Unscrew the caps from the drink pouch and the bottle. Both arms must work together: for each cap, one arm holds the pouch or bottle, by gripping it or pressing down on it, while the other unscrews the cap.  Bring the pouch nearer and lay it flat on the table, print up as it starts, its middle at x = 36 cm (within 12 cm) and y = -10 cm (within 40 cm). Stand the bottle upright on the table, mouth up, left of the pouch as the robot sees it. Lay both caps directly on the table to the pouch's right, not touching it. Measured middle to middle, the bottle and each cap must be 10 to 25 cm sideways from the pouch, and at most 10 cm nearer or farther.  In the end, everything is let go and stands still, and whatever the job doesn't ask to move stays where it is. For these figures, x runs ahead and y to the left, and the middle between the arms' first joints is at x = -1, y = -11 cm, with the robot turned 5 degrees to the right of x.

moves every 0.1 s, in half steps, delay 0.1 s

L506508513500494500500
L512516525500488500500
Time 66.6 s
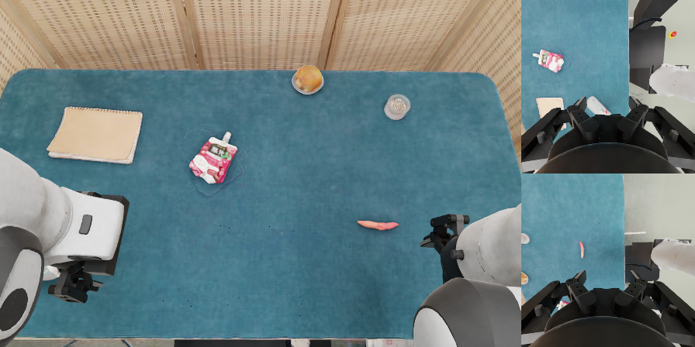C568 R562646263500600500493500400085e555561144 L439649270501600497492497400085e430560156

L529536562501474502500
L545558593501460502500
L561580623499450503500
L569594642494444502500
L570602652494442500500
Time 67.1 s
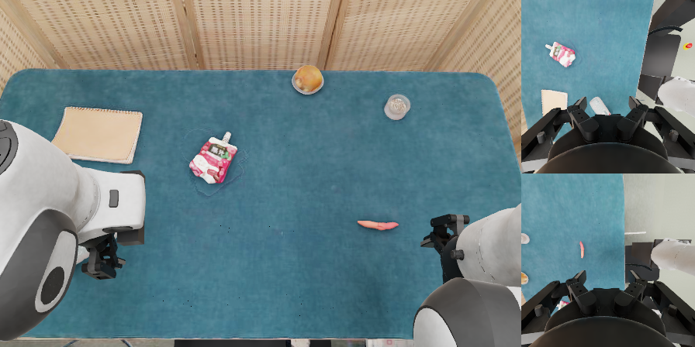C568 R562646263500600500493500400085e555561144 L445655281499600502512502401085e432557166

L569602656493440498500
L567602657495438497500
L565598656497438497500
L561596657498440501500
L559594657499440503500
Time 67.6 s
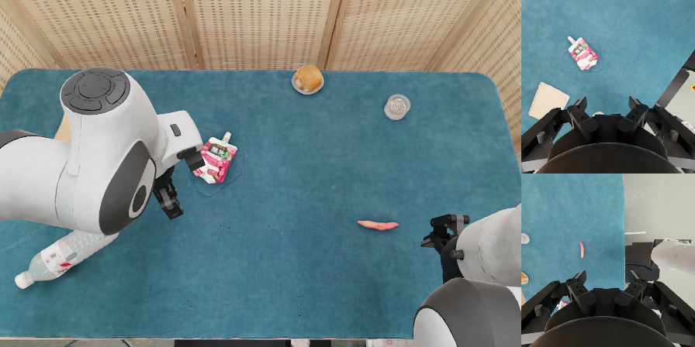C568 R562646263500600500493500400085e555561144 L457669304499600501545501411085e436554198

L561594657501440502500
L564594658503440501500
L563596650503444501500
L562598640501450504500
L553598624501458504500
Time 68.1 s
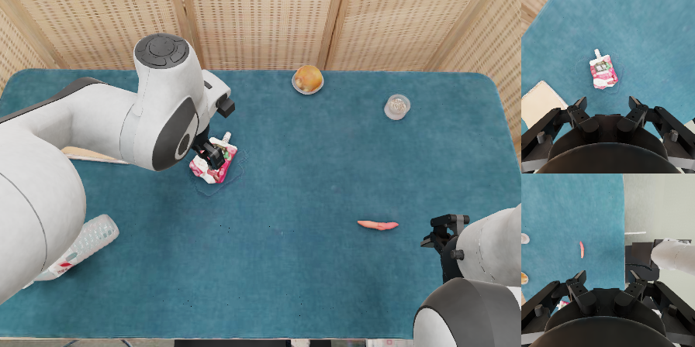C568 R562646263500600500493500400085e555561144 L468685332499600502577502436085e439565231

L544598612501464504500
L531596589501474504500
L521592571502482506500
L511584553502488506500
L507576540502494506500
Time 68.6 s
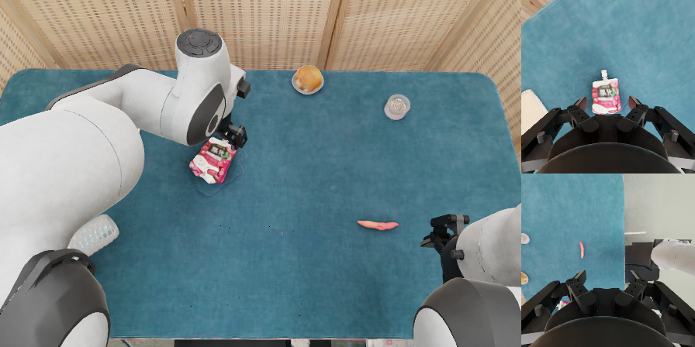C568 R562646263500600500493500400085e555561144 L476700347499600501587502452085e443578248

L504558530504496505500
L502544525
L502528518
L500516515
L500512513
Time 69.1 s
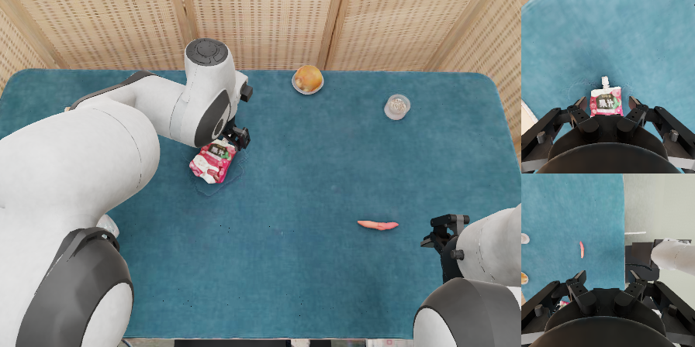C568 R562646263500600500493500400085e555561144 L477709351498600501589502454085e445585253

L498510513
L497512511
L497512509
L497512509
L497512509
L497512509
L499512509
L499514509
L501512508
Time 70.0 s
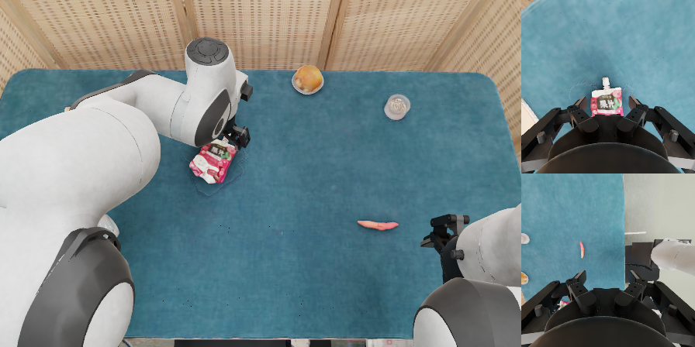C568 R562646263500600500493500400085e555561144 L477709351498600502589503454085e445585254

L501512508
L499510509
L499510509
L498510507
L500510506
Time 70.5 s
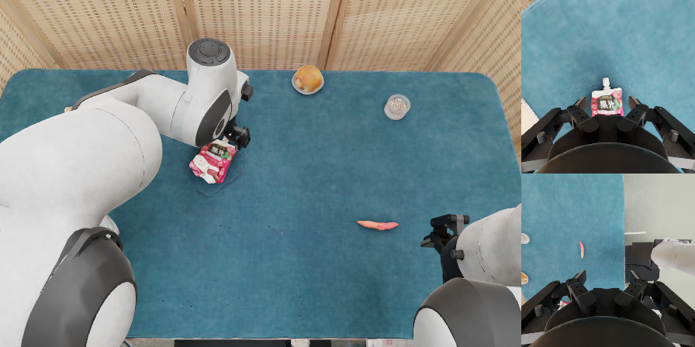C568 R562646263500600500493500400085e555561144 L477710352497600502589504454085e446586254

L501508504
L501504504
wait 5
L500508500
L500512500
L498524501500502500500
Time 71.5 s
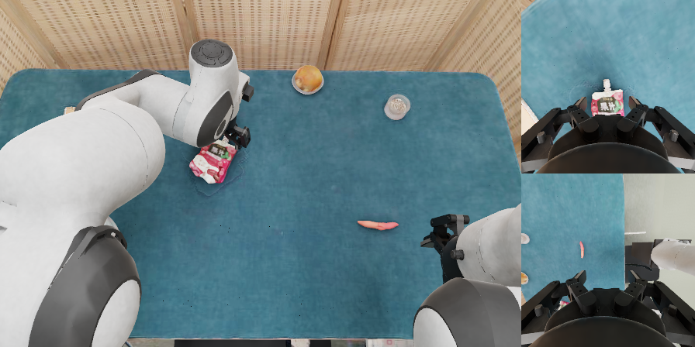C568 R562646263500600500493500400085e555561144 L477711352496600503589505454085e446586254

L498532501
L498526501
L500526500
L501524502
L501516502
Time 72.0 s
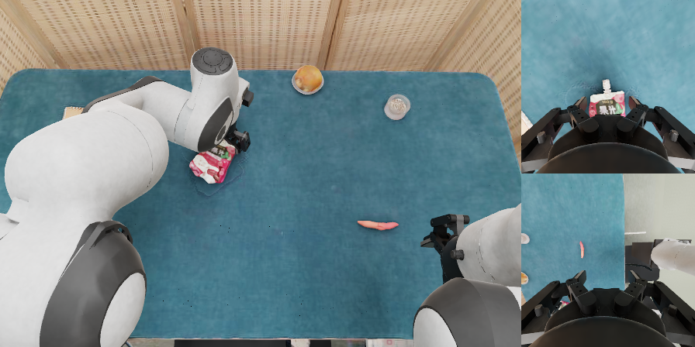C568 R562646263500600500493500400085e555561144 L477715352496600503589505454085e447589256

L501516502
L501516502
L499514503
L499514503
L499514503
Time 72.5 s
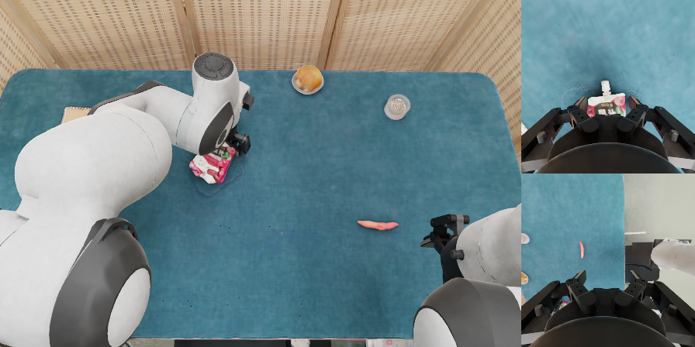C568 R562646263500600500493500400085e555561144 L477719352496600503589505454085e447591257

L501512502
L501510502
L501506502
hold
hold
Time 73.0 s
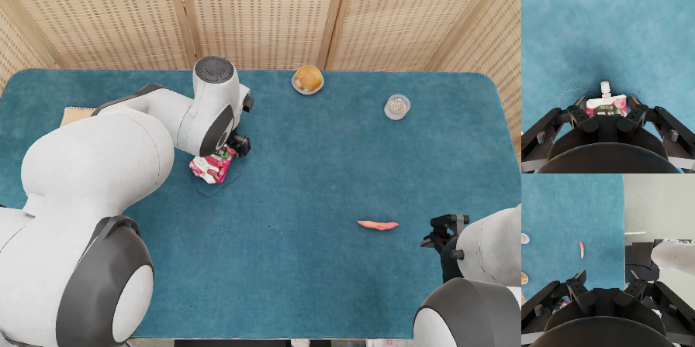C568 R562646263500600500493500400085e555561144 L477721352496600503589505454085e447592258

hold
L501500502499500498460
L500500500499502498460
L500500500500502500460
L492502496498500501460
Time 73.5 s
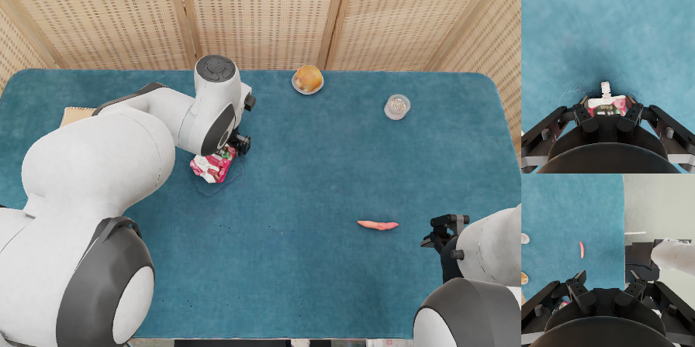C568 R562646263500600500493500400085e555561144 L478720352496600503588505453072e447592258

L492504496497500499460
L492504496497500499460
L492504496
L492504496
L492504496
L492504496
R490504507499510504460 L492496496
R482508514499522509460 L492488496
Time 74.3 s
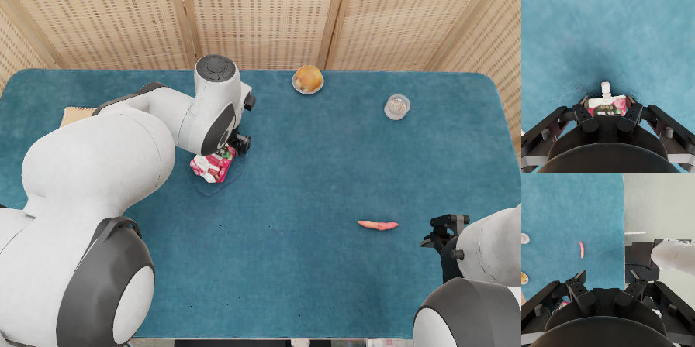C568 R562646263500600500493500400085e555561144 L478720353496600503588505453071e448592258

R455518536495552523462 L494466494499502498490
R432528556491576532476 L497446490
R415538576483594539490 L501428477501514496490
R411546588476602543500 L505414463504524492490
R408550593466606545500 L504412440506536487490
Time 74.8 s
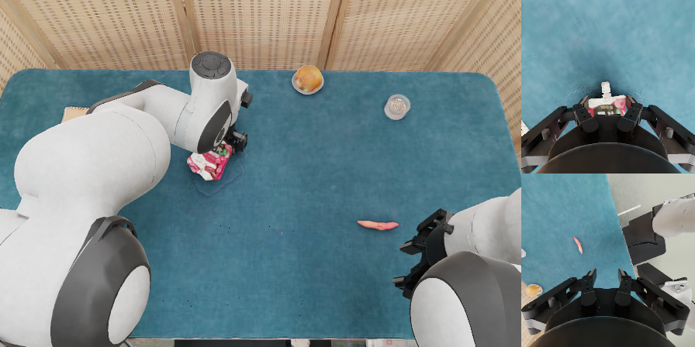C568 R552648268484599500457493410045e555559151 L476718354497600504587505452071e446590257

R409550597460606545500 L504416421509544482490
R409550597453604544500 L502422407512550477490
R409548597449602544500 L498428398512552477490
R407546595441600544500 L497432394514554477490
R407546595436598544500 L497432394514554479490
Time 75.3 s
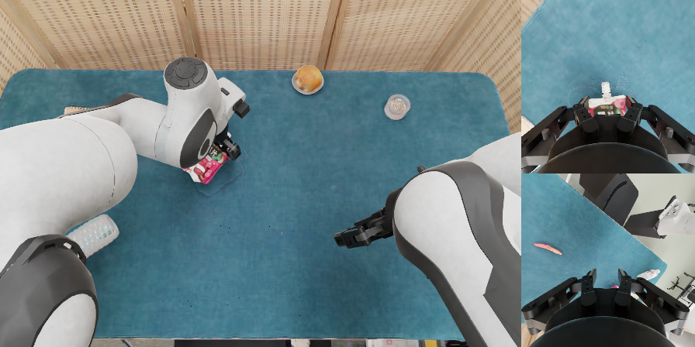C568 R535656283454589497419457460045e556554173 L476708345509599510571501429071e439579249

R406546593429592542500 L498434396514554479490
R404546594426588543500 L497434398515554481490
R402544593419582543500 L495436401517554482490
R399544591414578545500 L494438403517554482490
R397542586413568543500 L491440402518554484490
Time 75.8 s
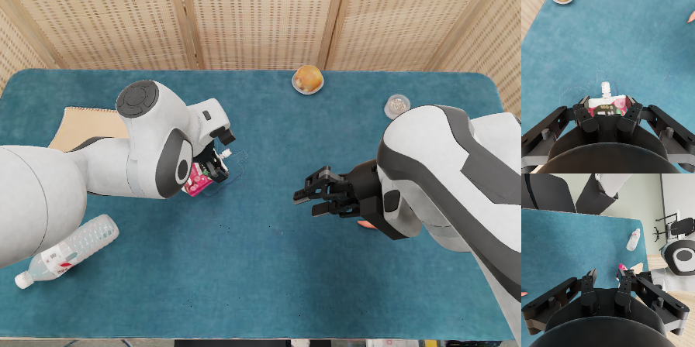C568 R520662296432573496429435525045e557554195 L476701333526596511546498411071e429570240

R399542583417560542500 L490442402518554486490
R399544571429548535500 L486446406519552488490
R401544559440538530500 L486452406517552488490
R410540540458524520500 L486460410513546494490
R418534526473514515500 L488468418509540495490
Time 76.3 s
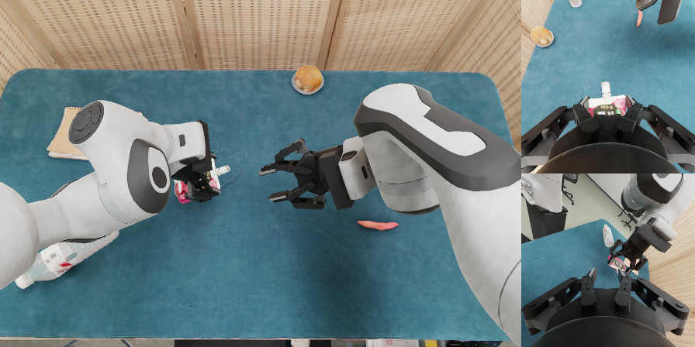C568 R503670308415553496463447576045e557562217 L476691321543589511514505401071e422563228

R438522518484508509500 L489476434506528500490
R456514514491506505500 L493482446505522503490
R475508512494506502500 L495490458503512503490
R485506513496506501500 L497494463501508504490
R490504514498506501500 L496498468499504504490
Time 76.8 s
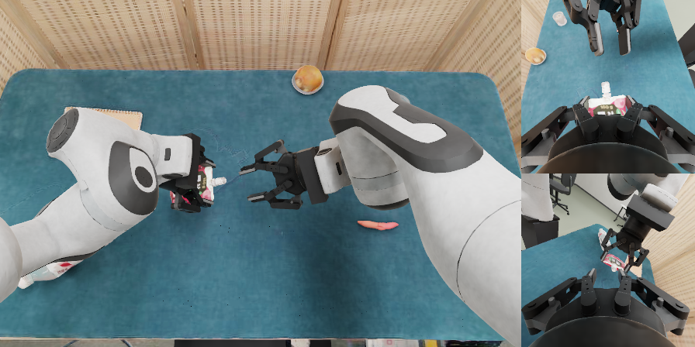C568 R493675309412547493468453583045e555566223 L475687313549587507496510401071e424560221

R490504514498506501500 L496498470499504504490
R489504512498506501500 L495498472
R489504512498506501500 L495498472
R489504510498506501500 L495498472
R489506510498506501500 L495498472
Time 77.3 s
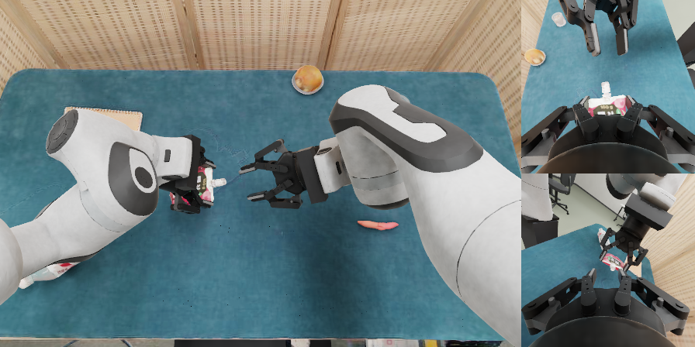C568 R493675309412547494469453583045e555566223 L475687313550587507496511401071e424559220

R489506510498506501500 L497498472
R490506509 L497498472
R490506509 L495498477500502506490
R490504507 L493496483502500506490
R490504507 L492494494
R490504507 L494494500
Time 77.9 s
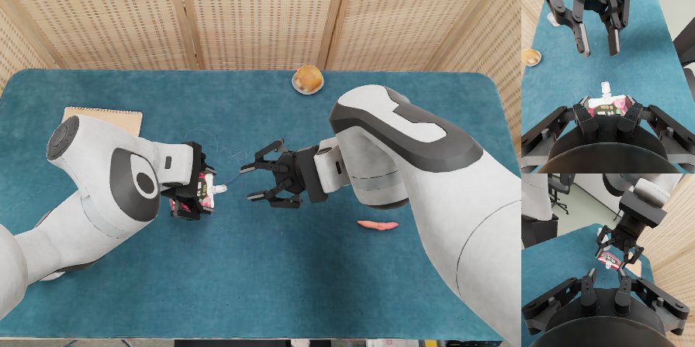C568 R493675310412548494469453583045e555566223 L475687309549587506495510401071e427558218

R490504507 L494496502
R490504507 L497496503
R491506505 L499496503
R493506504 L499496504
R497506503 L499496504
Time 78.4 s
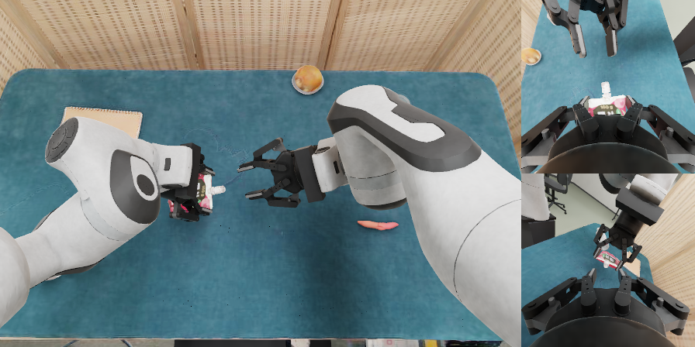C568 R492675310412547495471454584045e555566223 L475687309548587506495510401071e428558217

R499504503 L499496504
L499496504
L499496504
L499496504
L499496504
L499496504
L499496504
L501496504
L501498502
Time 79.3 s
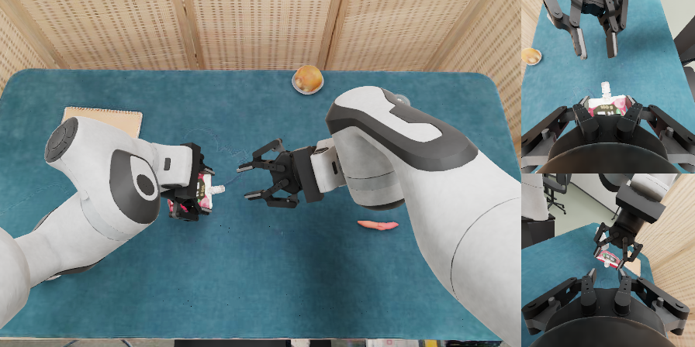C568 R492676311412547496471454584045e555566224 L474687309548588507495511401071e428558217

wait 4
R493504498500500500493
R486506496500500500493
R471514495500500500494
R458520493500502500500
R453524492
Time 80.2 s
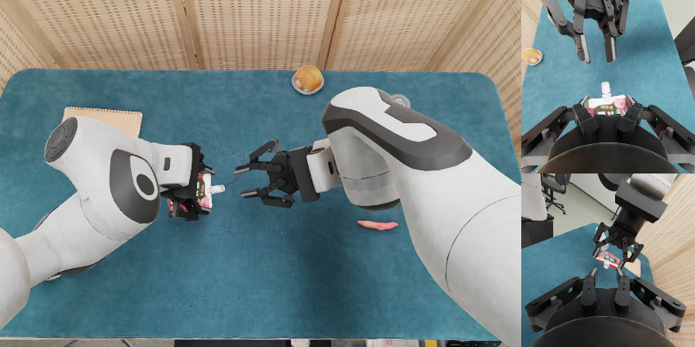C568 R489676311412547496472454584038e554566224 L474687309548588507495511401071e428558217

R453526492
R462524493
R470520497
R481512500
R490508501506500500500
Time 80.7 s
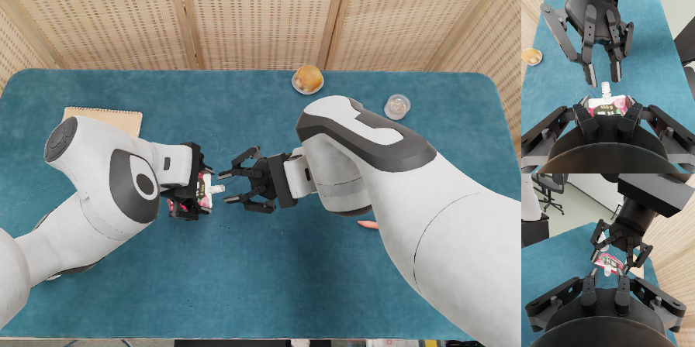C568 R481680309412547496472456585038e552568226 L474687309548587507495511401071e428558217

R497504503506500500500
R499502503506498500500
R500502500507498502500
R500502500507498502500
R500502500506498500500
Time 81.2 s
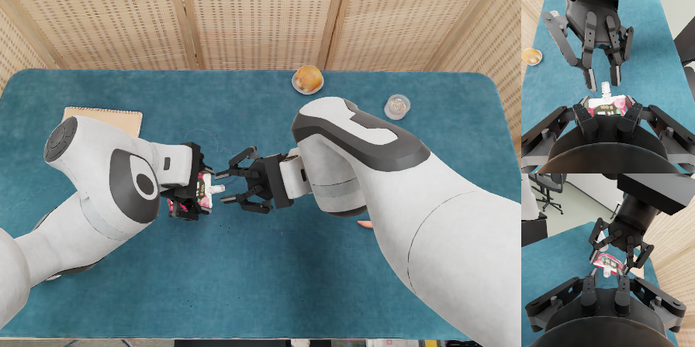C568 R480681310412547497473456586038e551568227 L474687309548587507495511401071e428558217

R502502499506498500500
R502502499506498500500
R502502499506498500500
R502502499506498500462
R501500497506498500462
R501500497504498501463
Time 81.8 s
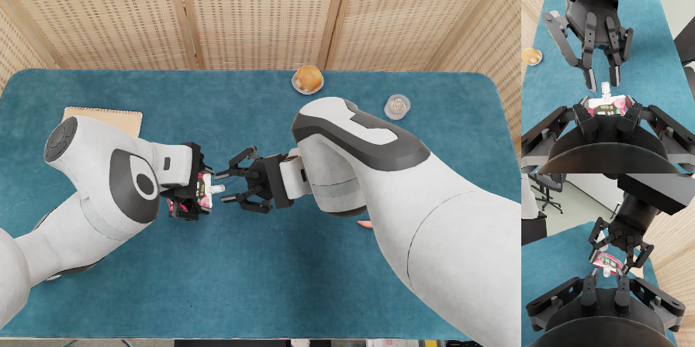C568 R480681310412547497473455585029e551568227 L474687309548587507495511401071e428558217

R501500497503498501478
R501500497502498499485
R501500497502498499485
R501500497502498499485
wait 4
R501500497515490501490
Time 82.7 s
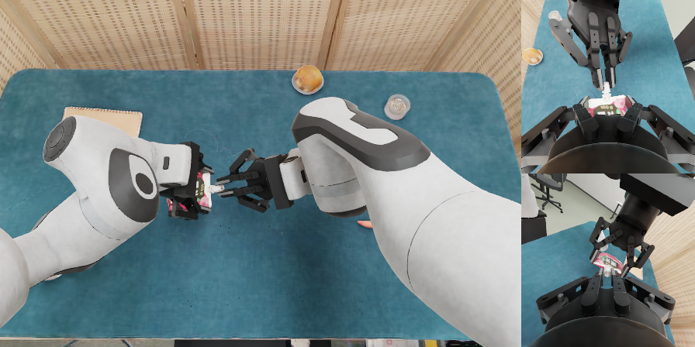C568 R480681310412547497473454584015e551568227 L474687309548587507495511401071e428558217

R501500497530484501490
R501500497542476501490
R501500497551472500490
R501500497558468502490
R501500497564466502490
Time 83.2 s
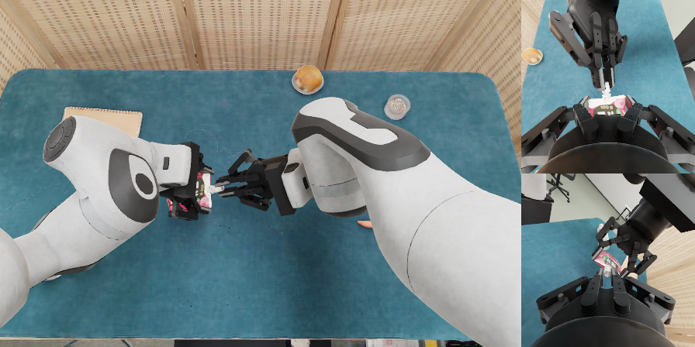C568 R480681310412547497464436568015e551568227 L474687309548587507495511401071e428558217

R501500497575460503490
R501500497585454502490
R501500497600446503490
R501500497613438504490
R501500497623434504490
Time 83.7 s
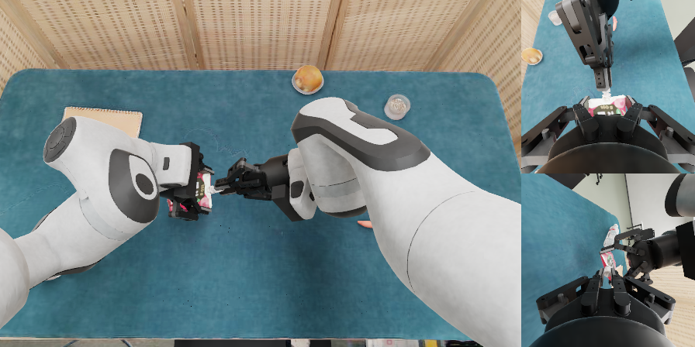C568 R480681310412547497453413514015e551568227 L474687309548587507495511401071e428558217

R503500497629430502490
R503500497632430504490
R504500499633428503490
R504502499629430502490
R503502497595448501490
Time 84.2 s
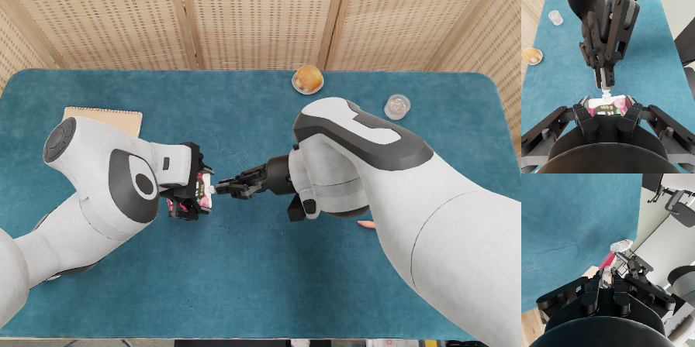C568 R479680310412547498466433434015e552568227 L474687309548587507495511401071e428558217

R503502497595448501490
R503504497605444500490 L504500499
R503504497620436501490 L504500499
R504502499622434501490 L504500499
R504502499622434501490 L504500499
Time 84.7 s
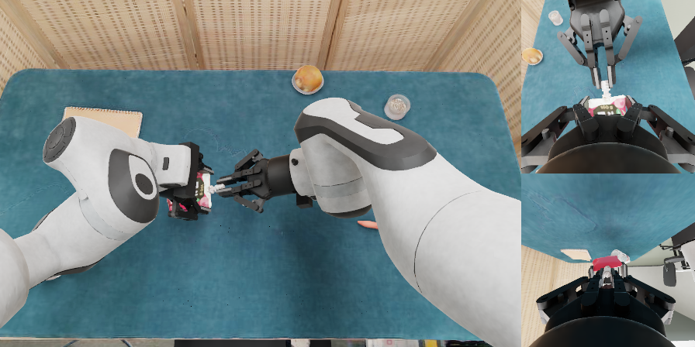C568 R479679310411546498504505400015e553568227 L474687309548587507495511401071e428558217

R504502499609440500490
R504502499599446500490
R508500499579456498490
R513498500566464497490
R521492501556470497490
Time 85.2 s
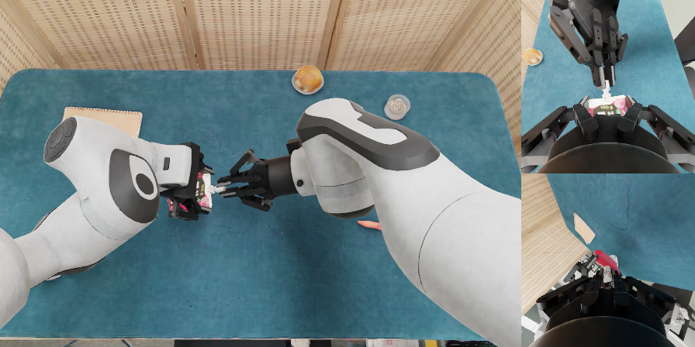C568 R480679309411545498534565432014e553568227 L474687309548587507495511401071e428558217

R530488501552472498490
R537484503543476497490
R542480501533482498490 L496502499
R545478502524486496490 L494502500
R541478504518490496490 L492502501
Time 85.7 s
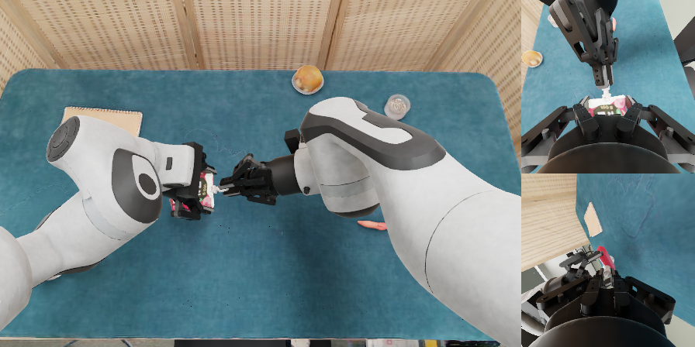C568 R482679309411545497542581460014e554568227 L476686309548587507494511401071e428558217

R540478502511494496490 L492502501
R540476502507498496490 L489502499
R542476501 L489502499
R540476502 L489504499
R535480497 L490502501
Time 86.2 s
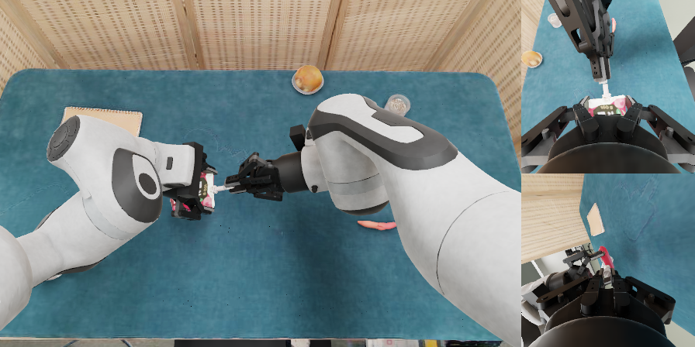C568 R484678310411546498544584467014e555567226 L476686309549587507494511401071e428558217

R524484490 L487502506
R518486486 L486500509
R516486484 L486500509
R514486485 L486500509
R512488486 L486500509
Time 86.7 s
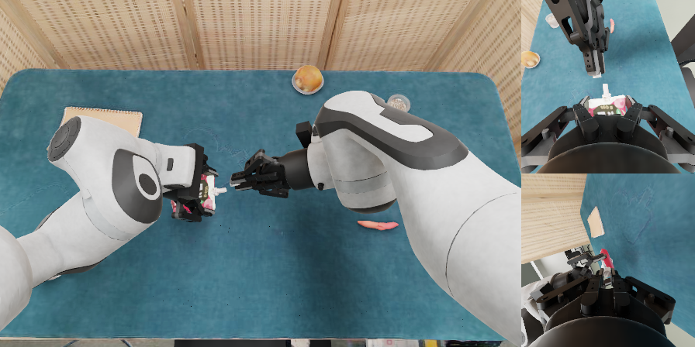C568 R488676311412547499545584468014e556567225 L476687308549587505493510401071e428558217

R508492485 L486500509
R503498489 L486500509
R500502494 L486500509
R497502497 L486500509
R497502499 L488500508
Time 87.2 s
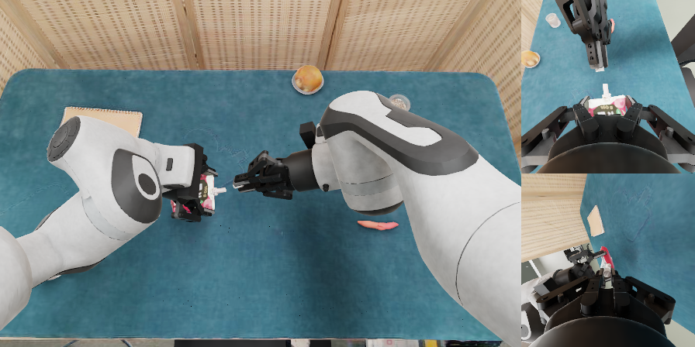C568 R489675309412547498545583468014e556566223 L476687308549587505494510401071e428558217

L492500507
L495500504
hold
hold
hold
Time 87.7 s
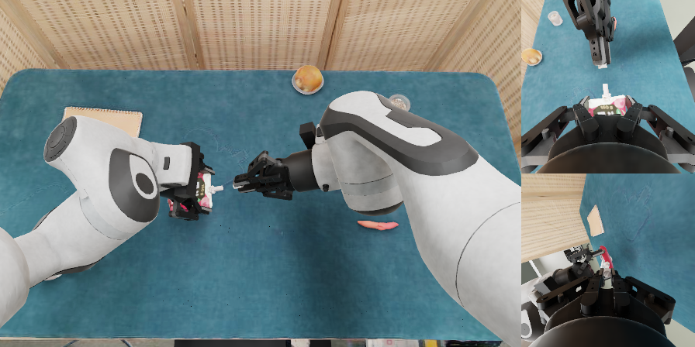C568 R489675309412547498545583468014e556566223 L474687309548587507495510401071e428558217

hold
hold
hold
R505508496498500494490 L501504497497494503490
R513514489498502488490 L503508495496488506490
R534530476497504472490 L506518487491470511490
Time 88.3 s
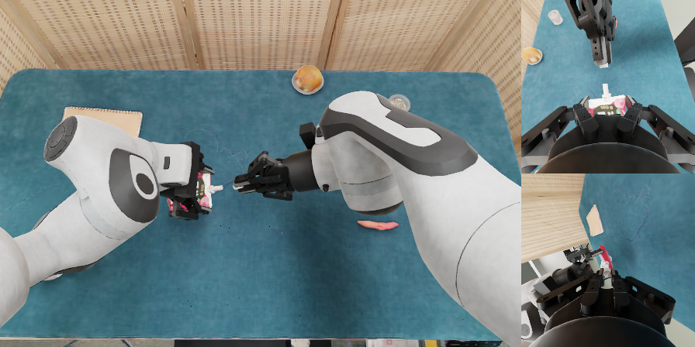C568 R489675309412548497546582467014e556565223 L474687309548588507496510401071e428558217

R554542466498506454490 L510526480488456516490
R569550453498508442490 L515534470484444522490
R573548445498508435490 L516536465483438525490
R575548440499510431490 L512536465481434527490
R577548439501510430490 L508534466483432526490
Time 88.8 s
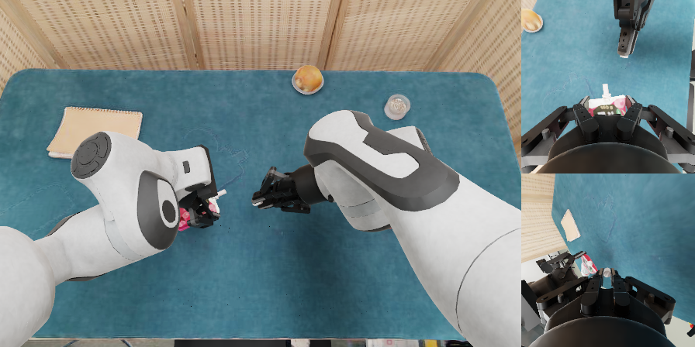C568 R500685302430571496567564463014e555562217 L476692306535593511527501404071e431558218

R579550439501512432490 L503530470483436525490
R554532457504508453490 L500522479489450518490
R555534457504508455490 L500522479489448518490
R562538459505508450490 L500524479488444521490
R572548456504510442490 L502530474485436524490
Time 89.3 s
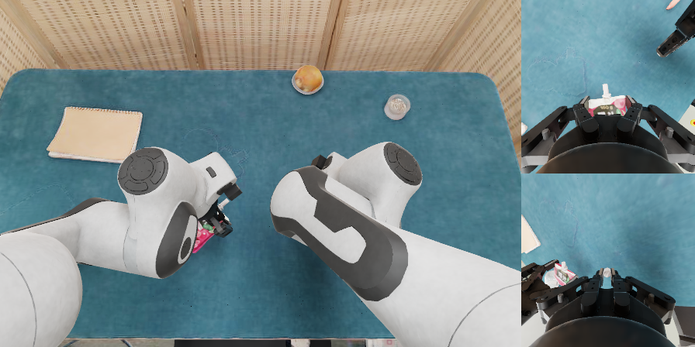C568 R513693292461592497584534458014e552558209 L477698302517598511560498420071e434559219

R563552454506510446490 L507538470482436523490
R552554458506508452490 L510542472481438521490
R540556468507506464490 L509548482483446518490
R532558477505506471490 L508554491484454516490
R516562491505504484490 L504562501487468511490
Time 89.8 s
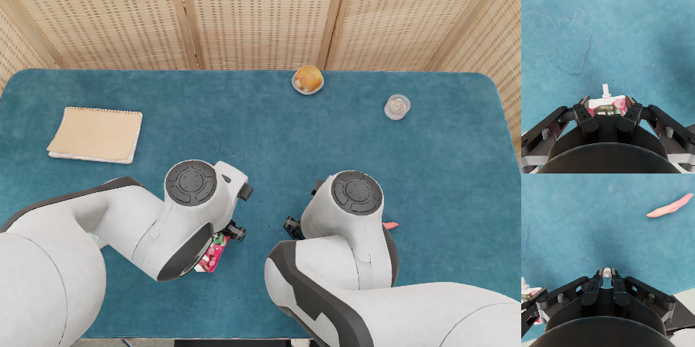C568 R525703283495600498589504454014e550558208 L478706295500600505586503449071e437560223

R503568503504502492490 L504566505490478507490
R493564511 L501562508493488504490
R490560514 L501556510495492504490
R490552516 L504540511
R489542518 L506530513
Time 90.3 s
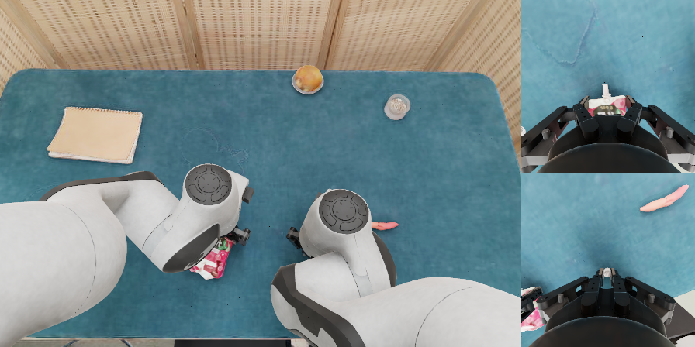C568 R528711280500600499588499452014e550560212 L478717294496600500591503459071e438566233

R488534521 L507518515
R486528521 L505510515
R486522521 L504504513
R486520523 L504500513
R486518523 L504498513
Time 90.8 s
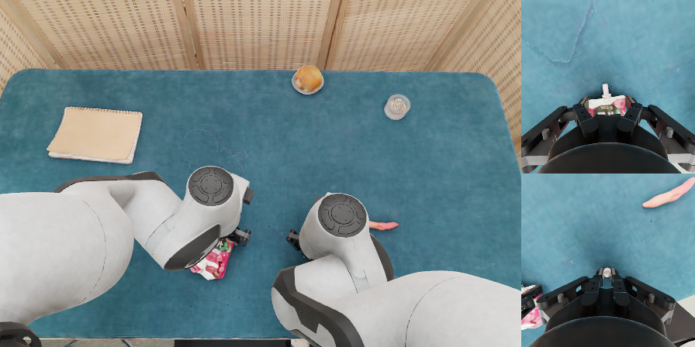C568 R528714280500600498588499452014e549561215 L478720294496600499592503460071e439568236

R488518523 L504498511
R488518523 L504498511
R488518521 L504498511
R488518521 L504498511
R486518521 L502498512
R486518521 L503500510
R486518521 L502500508
R488518521 L501500504
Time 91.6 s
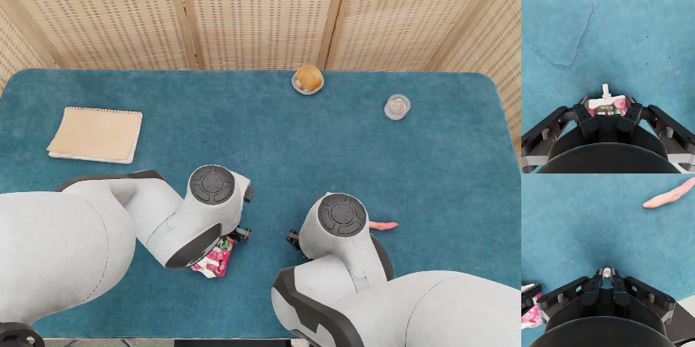C568 R528714280500600498588499452014e549561215 L478720295496600500592504460071e439568236

R488518523
R489518518
R491516518
R492514515
R492512515
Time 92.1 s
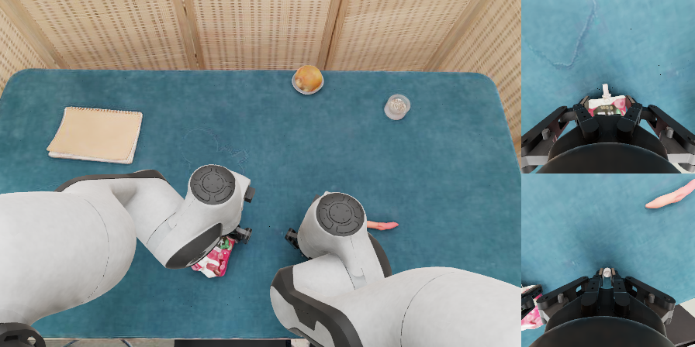C568 R527715281500600499588499453014e549562216 L478720295496600500592504460071e439568236

R492512513
R492512513
R492512513
R494512513
R494512513
R494510513
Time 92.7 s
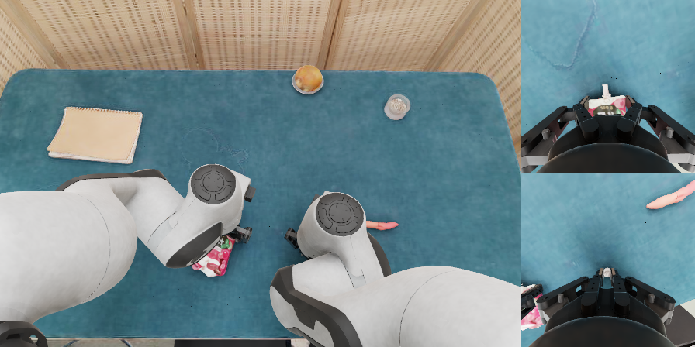C568 R527715281500600499588500453014e549562217 L478720296496600500592504460071e440568237

R495508510
R495508510
R497506509
R496506508
R496508508
R496508508
R496506508
R496506508
R496506508
R496506508
R496506508
R496506508
R496506506
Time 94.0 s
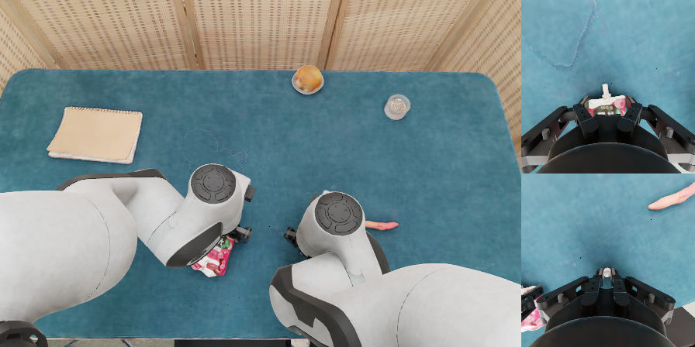C568 R527716282500600500588500453014e548563218 L478720296495600500592504460071e440568237

R497504505
hold
hold
hold
R501500502500500500540 L500500500500500500514
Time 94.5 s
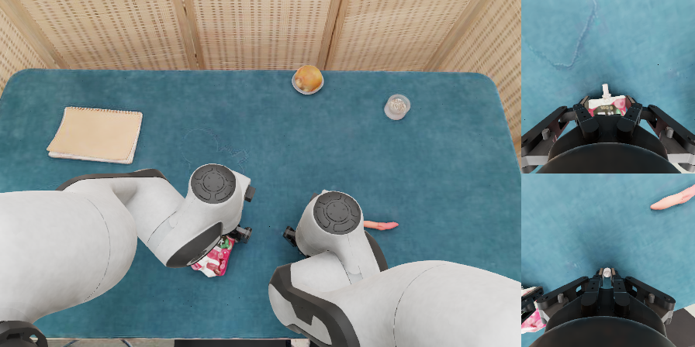C568 R527717283500600500588500453014e548563218 L478720296495600500592504460071e440568237

R501500502500500500540 L500500500500500500514
R501500502500500500540 L500500500500500500514
R500500500500500500530 L500500500500500500508
R500500500500500500518
R499500498500500500507
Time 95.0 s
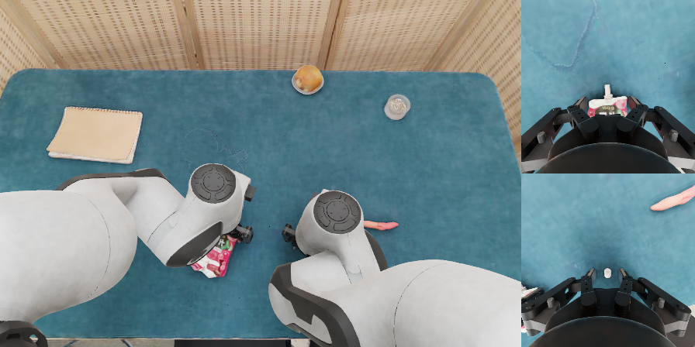C568 R527717283500600500588500453051e548563219 L478720296495600500592504460085e440568237

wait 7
R500494500 L500494500
R500486500 L500486500
R500464500 L497466503500496500500
R497444499500502500500 L495446504502494499500
R491422499500510500500 L472428503503478497500
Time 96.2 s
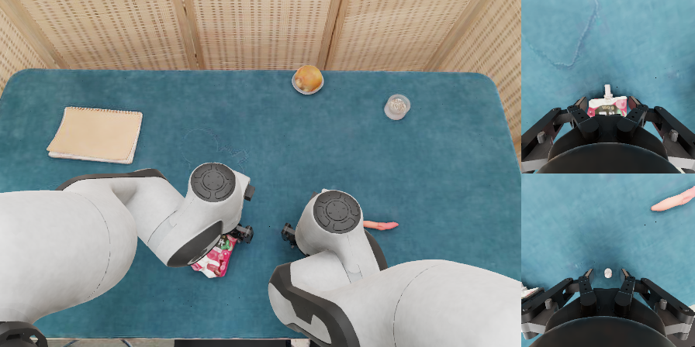C568 R526716283500600500588500453055e548563218 L478719296496600499593504462085e439567236

R484404495498518501500 L447418498507462496500
R472396492498530501500 L403422487508436493500
R461396490498538501500 L369434473510416493500
R454402488499544503500 L349444461510400491500
R450408487497546503500 L342450459511392490500
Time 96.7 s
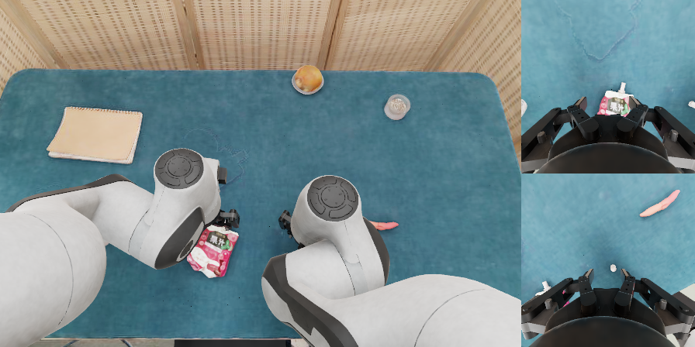C568 R524705286501600501582500443055e549559210 L471710297500600499600500490085e438562227

R450412489497548503500 L342452459509388489500
R450414489496550506500 L344452460509386489500
R450416489496550506500 L347452463507386489500
R452416488496550506500 L348454465507386489500
R451416486496548506500 L348454465503386489500
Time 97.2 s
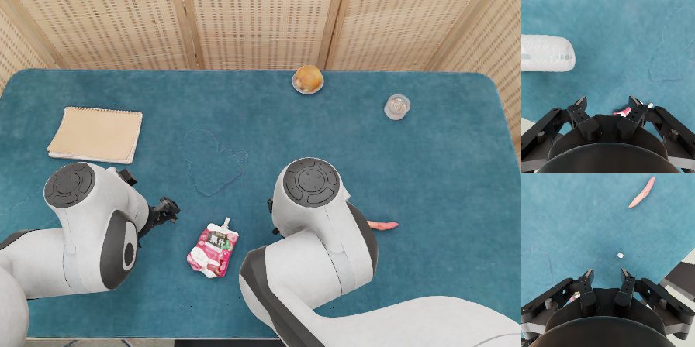C568 R515693288502600502561500421055e549557202 L443703292508600503580492559085e434556212

R451414486496548506500 L350456464500388485500
R449414485496548506500 L351456462496388482500
R449414485496548506500 L353454461494388481500
R449414485496548506500 L355454461491388480500
R450414482496548506500 L358454464491388480500
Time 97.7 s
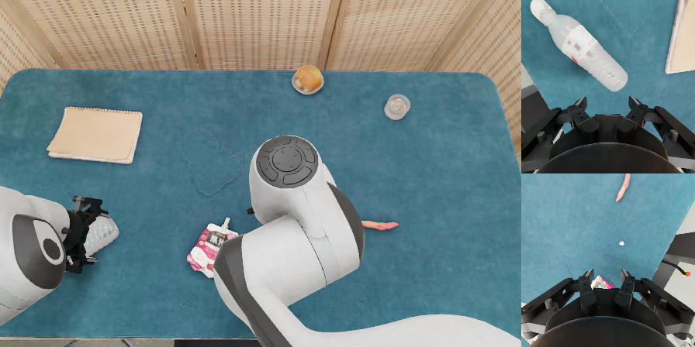C568 R506679290502600502531502405055e549555197 L413696287514599509511489599085e431554203

R450416482496548506500 L371462470491398480500
R450416482496548506500 L381472477491408480500
R452420482494544506500 L407490484493428483500
R456426481494542506500 L425504490494444487500
R465440478494532506500 L453516496496466493500
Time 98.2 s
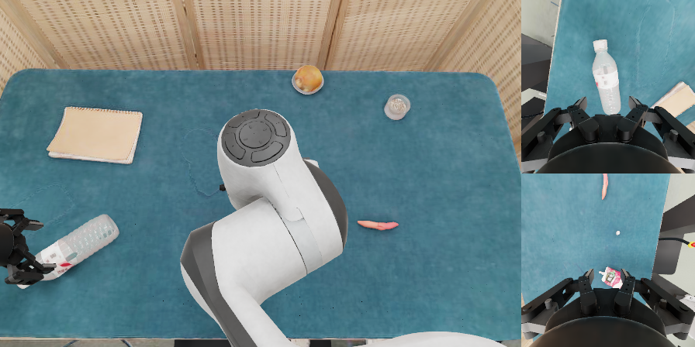C568 R498667292502600503501503400055e548555194 L390691281519597514452497588085e428554199

R474452477493524504500 L472526503496482495500
R483466474493512504500 L482524504497492497500
R489474472493506504500 L485518505
R493480471493502504500 L485512505
R493482471493502504500 L484508503
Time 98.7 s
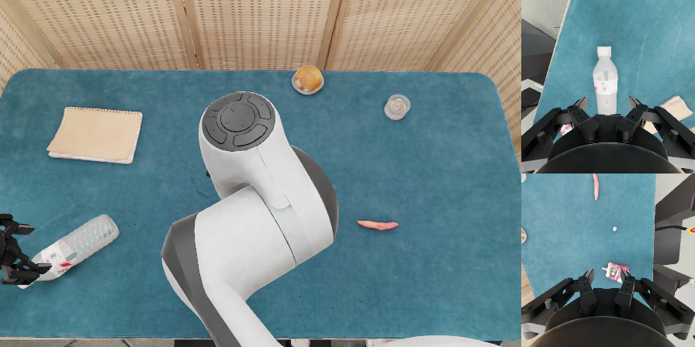C568 R495662293503600503490503401055e548555194 L387693281521597514444500583085e425554201

R493482471494502506500 L486506502
R493482471494502506500 L486506502
R493482471494500506500 L485506500
R493482473493500504500 L485506500
R493482473493500504500 L485506500
R493482473493500504500 L487506500
R493482473494500506500 L485506500
R493482473494500506500 L488506502
R496482476495500504500 L488506502
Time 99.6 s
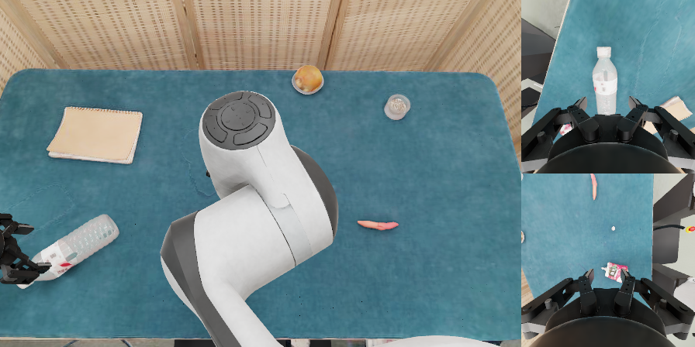C568 R495662292502600502488502401055e548555194 L387693281521597514443500582085e425554202

R497484478 L490506501
R498484480 L490506501
R498484480 L490506501
R498484480 L490506501
R498486480 L490506501
R498486480 L490506501
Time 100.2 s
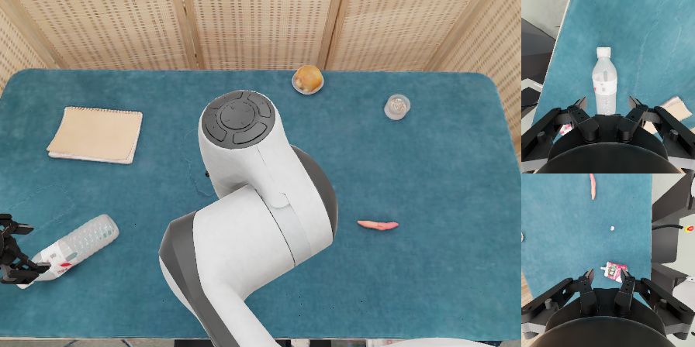C568 R494662292502600501488501401055e548555194 L386694281521597514443500582085e425554202

R498486480 L492504502
R498486480 L497504503
R498486480
R499486484
R503490489
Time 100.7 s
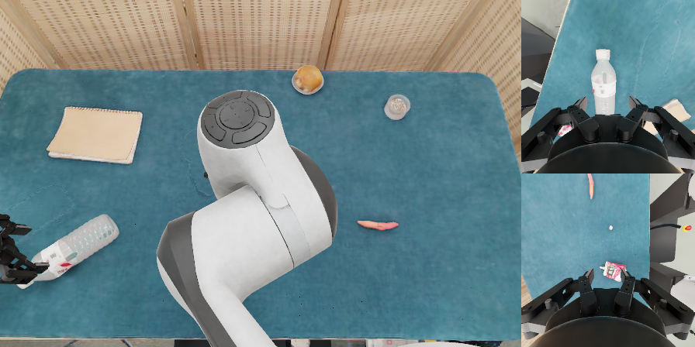C568 R494661291501600500488500401055e548555193 L385694281521597514442501581085e424555203

R504494494
R507500496
R506504498
R506506498
R506506498
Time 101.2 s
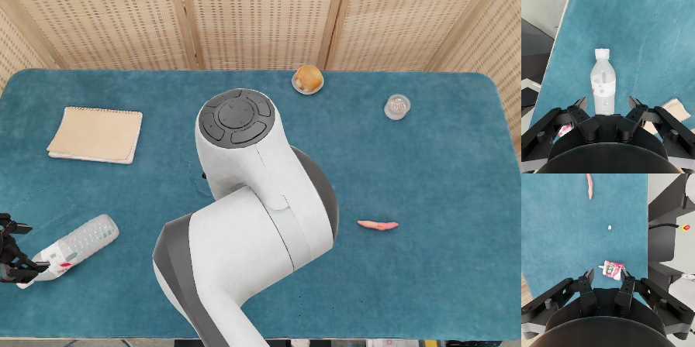C568 R493659290501600500488500401055e549554192 L385694282520597514442500582085e424555203

R506506498
R506506498
R506506498
R506506498
R506504498
R504502499
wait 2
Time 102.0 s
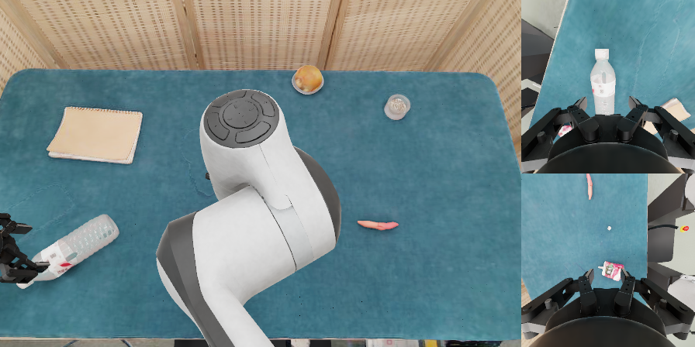C568 R494660290501600499488499401055e549554192 L385694282520597515443500582085e424555203

hold
L503506495
L503514491
L508534485
L511552482
L515568489
L516574497
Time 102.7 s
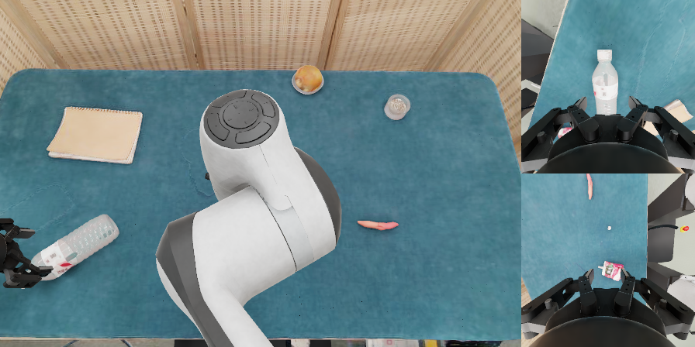C568 R494660289501600499489499401055e549554192 L386697280520597516442499582085e424555204

L514562504
L512554511
L511544515
L509536520
L507528523
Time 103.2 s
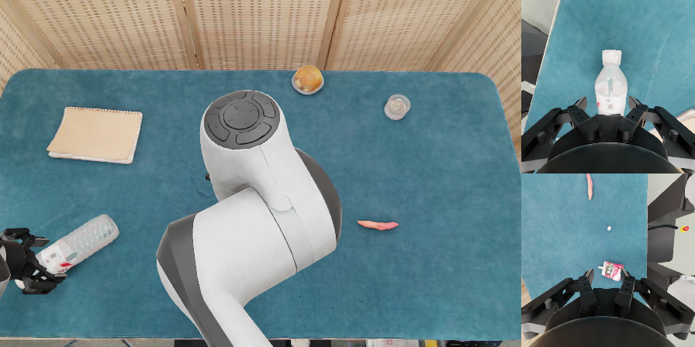C568 R494660289501600499488500401055e549554191 L388708277520597515442500582085e420557212

L505526523
L505524523
L505524522
L507522521
L507520521
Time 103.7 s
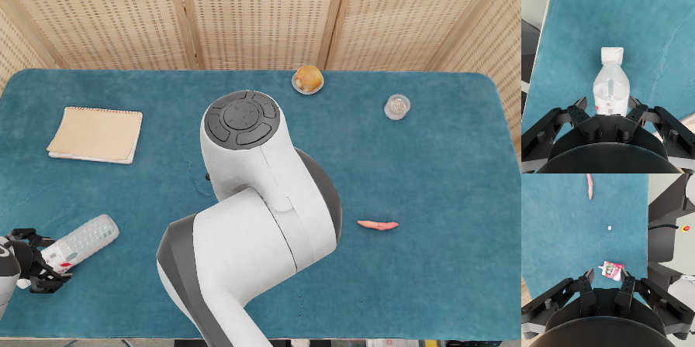C568 R494660290501600500489500401055e549554191 L389712278520597515442500582085e418559216

L505520522
L504514520
L502510518
L502508518
L502506518
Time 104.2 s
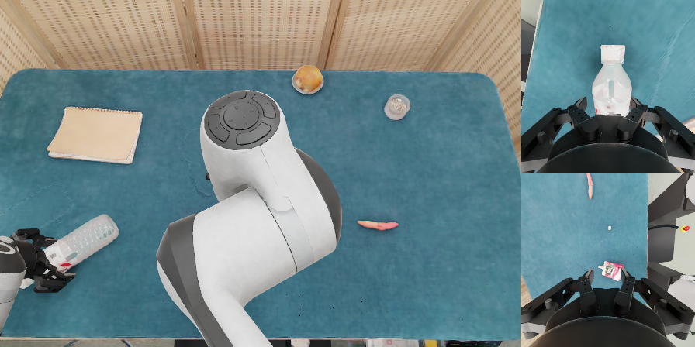C568 R494660290501600500489500401055e549554191 L389714278520597514442500582085e417560219

L502504518
L502506518
L502506518
L502506518
L502506518
L502506518
L502506514
L501504508
L499502503
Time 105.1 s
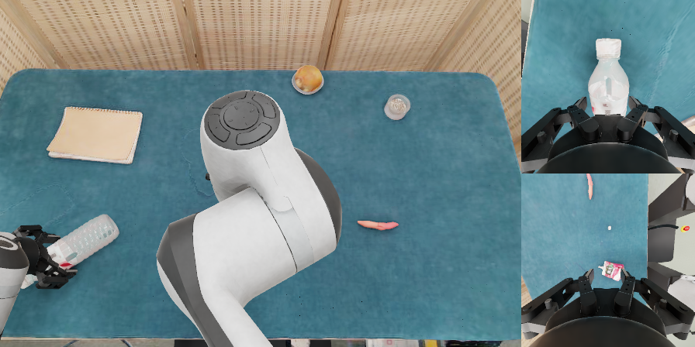C568 R494660290501600500489500401055e549554191 L390714280520597515443500582085e417560220

L496500499
L495498497
L495498497
L495498497
L495498497
L495498497
L495498497
L497498497
hold
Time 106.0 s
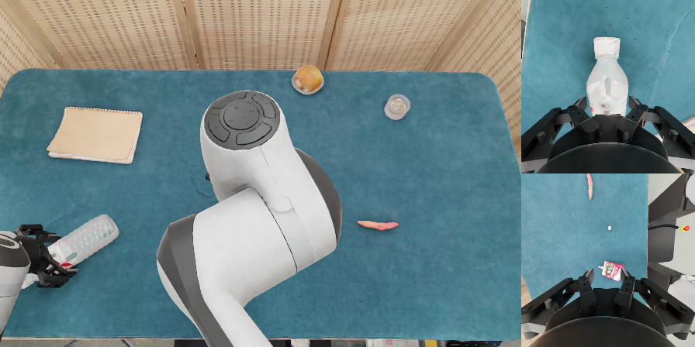C568 R494660290501600500489500401055e549554191 L390715281520597515443500582085e416561220

hold
hold
hold
L502498499500498500460
L502498499500498500460
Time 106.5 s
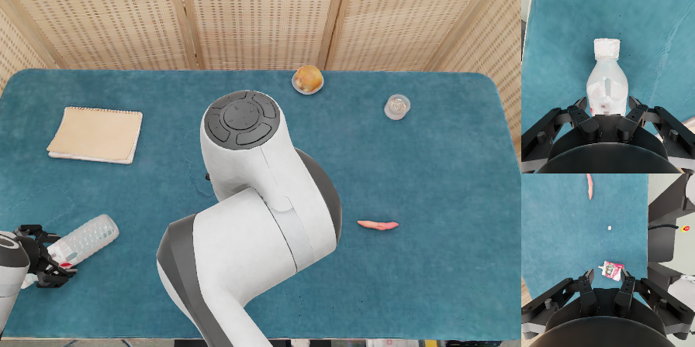C568 R494660290501600500489500401055e549554191 L390715281520597515443500582083e416561220

L500498500500498500460
L500498500500498500460
L500498500500498500460
L500498500500498500460
L500498500500498500460
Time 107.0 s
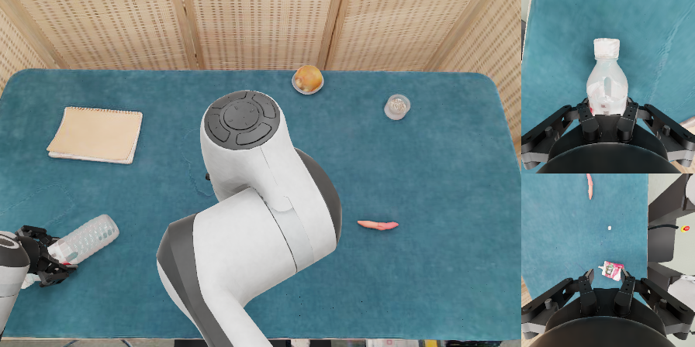C568 R494660290501600500489500401055e549554191 L390715281520597515442500582061e416561220

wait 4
R494498502 L501488497
R490498501500502500500 L501478497
R476492504500504500500 L504454499502508499490
R464488505500508500500 L508432499506516498490
R454482508500512500500 L521420501513538494490
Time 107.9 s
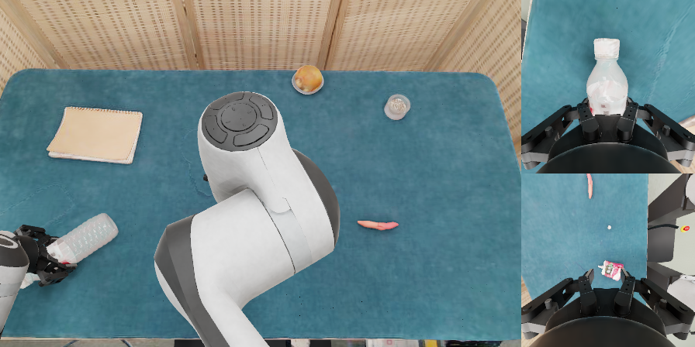C568 R493660289500600500489500401055e549554191 L389714281520597515442499582061e417560219

R447480511500514500500 L532416502520558491490
R443482512498516501500 L542426501531584492490
R441484513497516499500 L547438497539598492490
R441488513495516497500 L552448498548604491490
R439488513494514496500 L553452502553606489490
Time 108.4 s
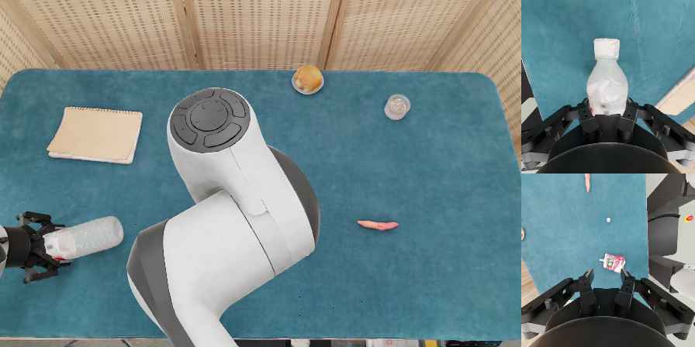C568 R485656290499600503483502402055e547554192 L396703285531593519480487597061e421557212

R442488515494514496500 L552454506558606490490
R442488517494514496500 L549452509562604490490
R445488518494516496500 L548450512569600492490
R447488519496516493500 L548450512573596493490
R447488519496516493500 L547450510578592494490
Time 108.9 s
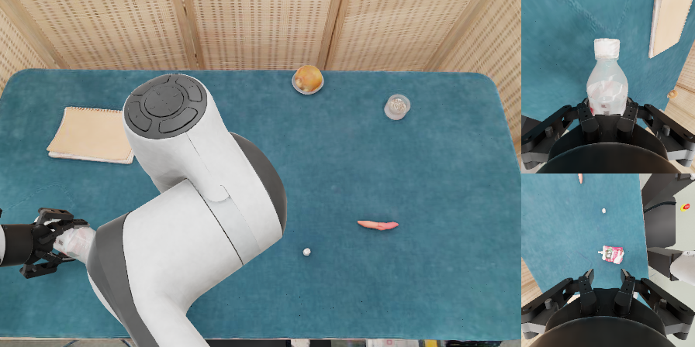C568 R475653290497600501476501403055e545555196 L406697287551582524540452578061e421556210

R447488519498514492500 L549452507580590495490
R449488518498514492500 L547452508583586496490
R450488520499514490500 L547454510587582497490
R452488522499514490500 L545456511590578498490
R452488522499514490500 L545458511594576499490
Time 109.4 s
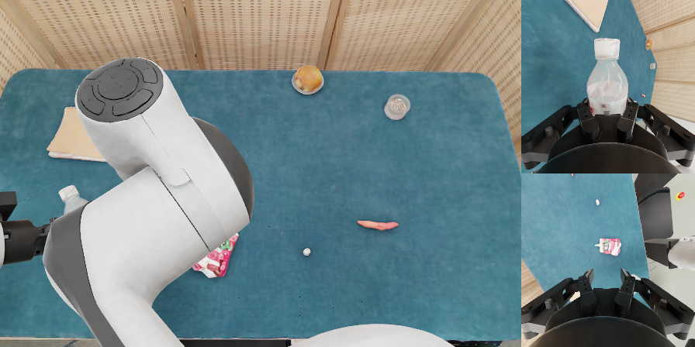C568 R465649291496600500469499405055e543557200 L417689290568567529567427514061e420556210

R453488524499514490500 L545462511596572498490
R453488524501514489500 L544464513598568498490
R453488524501514489500 L542466514601564499490
R451490524501514489500 L542468514602560498490
R451490524501514489500 L540472514602554498490
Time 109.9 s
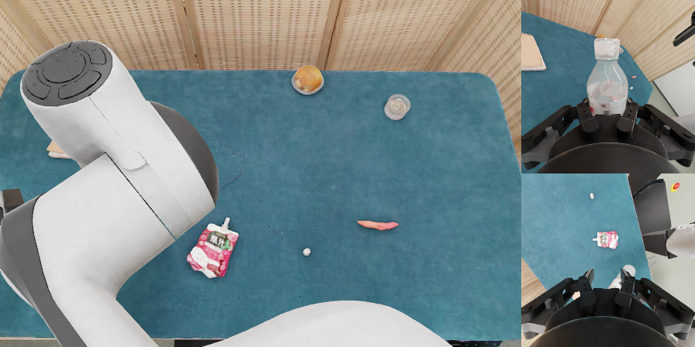C568 R456646292496600500463498407055e539559205 L427681293581549532558443442061e419557211

R451492524501516489500 L540476512601548499490
R451498524501514489500 L533490510587538497490
R449502523501512489500 L528502510577532496490
R447510524501510489500 L521522506556524497490
R444516522501510489500 L514536506541518495490
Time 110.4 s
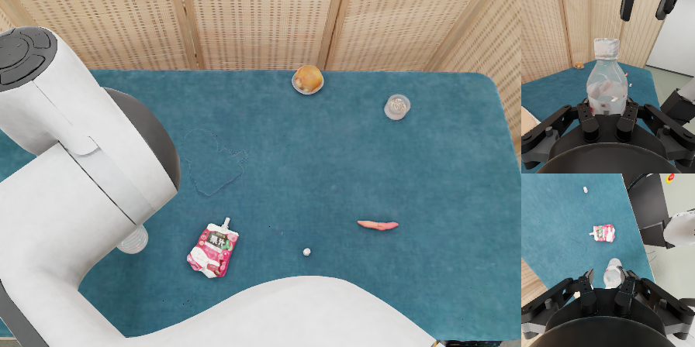C568 R447644293495600499458497410055e535562209 L434679294589533532538488408061e415560217

R442524521503508489500 L508542504525510494490
R441530519503506489500 L505542503517506493490
R445532520503506489500 L503532501510504493490
R449530518503506489500 L501524502506504494490
R462524521503506489500 L501512502506502494490
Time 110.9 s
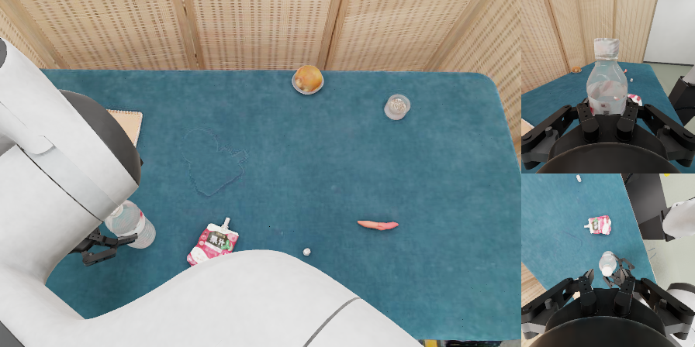C568 R436647293496600499456497410055e530566215 L435688294590530531533499406061e411564225

R473518521503506489500 L499504504506502494490
R486512521503506489500 L501498502507502496490
R496508520503506489500 L501496502507502496490
R502506518505506490500 L502494499507502496490
R504506518505506490500 L502494499504502494490
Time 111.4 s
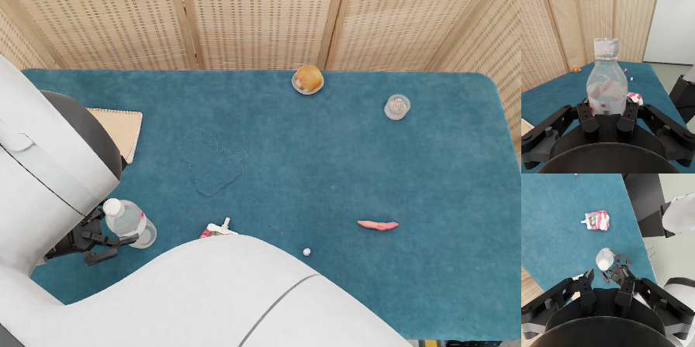C568 R431649293496600498456496410055e527569218 L435690295590529531532499405061e410566227

R505506515505504490500 L502494499504502494490
R505508515505504490500 L502494499504502494490
R505508515505504490500 L502494499504502494490
R505508515505504490500 L502494499504502494490
R505508515505504490500 L502496499504502494490
R505508515505504490500
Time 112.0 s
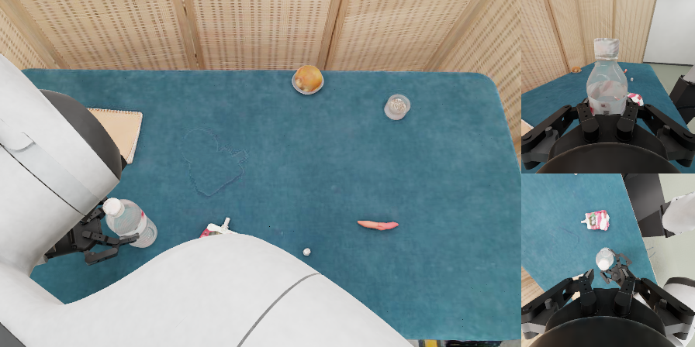C568 R431649293496600498456497410055e526569218 L435689295591528531532500405061e409566227

R502506514503504491500
R499504511502504493500
R498502507
R500502506 L501498497
R501500504
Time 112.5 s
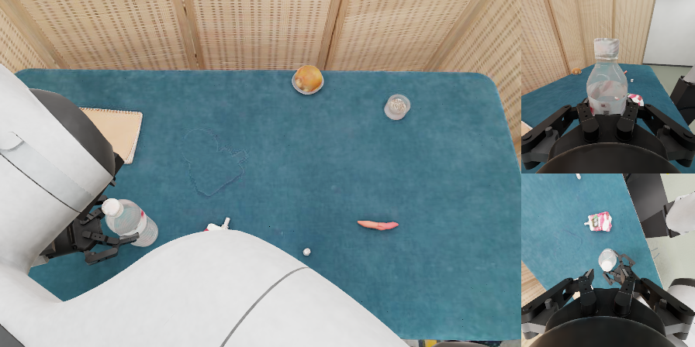C568 R432650295500600500455500411055e525571219 L435689295591526531532500405061e408567228

R503500503 L499498496
R503500503 L499500496
R503500503 L499500496
hold
hold
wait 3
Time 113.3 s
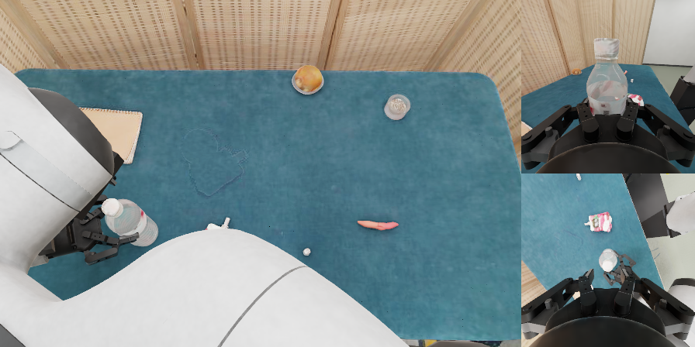C568 R432650295501600500454500411055e525571219 L435689295591526531532501405061e408567228

hold
hold
hold
R500508500
R498516501
R497538499
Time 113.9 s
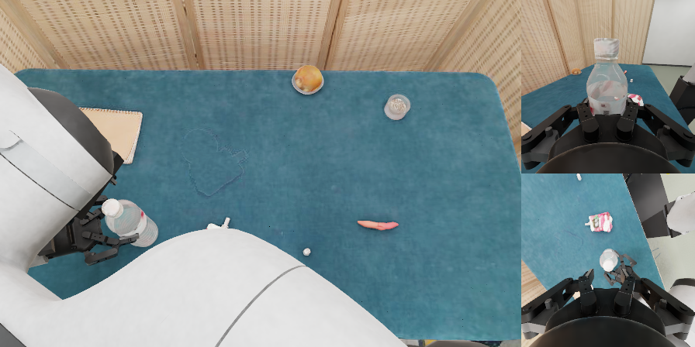C568 R432650295501600500454500411055e525571220 L435689295591526531532501405061e408567228

R496556499
R494568500
R494572500
R497564499
R499552498
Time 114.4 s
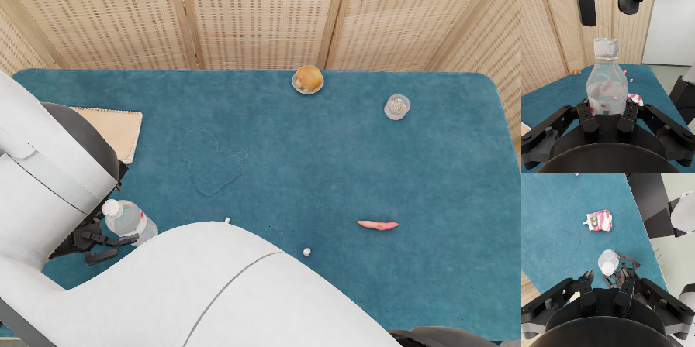C568 R431659295502600499454500411055e523574222 L435689295592526530531501405061e408567228

R502536499
R504522499
R504512499
R503508497
R501506497
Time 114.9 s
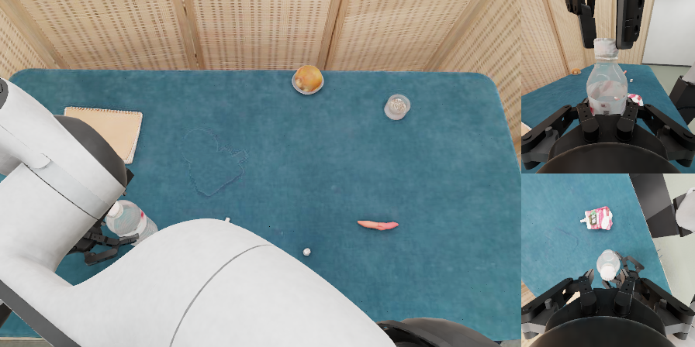C568 R431665295502600499454500411055e522575223 L435689295592526530531501405061e408567228

R503506497
R504506499
R504506499
R504504499
R504504499
R503504497503500503460
R503504497503500503460
R503504497503500503460
R503504497503500503461
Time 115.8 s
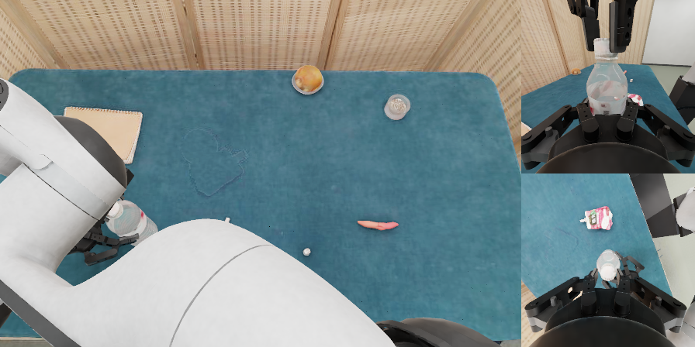C568 R431665295502600499454500411035e522575223 L435689295591527530531500405061e408567228

R504504501501500504469
R506504500501500504469
R506504500501500502469
R506504500
R506504500
R506504500
R506504500
R506504500501480502490
R506504500501460502490
R506504500501430502490
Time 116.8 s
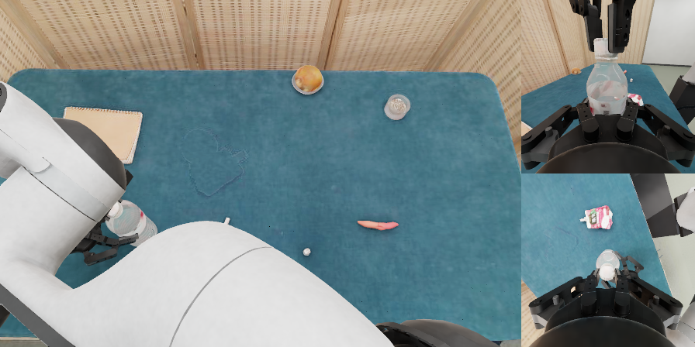C568 R430665295502600499455500411031e522575223 L435689295591527531532500405061e408567228

R506504500499408503490
R506504500499382503490
R507504502500366500490
R507502502500354500490
R506502504500348500490
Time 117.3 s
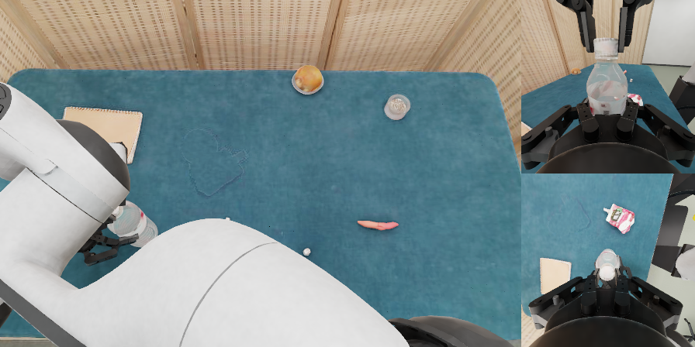C568 R430665294500600500510500400031e524574223 L435689295592526530531500405061e408567228

R506504504500344500490
R504504507498344501490
R502504508497346499490
R503506510497348499490
R501508510497362499490
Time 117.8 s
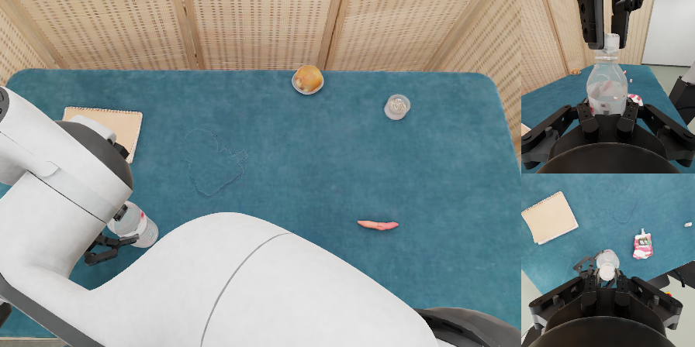C568 R431664293500600501593501462031e527574225 L435689295592526530531500405061e408567228

R501512510497374499490
R501506510495400497490
R499498511495418497490
R499486511495430497490
R499474511495436497490
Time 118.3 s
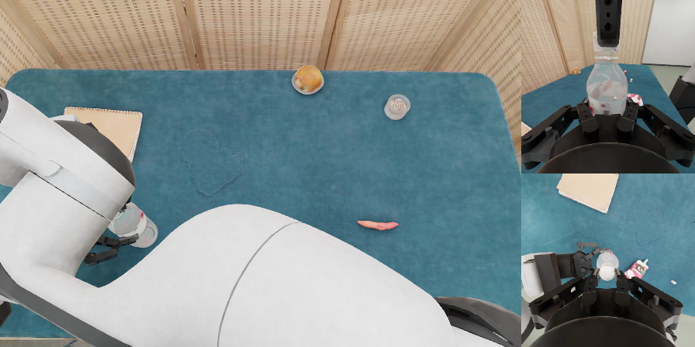C568 R431664292500600501595500531031e529574227 L435689295592526530531500405061e408567228

R499460511496444499490
R497450509496450499490
R497444509496466499490
R497444509496478499490
R497454509496488499490
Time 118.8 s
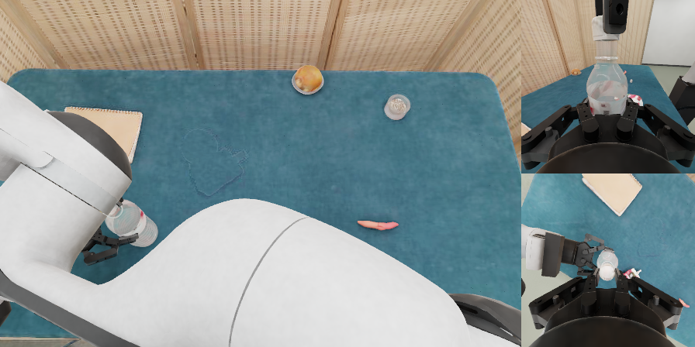C568 R432659293500600501582500558031e530574227 L435688295592526530531501405061e408566228

R500466506496492499490
R501476504495494497490
R503482501495496497490
R503482501495496497490
R501482502495496497490
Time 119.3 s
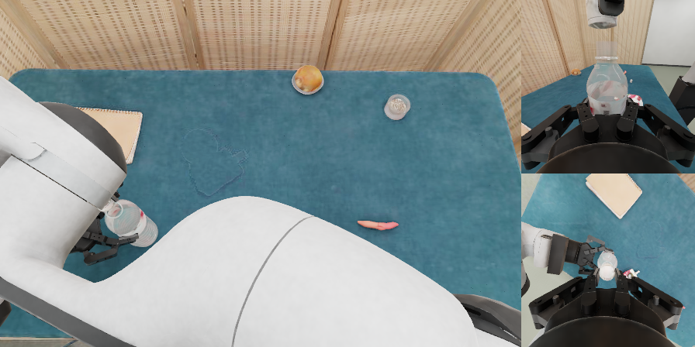C568 R431656294500600501580500560031e530574227 L435689295592526530531501405061e408566228

R501482502495496497490
R501482502496496499490
R501482502496496499490
R501482502496496499490
R501482502496496499490
R501482502496496499490
R501482502496496499490
R499484503
R499490504
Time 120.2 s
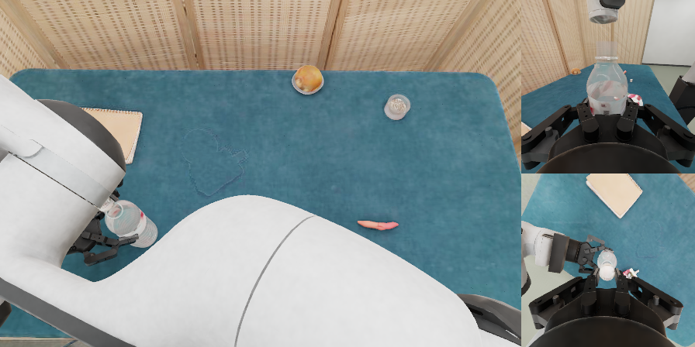C568 R432655293500600501580500560031e530574227 L435689295591527530531500405061e408566228

R497498503
R496504501
R496508499
R496506499
R496504501
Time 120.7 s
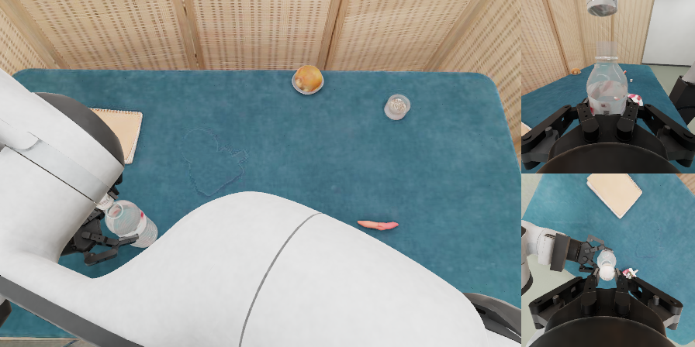C568 R432654294500600500579500561031e530574228 L435689295592527530531500405061e408566228

R497502503
hold
hold
hold
hold
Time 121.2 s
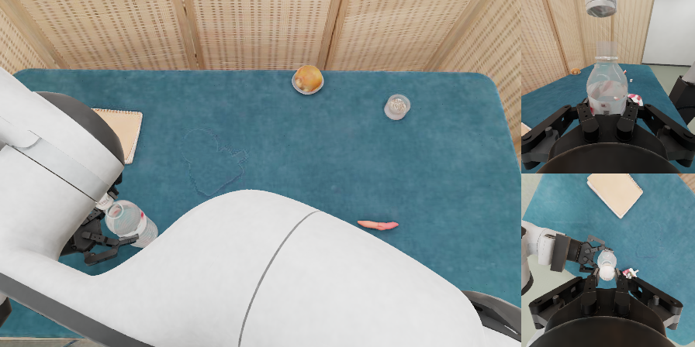C568 R432654294500600500579500561031e530574228 L435689295592527530531500405061e408566228

R513502500 L500500500500498500524
R528502502 L498500501500498500524
R564504502 L500500500500498500524
R597506500 L500498500500500500517
R627518497 L499498503500500500506
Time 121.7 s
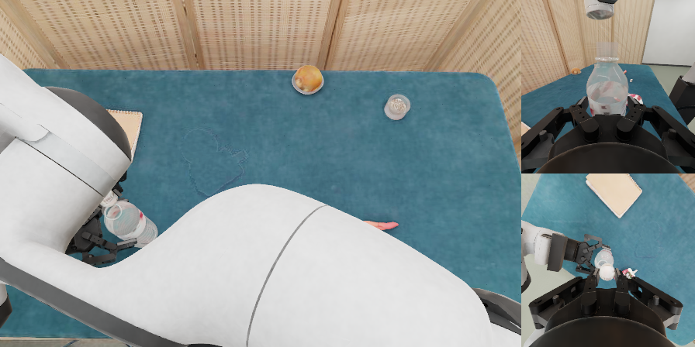C568 R435654296500600499579501561031e532574228 L435689295591527531532500405082e408566228

R644526489 L499498503
R650542483 L496498501
R653554478 L494496500
R650570475504504501490 L482494495
R648580475504506501490 L470490491
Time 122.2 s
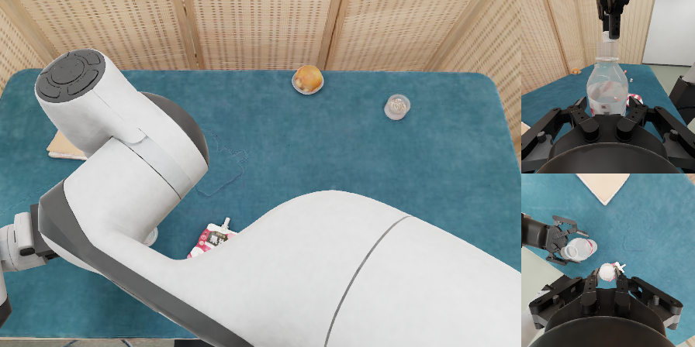C568 R457662299500600498578501563031e542567223 L435689295591527531532500405085e408566227

R646586478504506501490 L453482486
R646586482504506501490 L443472479
R646584484505506503490 L430458472
R645582487505508503490 L421444469
R643580487505508503490 L420438467
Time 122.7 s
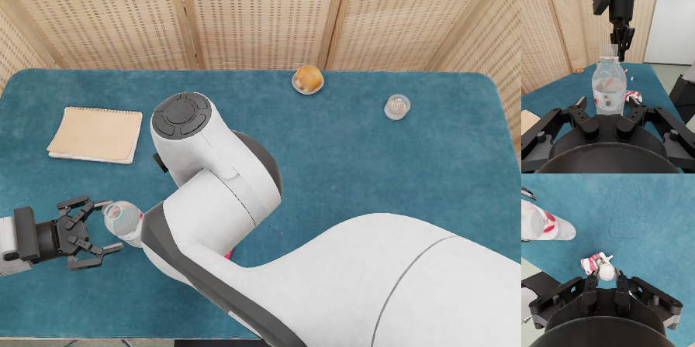C568 R480679298501600498577501564031e549564219 L427688293590527533534501406085e407566226

R643578487505508503490 L423434468
R631578489505508503490 L440444471497504497500
R623578490506508500490 L457454476495506497500
R604580491506506500490 L475468481495506497500
R587584495506504500490 L488478483495508497500
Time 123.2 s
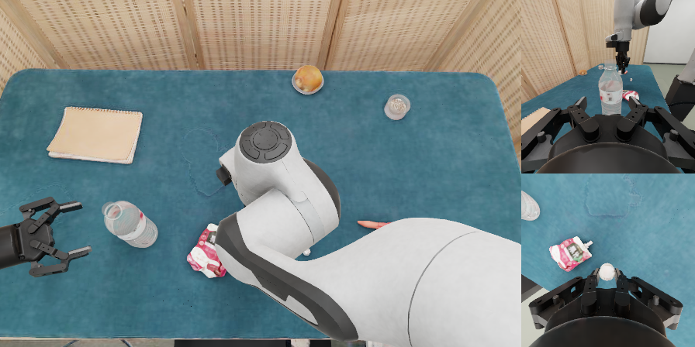C568 R503696298500600497578502562031e554564220 L416680290590527534535503406085e406564221

R558586496505504503490 L493484485495508497500
R537588498503504503490 L493486485495508497500
R520576498503506503490 L493486485495506497500
R510566499503508501490 L493486485495506497500
R504548501504508501490 L493486485495506497500
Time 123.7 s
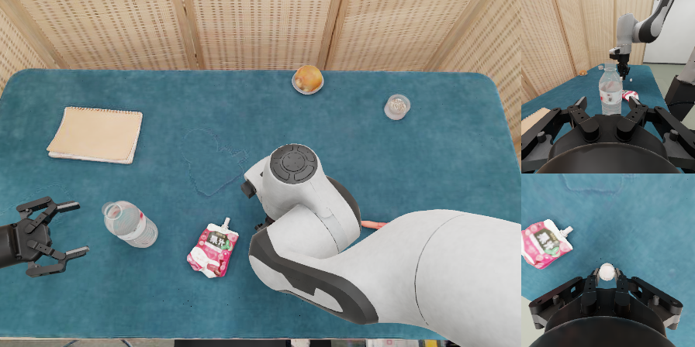C568 R512710297500600498577502564031e557568227 L416679290590527534535503406085e406564220

R503532503504508501490 L493486485495506497500
R505518509506510500490 L493486485495506497500
R507510510506510500490 L492488488495506497500
R509506510506510500490 L493490492
R509504510504510501490 L497494497
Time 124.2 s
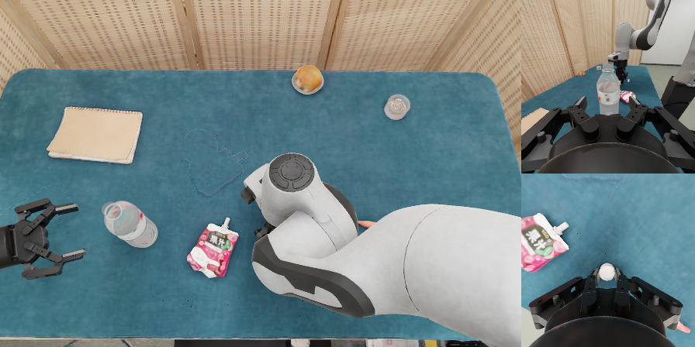C568 R511715296500600498577502564031e556571231 L415678288591527532532501405085e406563220

R509504508504510501490
R509504508504510501490
R509504508504510501490
R509504508504510501490
R509504508504510501490
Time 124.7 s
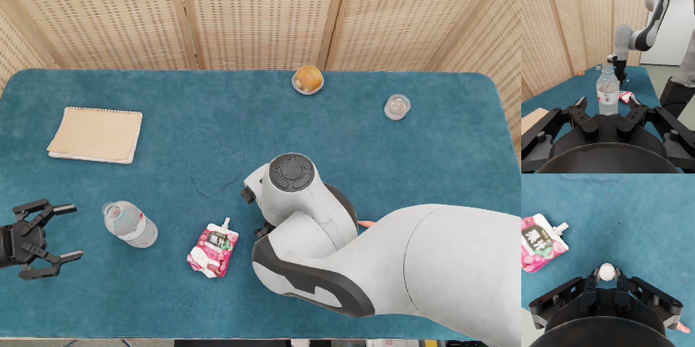C568 R511715296500600498577502564031e556571231 L415678288591527531532501405085e406563220

R508504506504508499490
R504504501
hold
hold
hold
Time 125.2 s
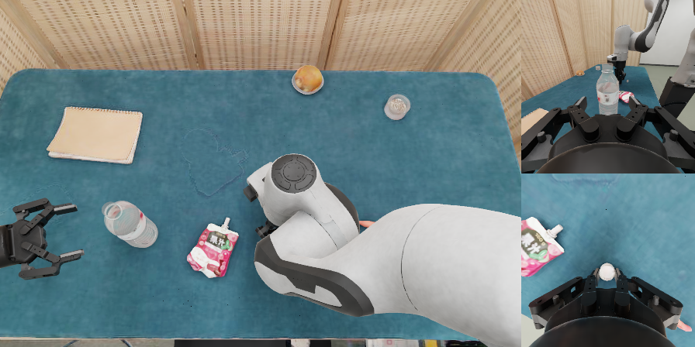C568 R512716297500600499579501561031e556571231 L415678288591527531532501405085e406563219

hold
hold
hold
hold
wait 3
R501498497500500500529
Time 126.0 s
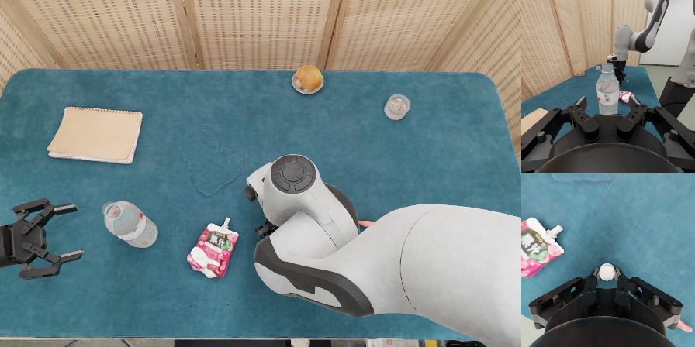C568 R512716297500600500579500561031e556571231 L415678288591527531532501405085e406563219

R502498499500500500529
R502498499500500500529
R502496499500500500522
R502496499500500500511
hold
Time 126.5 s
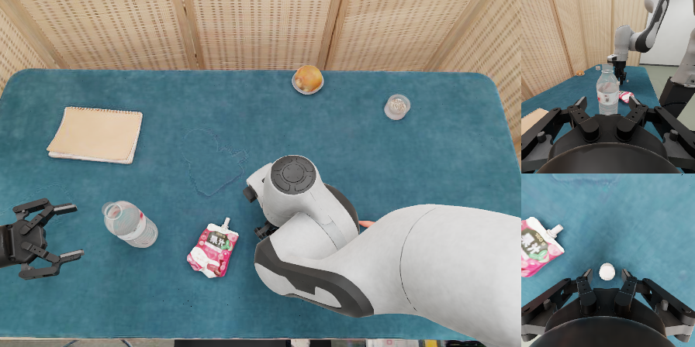C568 R512716297500600499579500561059e556571231 L415678288591527531532501405085e406563219

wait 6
R502494499
R502490499
R502470499
R502450499
R502418499
R504394494
R507386489
R510388484
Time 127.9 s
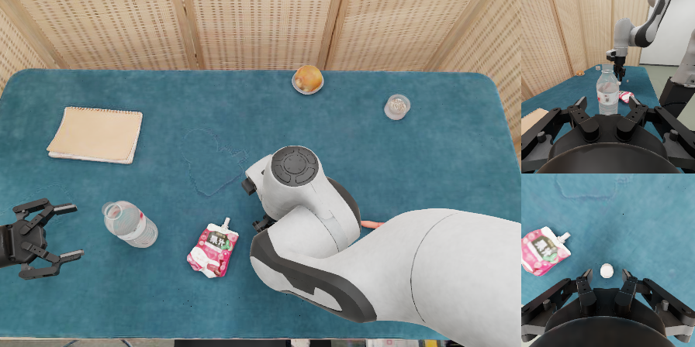C568 R511708299499600501580500560060e556567226 L415678288591527531532501405085e406563219

R511412482
R510438480
R508466480
R505484482494496502500
R503492482494498502500
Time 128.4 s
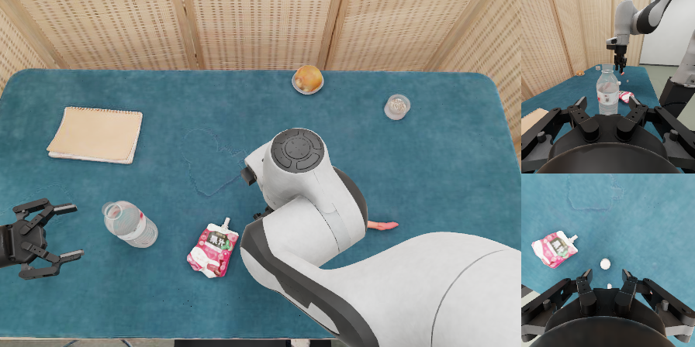C568 R512694299501600502580498560060e554561215 L415678288591527531532501405085e406563219

R501494485494498502500
R500492485494498502500
R498492488495498504500
R498492488495498504500
R498492488495498504500
R498492488
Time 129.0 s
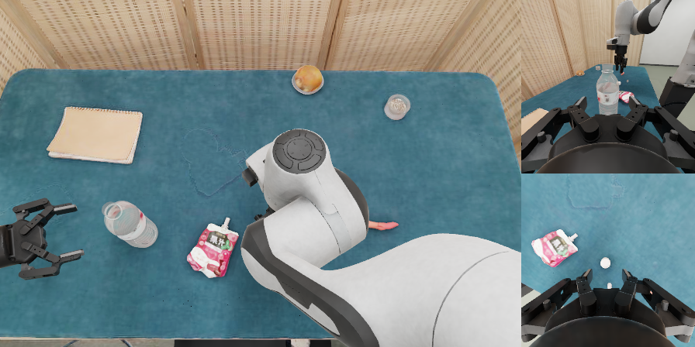C568 R512695299501600502580499560060e554561215 L415678288591527531532501405085e406563219

R498492488
R499492490
R502492493
R503492495
R503494495
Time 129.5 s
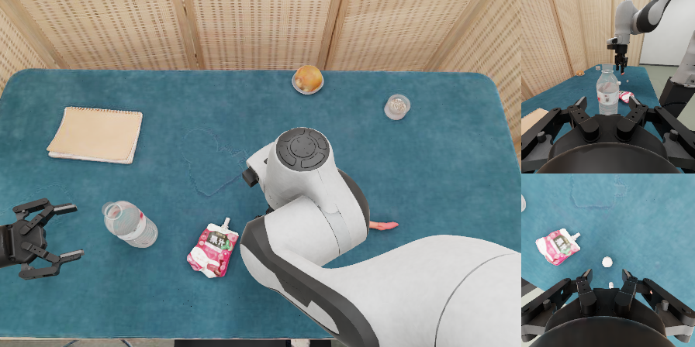C568 R512694298499600500579501561060e554561215 L415678288591527531532501405085e406563219

R501496497
R501496497
hold
hold
hold
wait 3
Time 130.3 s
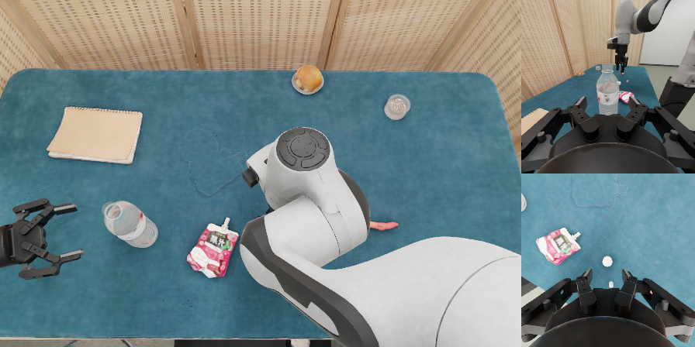C568 R512694297499600500579501561060e554561214 L415678288591527531532501405085e406563219

hold
hold
hold
hold
hold
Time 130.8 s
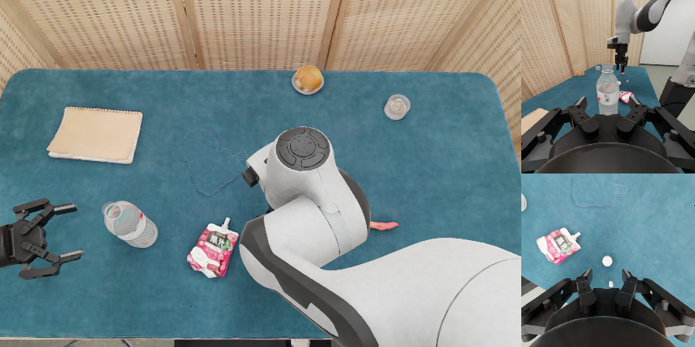C568 R512693297499600500579501561060e554560214 L415678288591527531532501405085e406563219

hold
hold
hold
hold
hold
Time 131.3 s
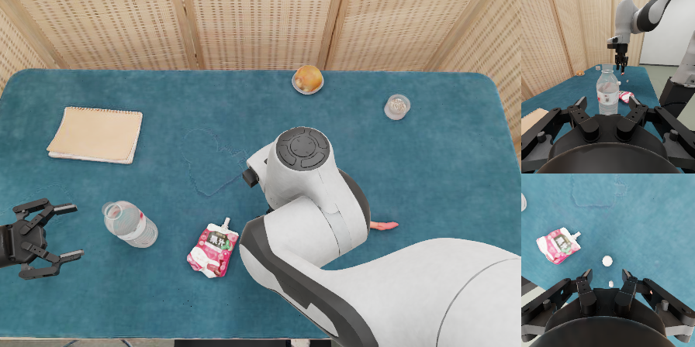C568 R512693297499600500579501561060e554560214 L415678288591527531532501405085e406563219

hold
hold
hold
hold
hold
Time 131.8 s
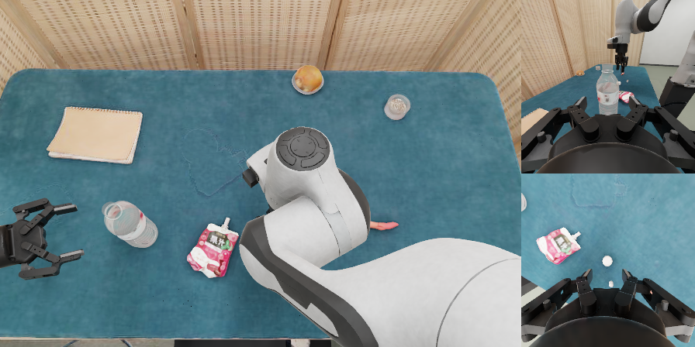C568 R512693297499600500579501561060e554560214 L415678288591527531532501405085e406563219

done
